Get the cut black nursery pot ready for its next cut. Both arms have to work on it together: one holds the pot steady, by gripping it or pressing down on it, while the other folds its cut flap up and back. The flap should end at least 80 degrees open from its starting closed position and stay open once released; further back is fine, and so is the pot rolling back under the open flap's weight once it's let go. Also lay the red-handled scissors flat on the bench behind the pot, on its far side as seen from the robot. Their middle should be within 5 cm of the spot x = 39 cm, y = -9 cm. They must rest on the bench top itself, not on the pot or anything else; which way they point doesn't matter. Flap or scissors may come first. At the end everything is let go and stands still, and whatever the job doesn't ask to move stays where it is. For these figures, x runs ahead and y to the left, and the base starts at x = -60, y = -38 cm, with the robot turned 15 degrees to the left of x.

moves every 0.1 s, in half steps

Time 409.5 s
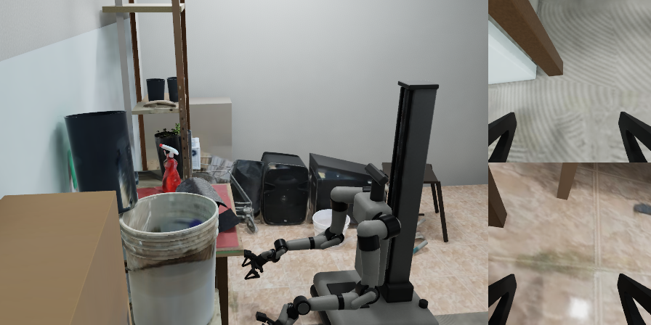C520 R498843767424565502484478596089e617790773 L514842629428566478490522597089e629790653

R527490493499502494500 L502490502500500500490 B500500498
R553476494497504490500 L505482505502500500490
R549478492495502491500 L504480504502500500494
R557490499497504488500 L511486505502502500489
R567488498498504486500 L517486508502502500489
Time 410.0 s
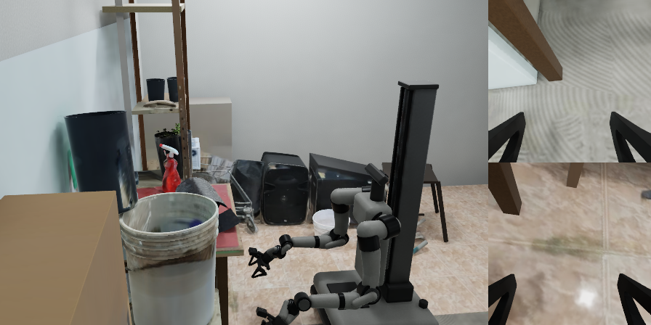C520 R509838763430571499483484597089e624793774 L514836631426564479491522597070e631790653

R571474494495504487500 L517482510504504500494
R548484502499504490500e534512488 L513490508
R550488500499504490500e532512484 L515488510504504498490e517508508
R561482493495506487500 L520484514504504500490e523510509
R570474488493504487500 L523480513504504502494
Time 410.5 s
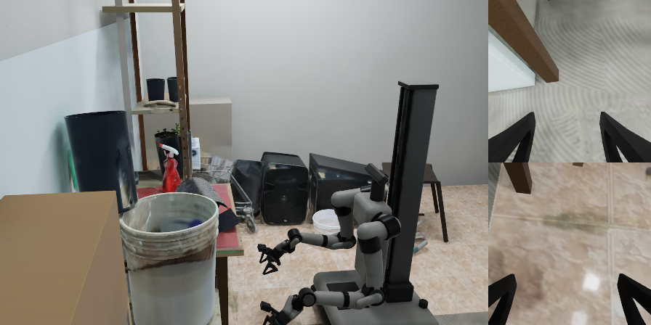C520 R524832761436577499484488598089e633795772 L517831634424563482494520598056e636792653

R547484493495504489500 L517490510
R549484498497504490500 L519488512504504500489
R559476495497504488500 L524482517506506501489
R567466492496504485500 L528474521506506503494
R545480497497504490500 L521486510
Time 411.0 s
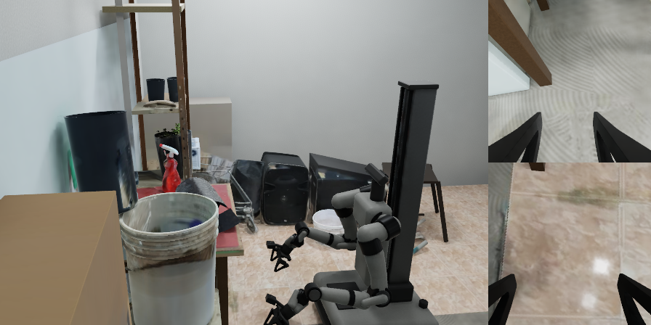C520 R537826758445583496484494599089e639796771 L521825638421560487498518598044e642792652

R553462496496506485500 L530470522506508503490
R567450492488502484500 L541444531507512505490
R553448494495502491500 L532458522504508504494
R530472505505504491500 L517492506
R522460501501498492500 L524458517504506502489
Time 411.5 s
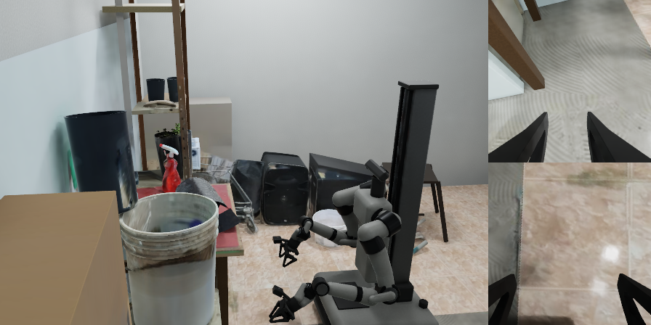C520 R548819756452587492487502599089e643791771 L527817643419558493503515599031e650788652

R522452503501502494500 L522456519504506502489
R520460504504504496500 L511470511504504502494
R519458506499498494500 L522452517506506503500
R520458500501500494500 L522456519506506503500
R521460506508506497500 L513472510
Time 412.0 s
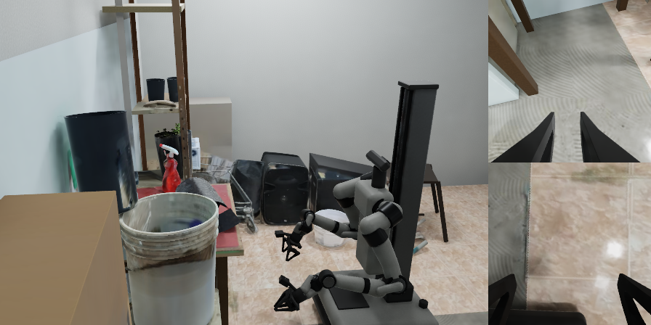C520 R552811755455589491487503599089e646780771 L531807647416554499507512599022e657777653

R512444503502500496500 L524454517504508500490
R512444503500500496500 L522452519504508502490
R513452508508504503500 L513468512502504502494
R506440505504500498500 L522456515504506502500
R512444503502500496500 L520454518504506502500e523430491
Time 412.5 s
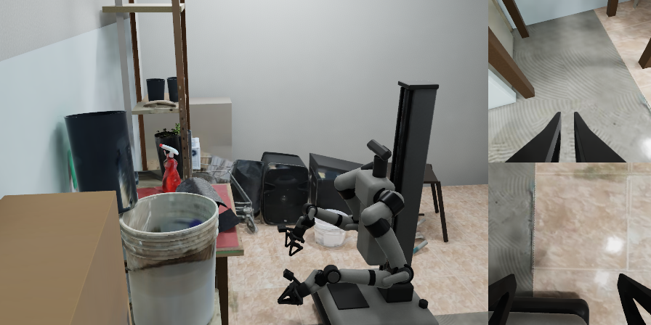C520 R555801754457590491487504599089e649768770 L536799651415552505512510599011e661764653

R513454508506504503500 L511468511504504502500e511430491
R499434508504502498500 L523450513504506502489
R509446507502500498500 L522452515504506502489
R503456506504502504500 L511466511
R497436508502500498500 L524456517504508502500
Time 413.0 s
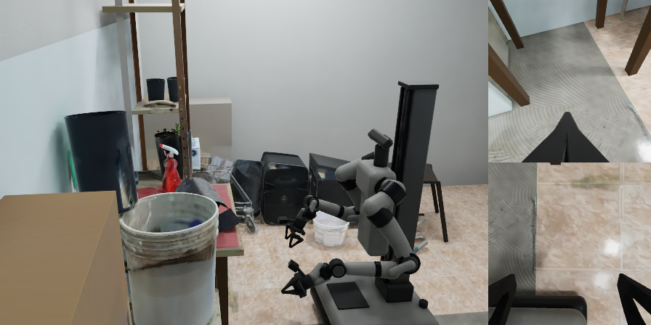C520 R556791754456589492488503599089e650755770 L539791655413549509516509598000e666751652

R509448507504500496500 L522456519504508502500
R499456506503504506500 L513470510
R493436507502500498500 L522452515506508503500
R509448507504500496500 L520452520506508505500
R498456504503502506500 L513468512
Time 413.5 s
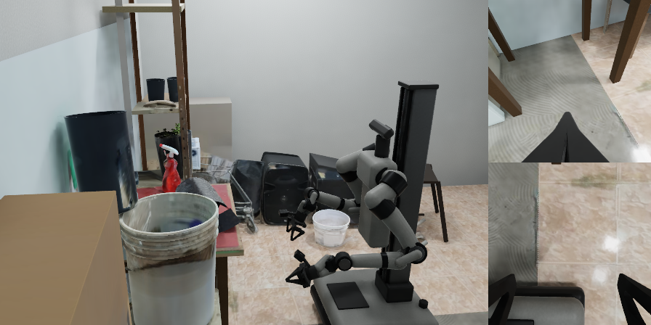C520 R555780754455589492488503599089e650745770 L543781659412545516521507597000e671739652

R493436505500500498500 L526456517504506502500
R507450507502500496500 L520456516504506502500
R497456506503502506500 L513472512e505446491
R493438507502500498500 L522454515504508502500e516436482
R507450509504500496500 L520452516504508504500
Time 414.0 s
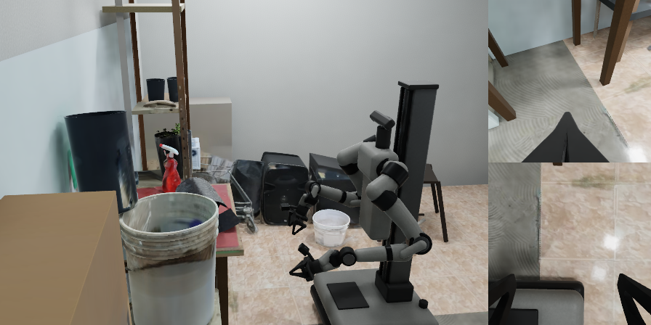C520 R558773754458590492487502599089e651736770 L547774663412543521526505596000e674729650

R497456506503502506500 L511470507
R493438505502500498500 L524454517504506502500
R507450507504500496500 L520454516504506504500
R497456506504502504500 L513468512e501446488
R493438507502500498500 L524456515504508500500e511436477
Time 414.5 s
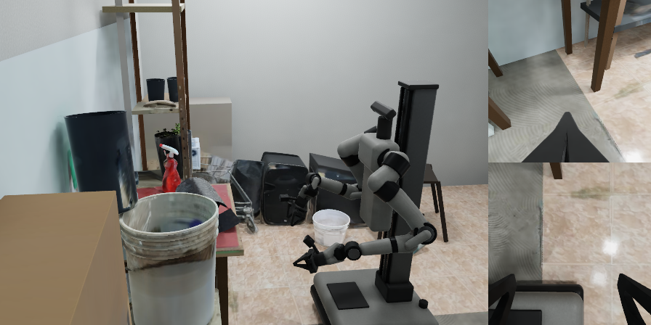C520 R557761755456589493488502599089e651724771 L552765667412539527531504595000e677716650

R505450507502500496500 L519452514504506502500
R500458504504502504500 L509466505
R493438505502500498500 L522452517504506502500
R507448507502500496500 L520456516504506504500
R499456506502502504500 L511468511504504504500e494444485
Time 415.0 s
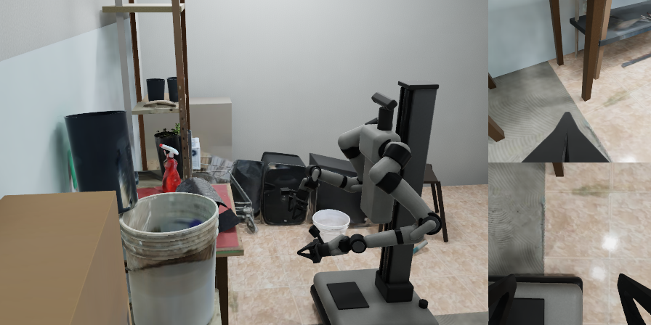C520 R556750754456589492488503599089e651714770 L556755672412534533535502594000e680705648

R493436507502500498500 L523454513502506502500e503432472
R507448507504500498500 L517450510502506502500
R499458506503502506500 L506464505
R495438507502500498500 L521452512504506502500
R509450507502500496500 L518452516504506504500
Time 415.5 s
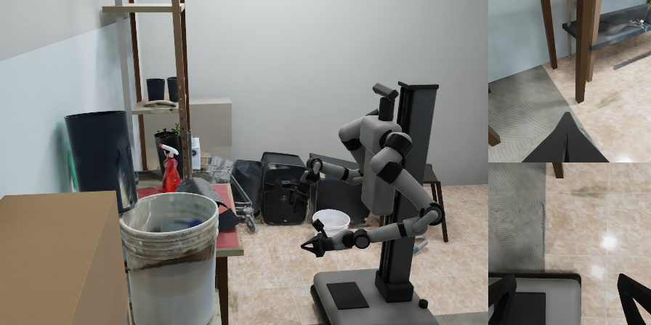C520 R558741755457590492488502599089e652704771 L560746675412531537540502592000e680693645

R498456504504502504500 L511466511e491446487
R493438505502500498500 L521452512502504500500e497432472
R507450507502500496500 L515448508
R501458506502502504500 L504462502
R493438505500500498500 L519450512504504502500
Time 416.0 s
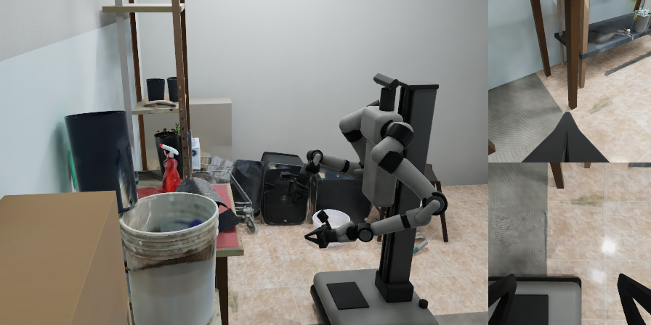C520 R557731755456590492488502599089e652694771 L564738678413529541543501590000e679681642

R505450507502500496500 L517452514504504504500e493440487
R499456506503502506500 L509464509504504504500e483448486
R493438507502500498500 L517450506500504500500
R509450507504500496500 L510446501
R498456504503502506500 L504462502
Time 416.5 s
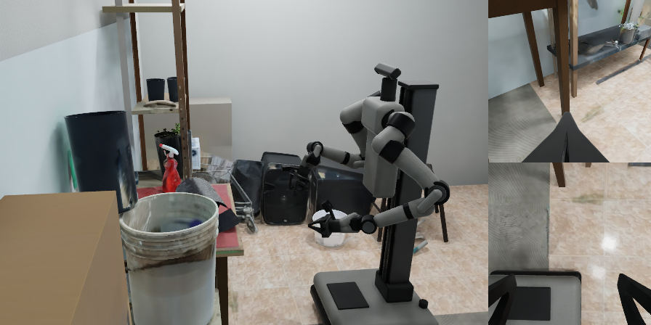C520 R557720754455589492488503599089e652683771 L567727681414525545547501588000e679669640

R493436507502500498500 L519452510502504502500e494440481
R507450507502500496500 L514450516504504504500e490442485
R497456506503502506500 L506466505
R493438507502500498500 L506444501500502502500
R507450507504500496500 L507444507
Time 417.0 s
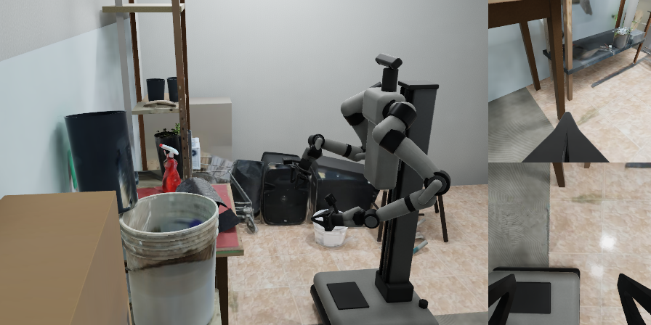C520 R558711755457590492488503599089e653673771 L571718685415522548549500587000e678659638

R498456504504502504500 L504462504e488454497
R493438507502500498500 L515450506500502500500e492438479
R507450507502500496500 L511446509
R501458506504502504500 L502462500
R493438507502500498500 L511448505500502500500
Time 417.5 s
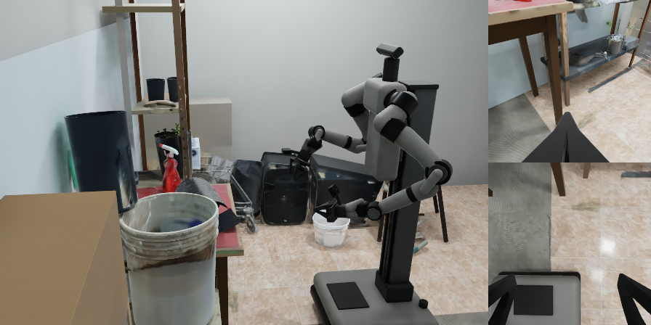C520 R558701755456589493488502599089e652663771 L573710686416521550551501586000e676647637

R505450507502500496500 L509446511
R500456504501502506500 L503462506e486454496
R493438505502500498500 L514450504500502498500e488438481
R507450507504500496500 L505444507
R498456504503502506500 L498460502
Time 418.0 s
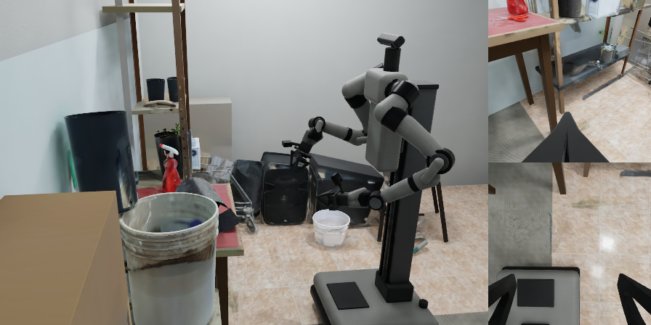C520 R557690754455589492488503599089e652653772 L575698689417519552553500585000e676636635

R498446532502500502494 L508448499
R509462531504498498494 L507444509
R499438548 L509414511500500502500e495428471
R496452556502494500488 L510438501e492440467
R493466584506494501487 L508440503
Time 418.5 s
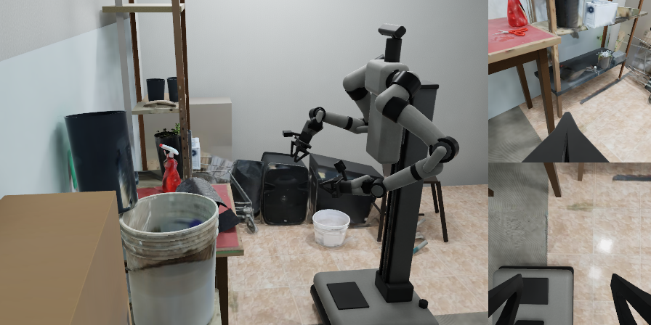C520 R558681765455589493487501599073e654641781 L578684692417517553554499584000e676625632

R491484576504492500493 L500460496
R497494548 L503480494
R496496550502496498489 L503496494
R497498548498494498489 L501504494
R495498562502496498494 L497502494
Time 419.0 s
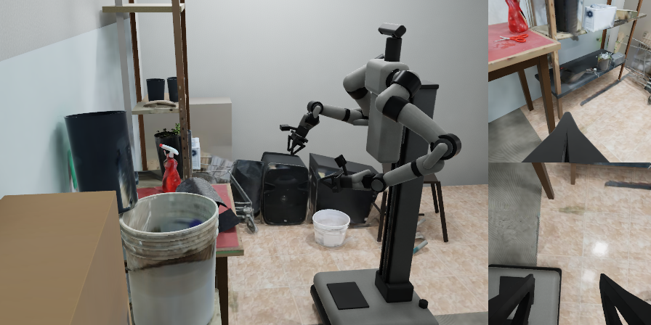C520 R555679779454589491482500598057e654635792 L578679692417518553554500584000e675622629

R499500542 L497502494
R502500532 L497502494
R501498530500498500494 L497502494
R499498524500496500494 L498502496
R502500520
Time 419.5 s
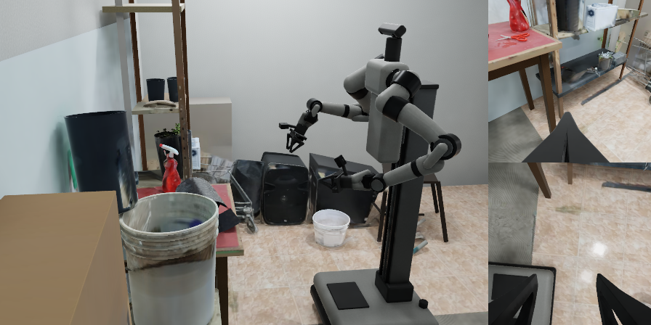C520 R555679786454588490480500598051e654631798 L578680691417518552553500585000e675622629

R500500518
R500500518
R500498518e495478526
R500496518e497476528
R502498520
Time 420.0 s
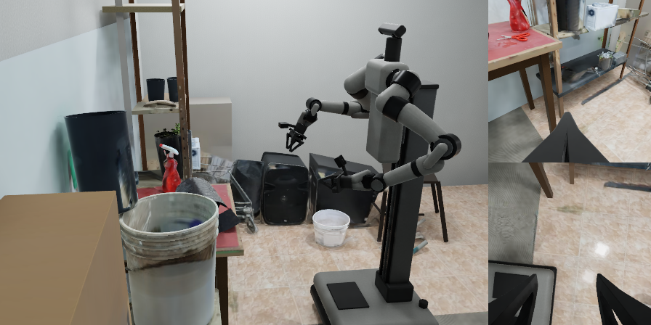C520 R555679789455588488479502598051e654627802 L578680691417518552553500585000e675622629

R501500512
R501500506
R499498506
R499498506
R499498508
R499498506
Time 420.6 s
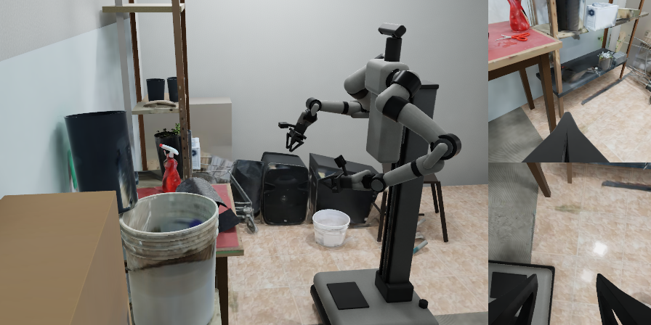C520 R555679789455589489479501598051e654627802 L578680691417518552553500585000e675622629

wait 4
B505501503
B510503505
B514504506
B517505508
B518505508
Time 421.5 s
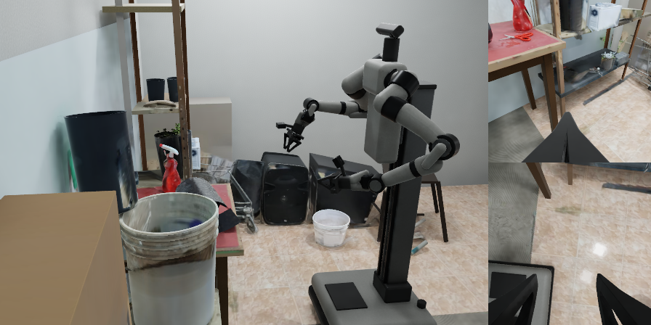C520 R551679788455589489478501598051e650627801 L575680689416518551552500585000e673622628

B519506508
B519506508
B519506508
B519506508
B518506508
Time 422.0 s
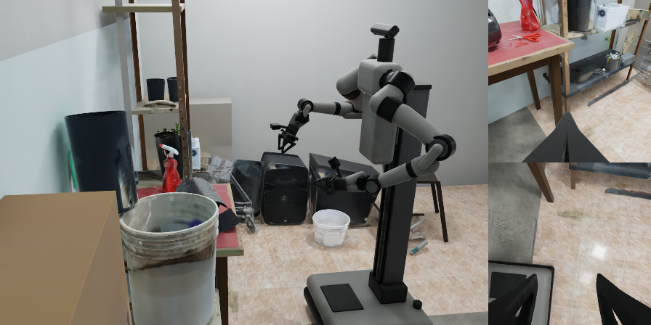C520 R544679783455589488476501597051e643627799 L570680685415518549550500586000e670622626

B518506509
B518506509
B518505508
B519505508
B519505508
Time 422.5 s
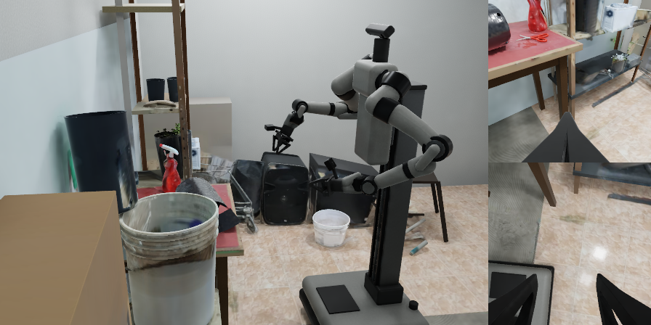C520 R537679779456589487474501597051e635627797 L565680681414518548548500588000e666622624

B519506508
B519506508
B518506509
B518506509
B518506508
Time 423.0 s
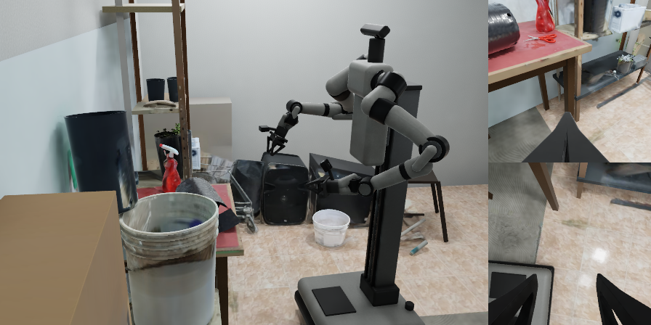C520 R530679774456589486472501596051e628627794 L561680677413518546546500589000e662622622

B518506508
B519506508
B519506508
B519506508
B519506509
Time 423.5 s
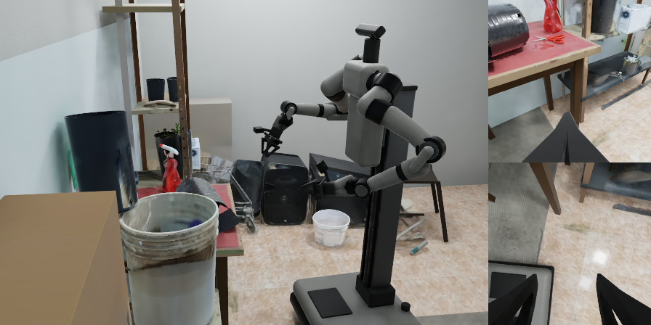C520 R523679769456589485470501595051e621627791 L556680673412518544545500590000e659622620

B519506508
B518505508
B518505508
B518505508
B519506508
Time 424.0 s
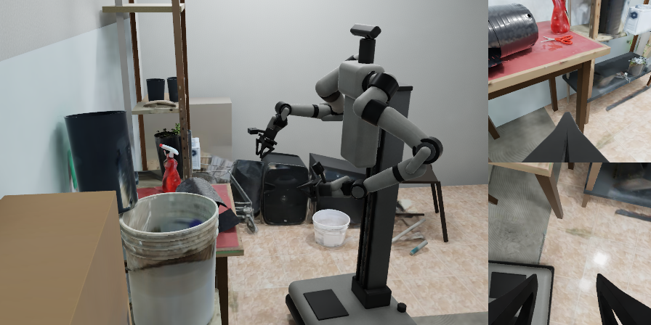C520 R516679764457589484468501595051e613627788 L551680669411518542543500590000e655622618

B519506509
B519506509
B519506509
B518506508
B518506508
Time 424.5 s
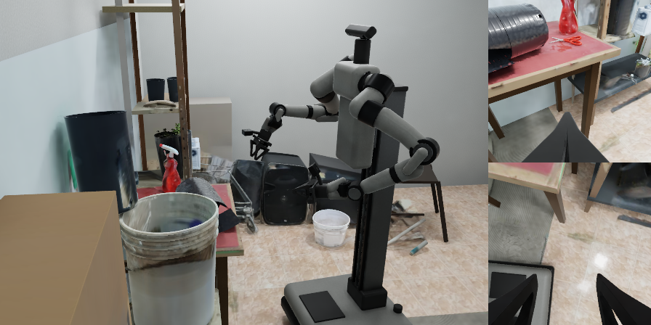C520 R510679758457589483466501594051e606627785 L547680664410518540541500591000e652622616

B518506508
B519506508
B519505508
B519505508
B519505508
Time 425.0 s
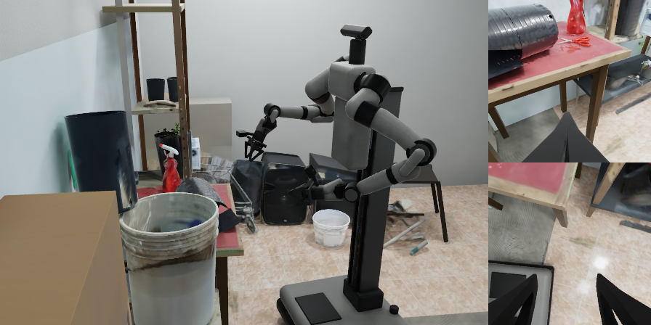C520 R504679754457589482464501593051e600627782 L543680660409518538539500592000e649622614

B519506508
B519506508
B519506509
B519506509
B518506508
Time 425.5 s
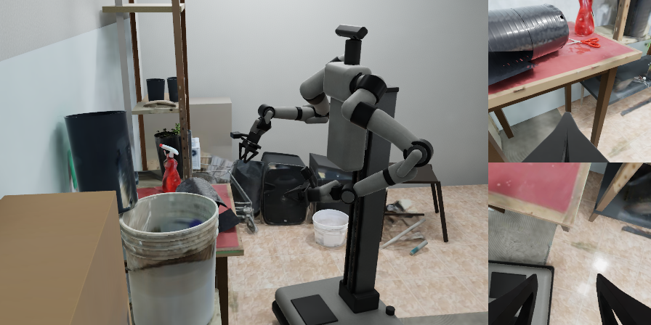C520 R497679747458589481462501592051e592627778 L538680655408518536537500593000e645622611

B518506508
B518506508
B519505508
B519505508
B519505509
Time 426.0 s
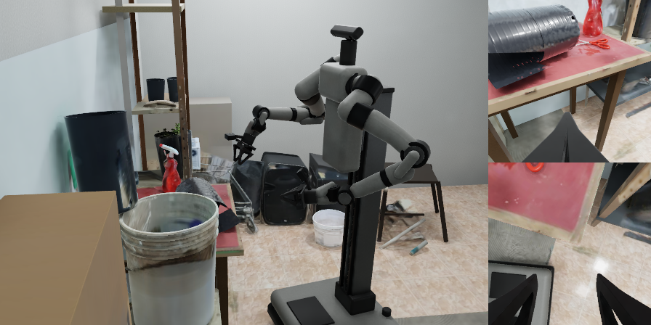C520 R491679742458589481460501591051e585627775 L534680650408518534535500594000e642622609

B519506509
B519506508
B519506508
B519506508
B519506508
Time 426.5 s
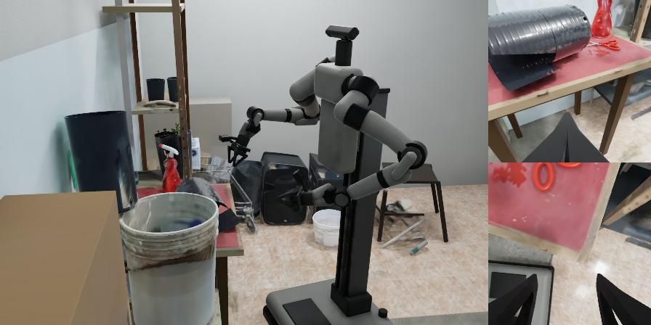C520 R484679736459589480458501591051e578627771 L529680645407518532533500595000e638622606

B518506508
B518506508
B518505508
B519505509
B519505509
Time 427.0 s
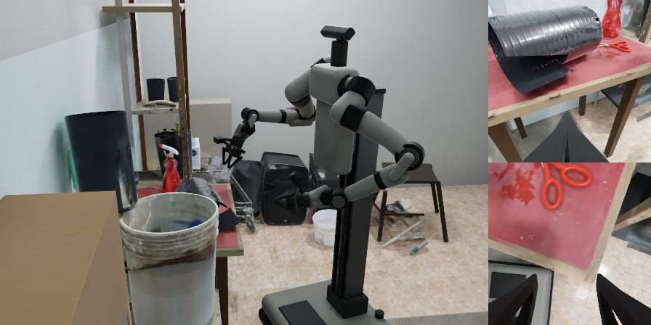C520 R478679730459589479456501590051e572627767 L525680640406518530530500595000e635622604

B519506509
B519506508
B519506508
B519506508
B519505508
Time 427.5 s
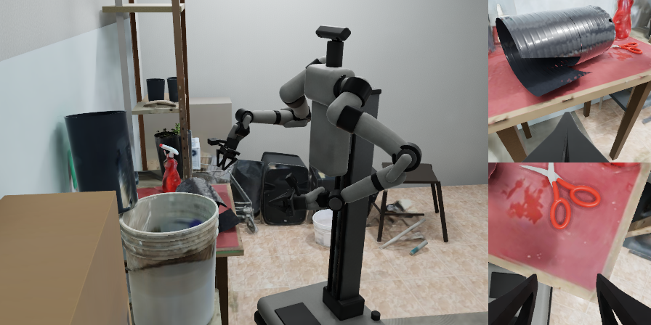C520 R473679724459589478454501589051e565627763 L521680635406518528528500596000e632622601

B519505508
B519505508
B519506508
B519506508
B519506509
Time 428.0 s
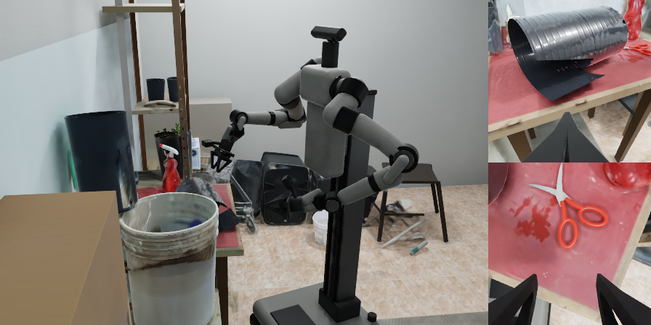C520 R467679718460589477452501588051e558627758 L517680630405518526526500596000e629622598

B519506509
B518505508
B518505508
B514504506
B509503503
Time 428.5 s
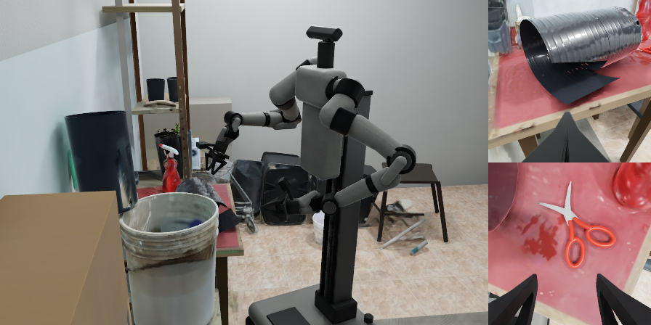C520 R462679712460589476450501587051e552627755 L514680625405518524524500597000e626622596

B505502501
hold
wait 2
R494522499
R488544501
R487556505
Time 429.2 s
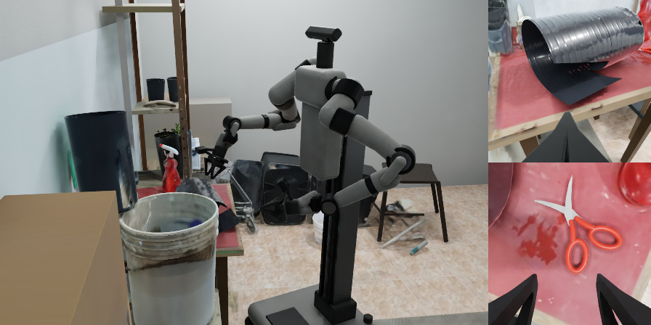C520 R461685712462589476451502587051e551627754 L514680625405518524524500597000e626622595

R480540504
R482530501
R486524498
R490520498
R493510497500498500500
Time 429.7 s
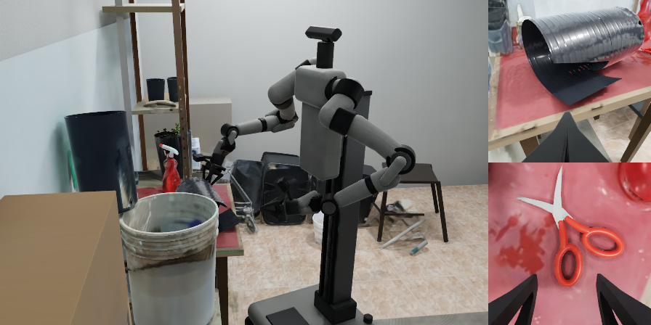C520 R458693713461589477451501587051e548627754 L514680625405518524524500597000e626622595

R493508497
R493510497
R493512497
R493512497
R493510497
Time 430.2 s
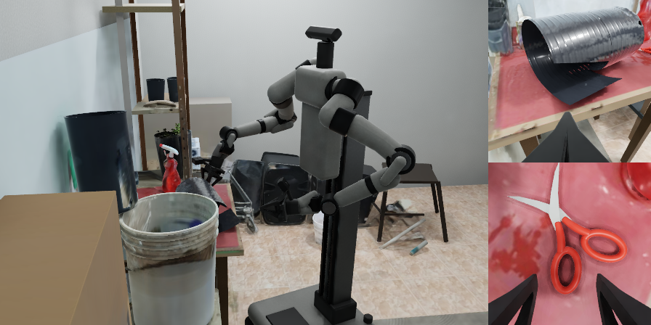C520 R457697713461589478451501587051e547627754 L514680625405518524524500597000e626622595

R495506498
R495502496
R495498496
R497496497
R497498497
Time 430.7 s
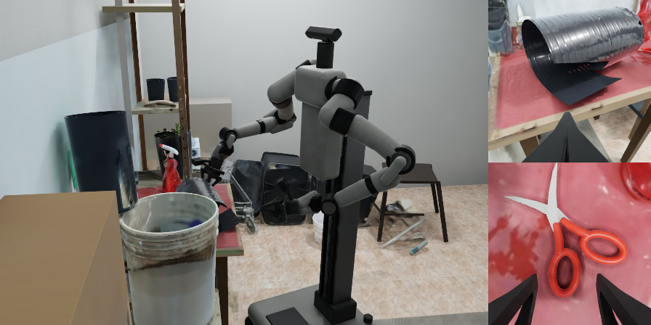C520 R456697713461589477451501587051e546627753 L514680625405518524524500597000e626622595

R498498495
hold
hold
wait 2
R499508497
R498518495500498500500
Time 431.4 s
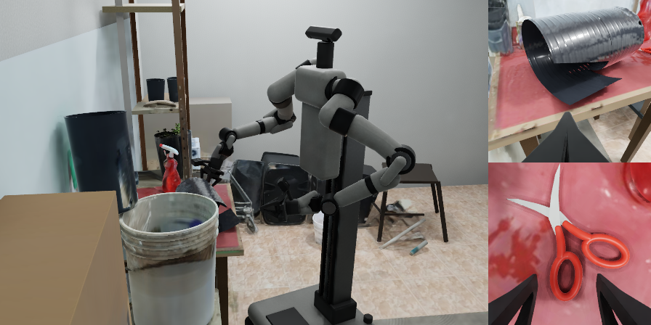C520 R456698712461589477450500587051e545627753 L514680625405518524524500597000e626622595

R499524497
R496522498
R496516500
R498510499
hold
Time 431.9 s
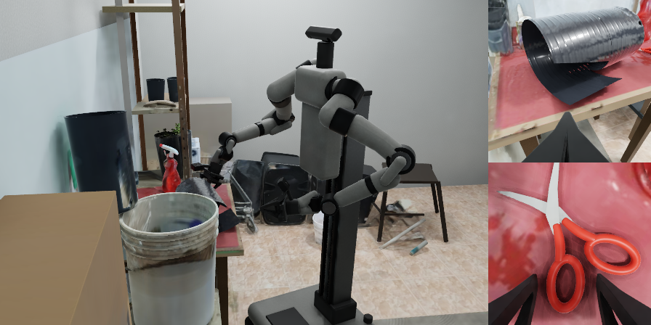C520 R456703712461589477449500586051e544627752 L514680625405518524524500597000e626622595

hold
R500500500500500500460
R500500500500500500460
R500500500500500500462
R502500501500500500468
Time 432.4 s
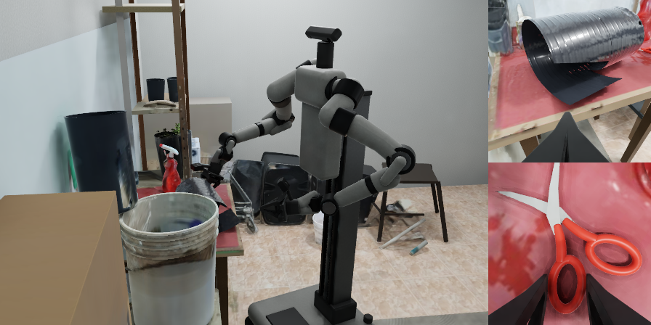C520 R456703712461589477449500586033e544627752 L514680625405518524524500597000e626622595

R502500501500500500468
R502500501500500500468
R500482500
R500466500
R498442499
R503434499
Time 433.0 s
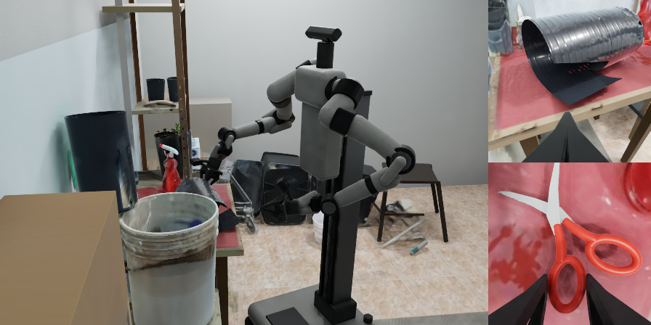C520 R455695711461589476449501586029e544627753 L514680625405518524524500597000e626622595

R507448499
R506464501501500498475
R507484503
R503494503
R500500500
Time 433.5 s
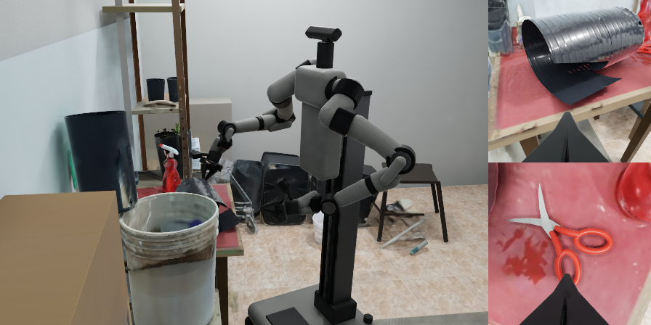C520 R455689711461589476449501586000e545626754 L514680625405518524524500597000e626622595

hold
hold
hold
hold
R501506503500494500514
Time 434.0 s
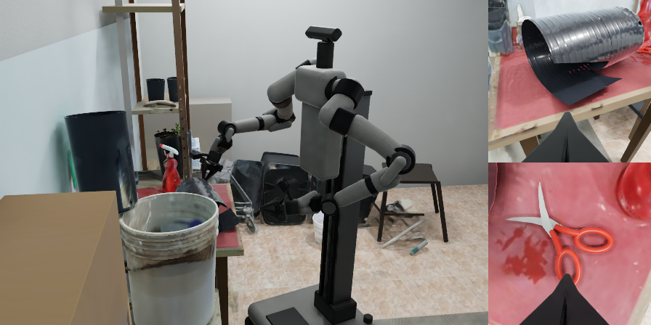C520 R455690711461589476449501586001e545625754 L514680625405518524524500597000e626622595

R500512500500488500511
R498518499500480500527
R498520499500478500517
R497512503502484501510
R497510501502486501517
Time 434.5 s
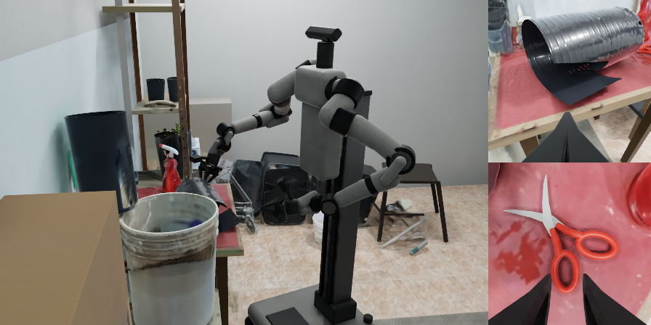C520 R454694711465589471438501578031e541620758 L514680625405518524524500597000e626622595

R499512497500484500517
R500514500500484500510
R496504500500490500500
R496502498500490500508
R495504498499488502508
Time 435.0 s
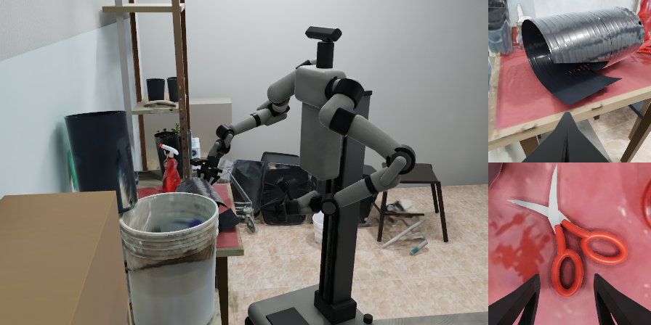C520 R455697711468589468430501572049e539618760 L514680625405518524524500597000e626622595

R496504498501492503505
hold
R497496497
R496494498
R496496498
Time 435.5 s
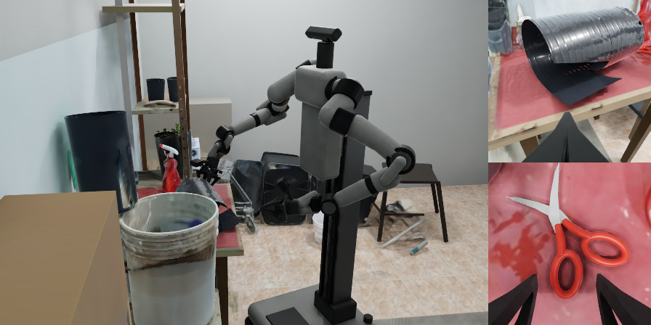C520 R454698711468589467429500570051e538617760 L514680625405518524524500597000e626622595

R498496499
R499496497
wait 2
R499508497
R499516497
R499516497
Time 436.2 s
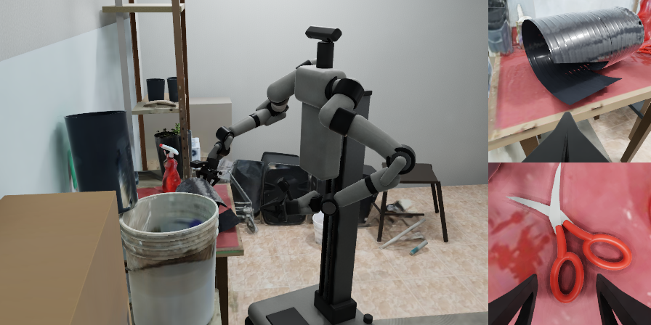C520 R454699711468589468428500570051e537617759 L514680625405518524524500597000e626622595

R497514501
R498512499
R500514500
R501510498
R500508500
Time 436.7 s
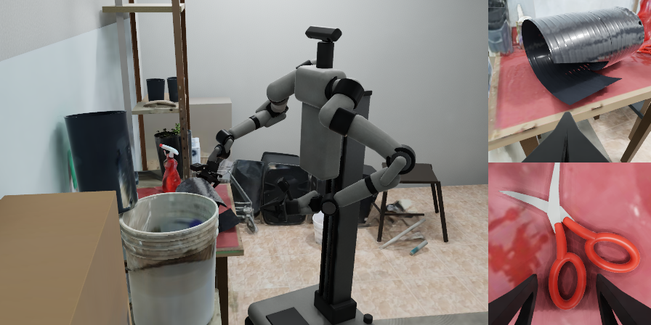C520 R454702710468589468428500570051e537618758 L514680625405518524524500597000e626622595

R497508501
R500508500
R501504498
R500500500498498499460
R500500500498498499460
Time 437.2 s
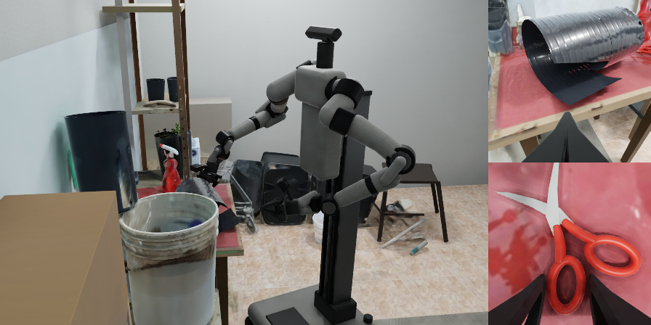C520 R454703710468589467428500569036e537619758 L514680625405518524524500597000e626622595

R501502503501500498462
R502502501501502498468
R501500503501500498468
R501500503500500500468
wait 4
R502482501
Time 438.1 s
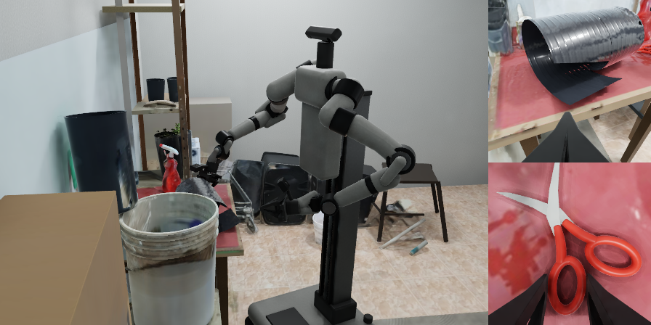C520 R454703710468589467428500569033e537618758 L514680625405518524524500597000e626622595

R502466501
R500444496
R504434491
R505446494
R510466493
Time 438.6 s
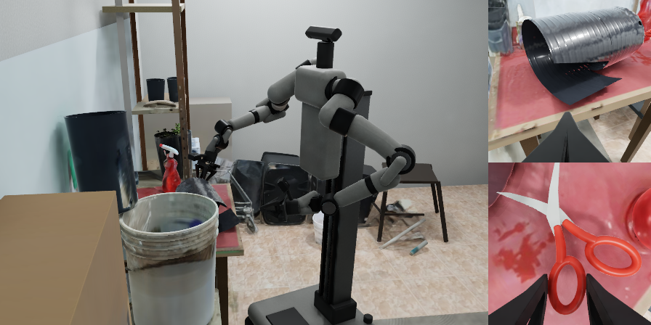C520 R452690711467589467428499570033e538615761 L514680625405518524524500597000e626622595

R511486494
R508494493
R503494493
R503494493
R503494493
R504494491
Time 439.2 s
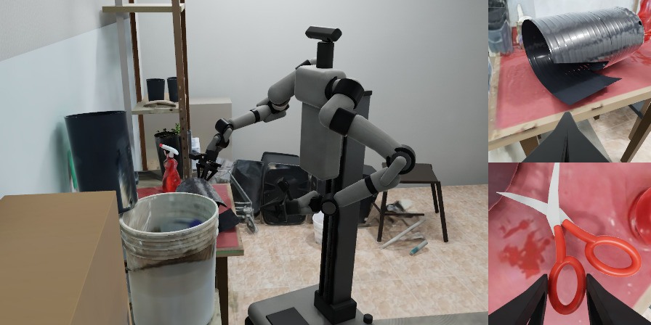C520 R453690711468589467428500570033e538615761 L514680625405518524524500597000e626622595

R502496495
hold
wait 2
R481484489500506500490
R460470477500514500490
R434458466499520502490
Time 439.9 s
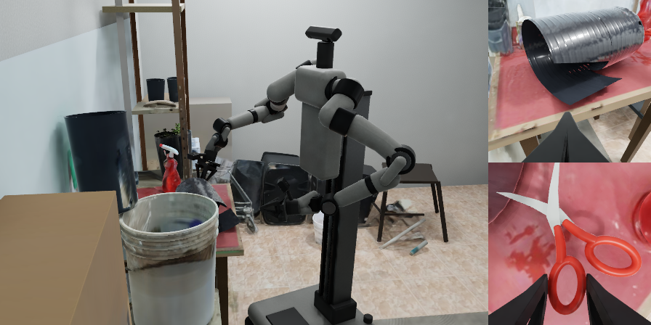C520 R451688708469590469432501573033e535616759 L514680625405518524524500597000e626622595

R422454464499522506490
R424456465500522504490
R429472459498516504490
R426484455498510504490
R427492458500506504490
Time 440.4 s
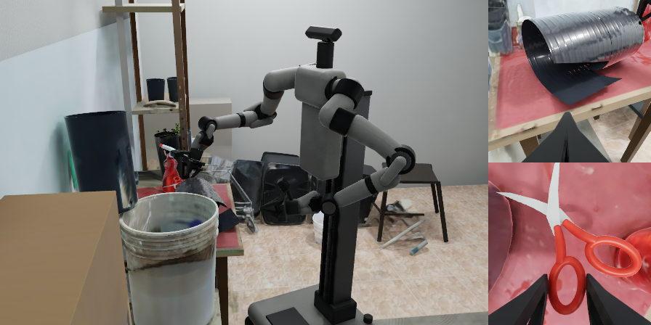C520 R436683699465590473442502581033e522621747 L514680625405518524524500597000e626622595

R425500461500508504490
R424508463500508504490
R426514460500508504490
R452504469
R452504471498504504490
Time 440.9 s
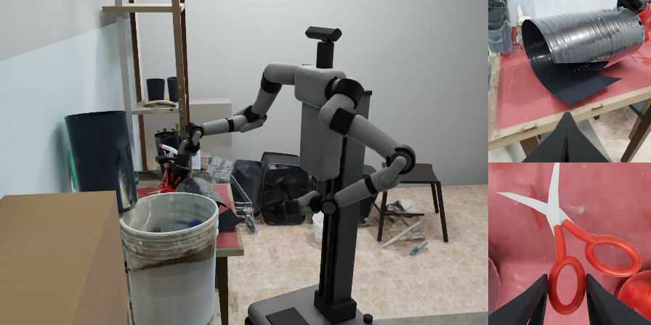C520 R422688692463590476447501585033e511620734 L514680625405518524524500597000e626622595

R443518470499504502490
R437524469501506503490
R451520462
R463520470498502504490
R473524481
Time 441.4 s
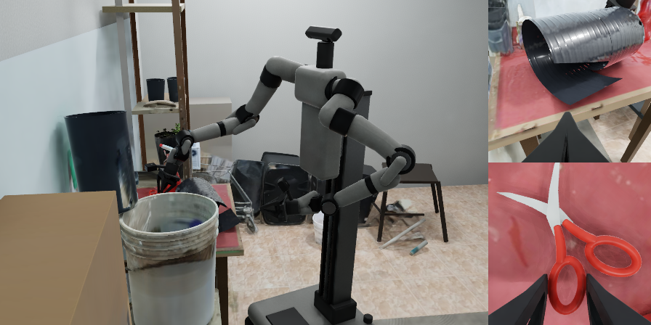C520 R411696688461589478451500587033e503618721 L514680625405518524524500597000e626622595

R482518485
R487510485
R491508487
R493512490
R497512492
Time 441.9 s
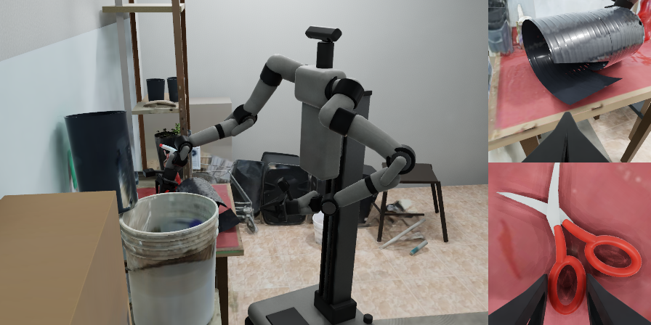C520 R410701687461590478452500588033e501616716 L514680625405518524524500597000e626622595

R497506492
R493504490
R493506492
R494506493
R496500494
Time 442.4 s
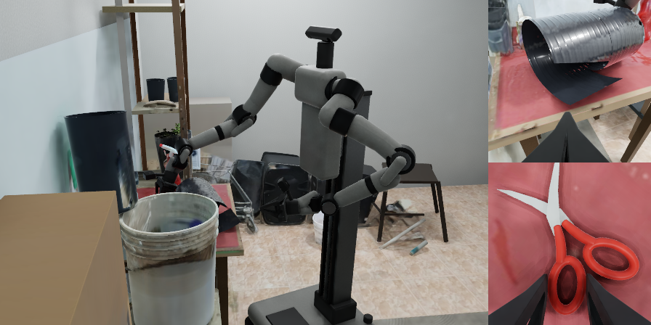C520 R409703687461589478451500587033e500616713 L514680625405518524524500597000e626622595

R498500495
R500500496500500500514
R500500496500500500513
R500498496500498500512
R500498496
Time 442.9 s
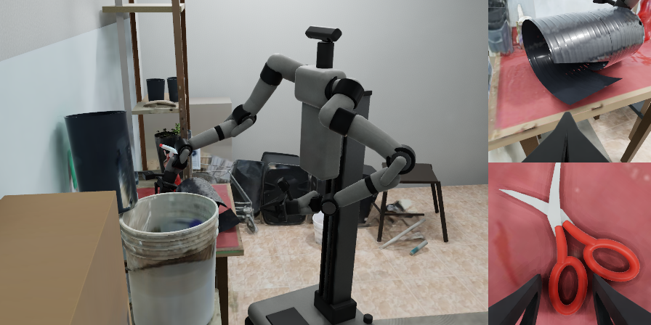C520 R409703686461589477451501587044e500616713 L514680625405518524524500597000e626622595

hold
hold
hold
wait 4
R500474500
R500450500
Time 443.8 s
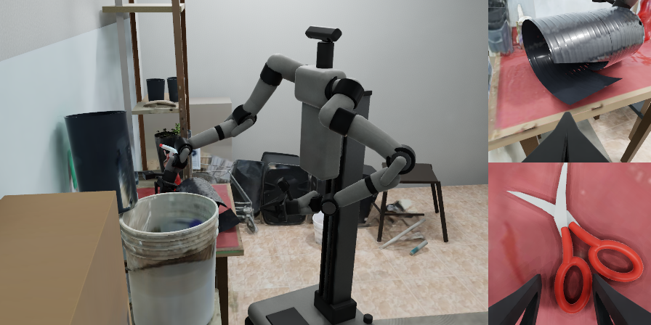C520 R410700684461589476450502587044e500616715 L514680625405518524524500597000e626622595

R511426494499492502500
R525420503502484501500
R546430501503472499505
R555440499501466498505
R558444494499464497506
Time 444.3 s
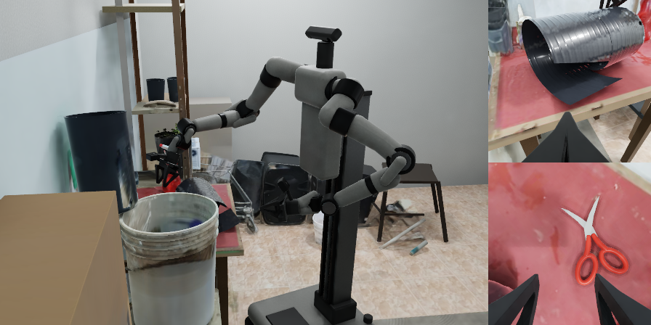C520 R415679680464587466433501574049e504613731 L514680625405518524524500597000e626622595

R556444493500464500500
R555452490500464500500
R555460490499462497500
R554470487499462497500
R552470487498462499500
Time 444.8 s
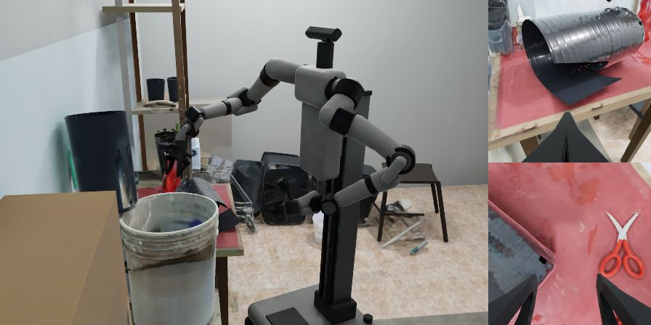C520 R428668676478586455412502548052e505603744 L514680625405518524524500597000e626622595

R551474484497464501500
R551478486499464502500
R555488486499462502505
R558494485500462500505
R536500494502478501500
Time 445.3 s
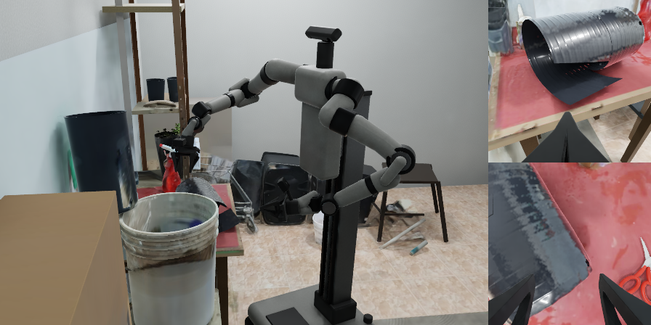C520 R440663670491585448402501519056e507595751 L514680625405518524524500597000e626622595

R531502494500478500510
R535502490500472500510
R532504493501478498506
R527502493500482500510
R522500495499482502510
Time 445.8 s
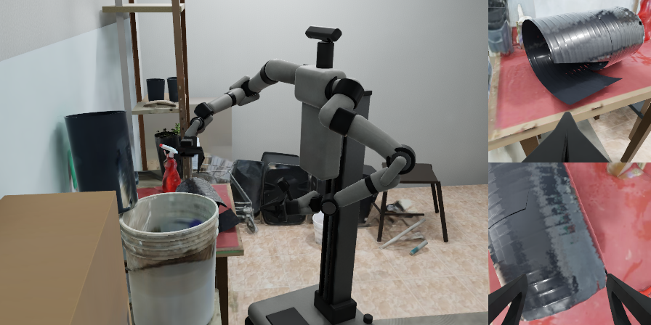C520 R445663668500584446400500500072e507593752 L514680625405518524524500597000e626622595

R525502494498484499506
R522506495498488499500
R519506498500490500500
R521506497501490498500
R521506497501488498500
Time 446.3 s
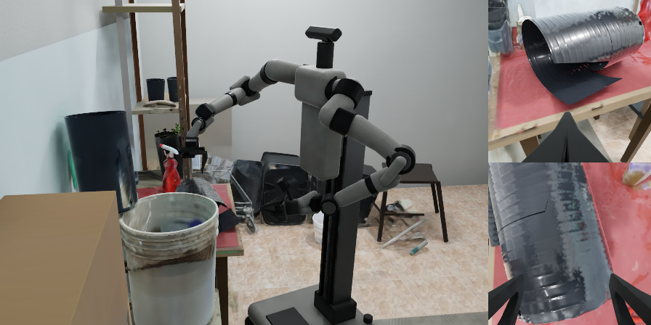C520 R449663667505584446401499490075e508593752 L514680625405518524524500597000e626622595

R520504496501488498500
R514504498501494498500
R509502500
R506500501
R504500500
R504500500
R504500500
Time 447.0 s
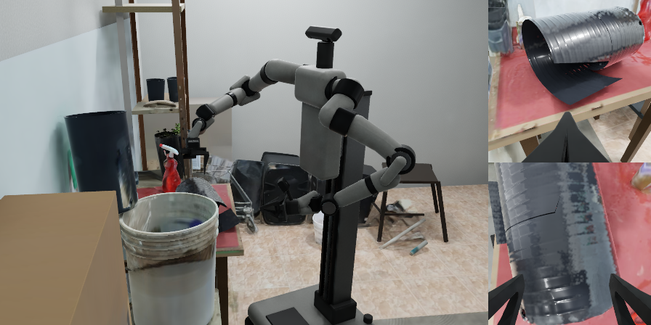C520 R451663666507584446401500486075e508593752 L514680625405518524524500597000e625622596

hold
hold
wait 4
R500512504 L475508502
R500524509 L450516504502502501500
R501528507500502500500 L429520507
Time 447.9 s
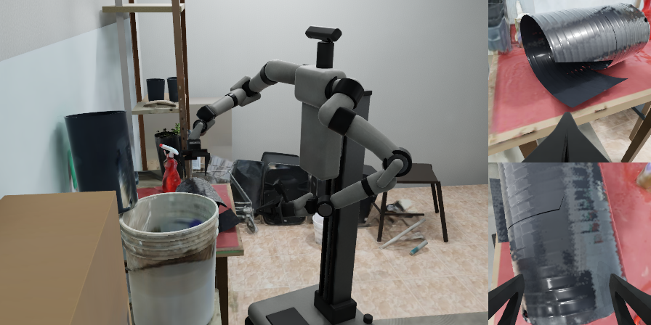C520 R452666667508584446401501485075e508594753 L508683625405519524525500597000e623625598

R498526508 L423516509
R495518502 L428516509499502502500
R493520501 L429514511
R495524502 L428514513
R498522499 L426510521
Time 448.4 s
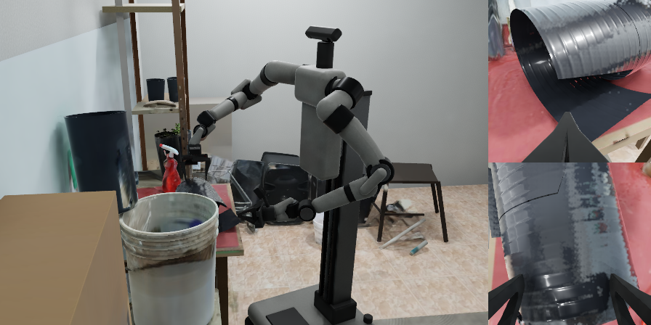C520 R452671668508584447401500486075e509596752 L492688627405518525525500597000e611635606

R496518498 L426508521
R500516500 L436506519
R503512503 L447504515
R505512504 L473480510503502497500
R505510504 L496460505505502494500
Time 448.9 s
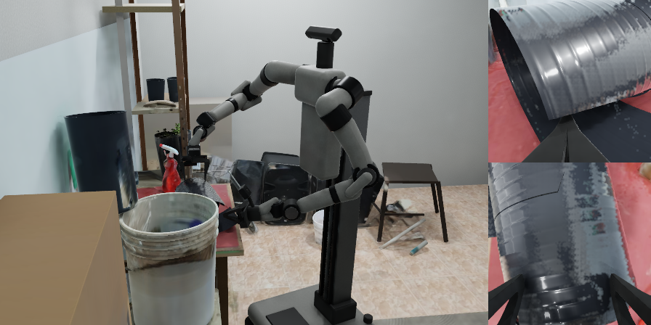C520 R451672668507584446401499486075e509598751 L480687630405519525525499597000e603639609

R503510503 L504432500508502493500
R503510503 L510434493507502490500
R503510503 L502432495508502486500
R505508504 L496432494509502484500
R505506502 L482428492510502483500
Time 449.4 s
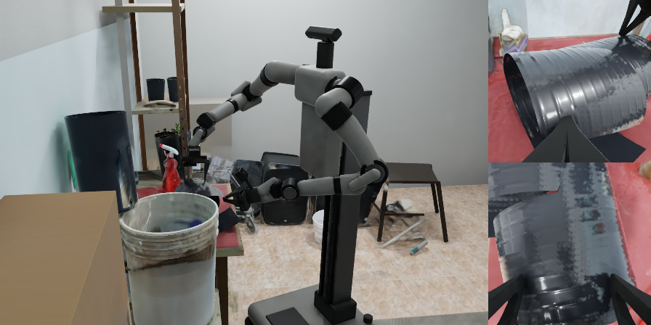C520 R451672668507584446401499486075e509598751 L480671629408528529526487596000e606634600

R503504503 L473426492510502483500
R503502503 L462430491511502481500
L456434495511502481500
L446440497512500479500
L440438501514500480500
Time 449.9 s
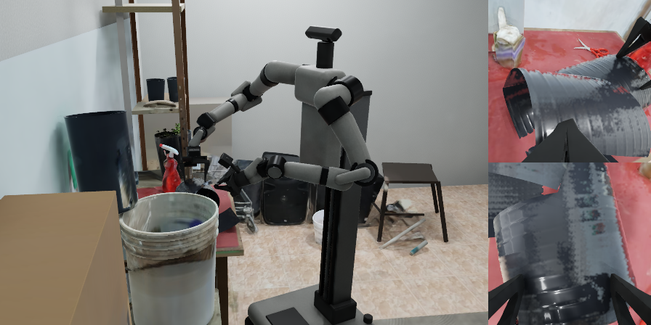C520 R451672668507584446401499486075e509598751 L471658628416543534523472593000e595632595

L455454502507500490500
L461472500505498489500
L466488502506498483500
L463482505507498484500
L467472500505498494500e456512528
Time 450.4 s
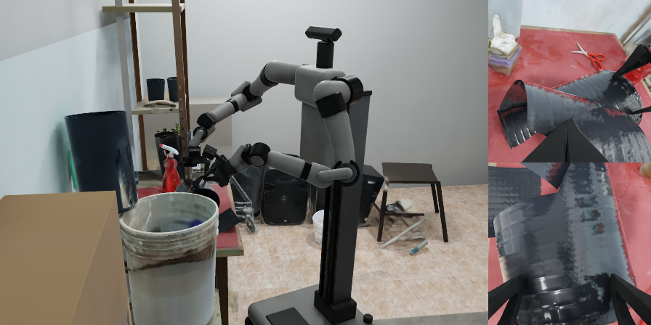C520 R451673668507584446401499487075e509598751 L462652629421551535519465592000e581633597

L475486502503500493500e464514534
L481496507504500491500
L482496510506500492500
L481490502503500493500
L483490499e473508530
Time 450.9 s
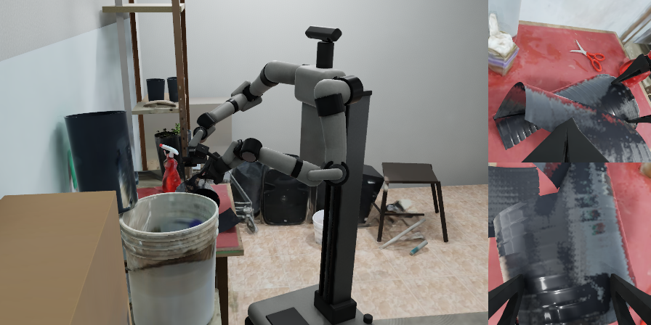C520 R451673668507584446401499487075e509598751 L458651629425555537516461591000e574635602

L482492501502498495500e473510536
L484492506505498494500
L490496508504500495500
L495498502
L496496500e495504515
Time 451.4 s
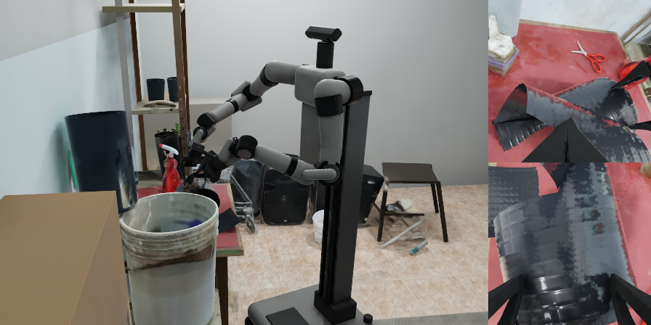C520 R451673668507584446401499487075e509598751 L455650629427557537514460591000e569636606

Le495504515
L498496504
L503500503
hold
hold
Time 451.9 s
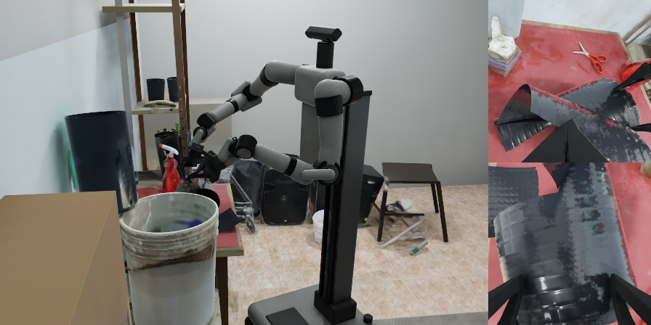C520 R451673668507584446401499487075e509598751 L455650629426557536513460591000e569637608

hold
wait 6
R498484499 L515486491
R500470500 L532474484
R497446512 L544474476500500500514
R488430521 L547490473499500497512
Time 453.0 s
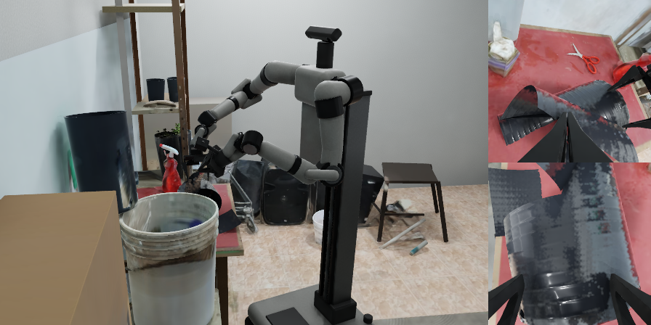C520 R454670670510584447401503487075e509595753 L461644627426555538515458590006e572638608

R478434519498500508500 L539502478497498497510e528510506
R473446521498500508500 L534504483496500498521e527508508
R478456519497498507500 L533502486498500499521
R477458520497498507500 L529502485500500500512
R480460515497498507500 L526506487
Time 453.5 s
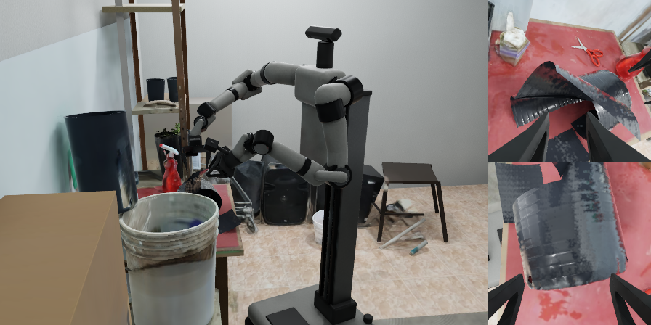C520 R452664677509584447401503488075e510587757 L468644622426556537514459590032e578640609

R483466503497498507500 L517506492
R484470497497498507500 L513504495499500497514
R482468496497498507500 L515502496499500497514
R481466498496498509500 L517502492498500499508
R481466498496498509500 L517504492e519494482
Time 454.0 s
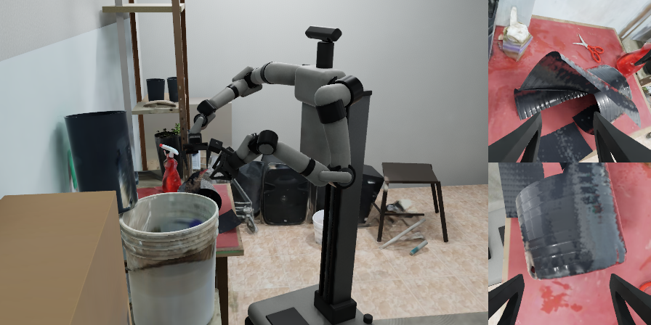C520 R452663680510585448401504487075e510584758 L472644621426556538514459590045e581640608

R484468497497498507500 L515504491e520492481
R483470494497498507500 L509502491
R480470491496498509500 L502500490
R482472487494498508500 L500500496
R483472488495498506500 L500500496
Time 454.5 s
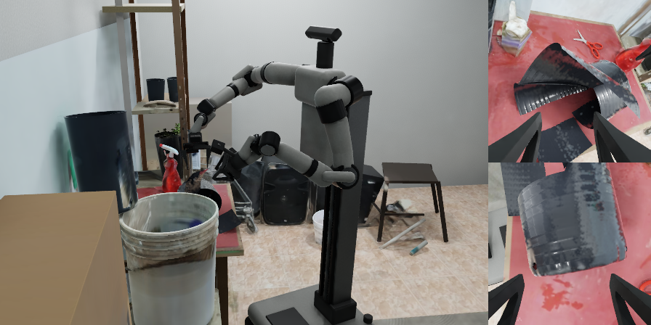C520 R453662680510584447401504487075e511582759 L474645621427557538515458590045e583640606

R483472490497498507500 L500500496
R480472491496500509500 L500500496
R486478492498500505500
R492486494
R495492496
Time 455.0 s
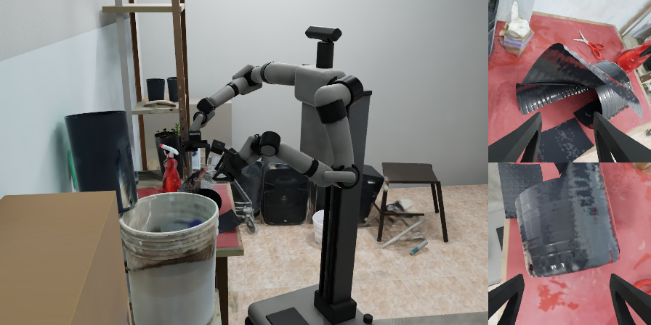C520 R451660680508584446401502487075e511582759 L474645620427557537514459590045e583640606

R496494498
R496496498
hold
hold
hold
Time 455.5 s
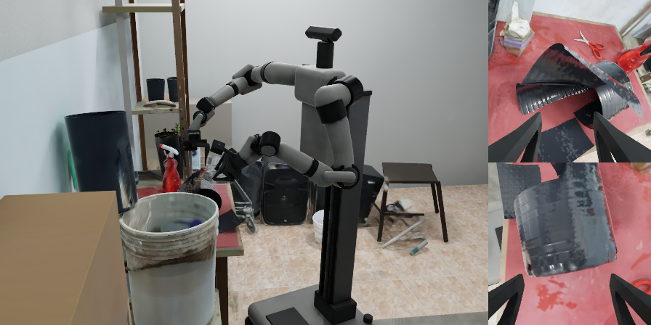C520 R451659680508584446401501487075e510582759 L474645620427557537514459590045e583639606

hold
hold
hold
hold
hold
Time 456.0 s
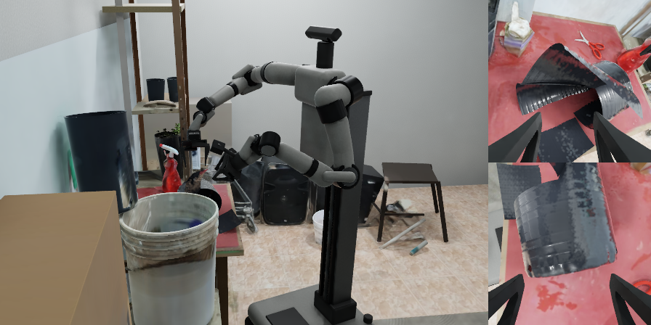C520 R451659679508584446401501487075e510582759 L474645620427557537514459590045e583639606

hold
hold
hold
hold
hold
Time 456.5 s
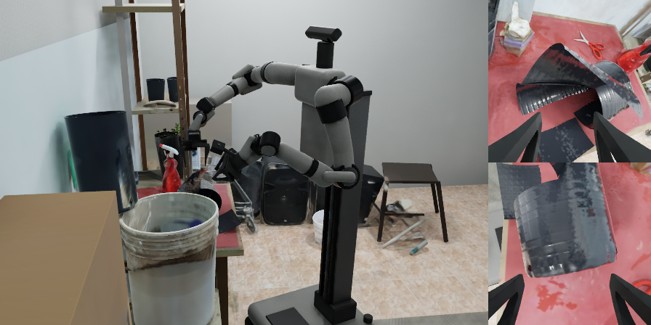C520 R451659679508584446401501487075e510582759 L474645620427557537514459590045e584639606

done
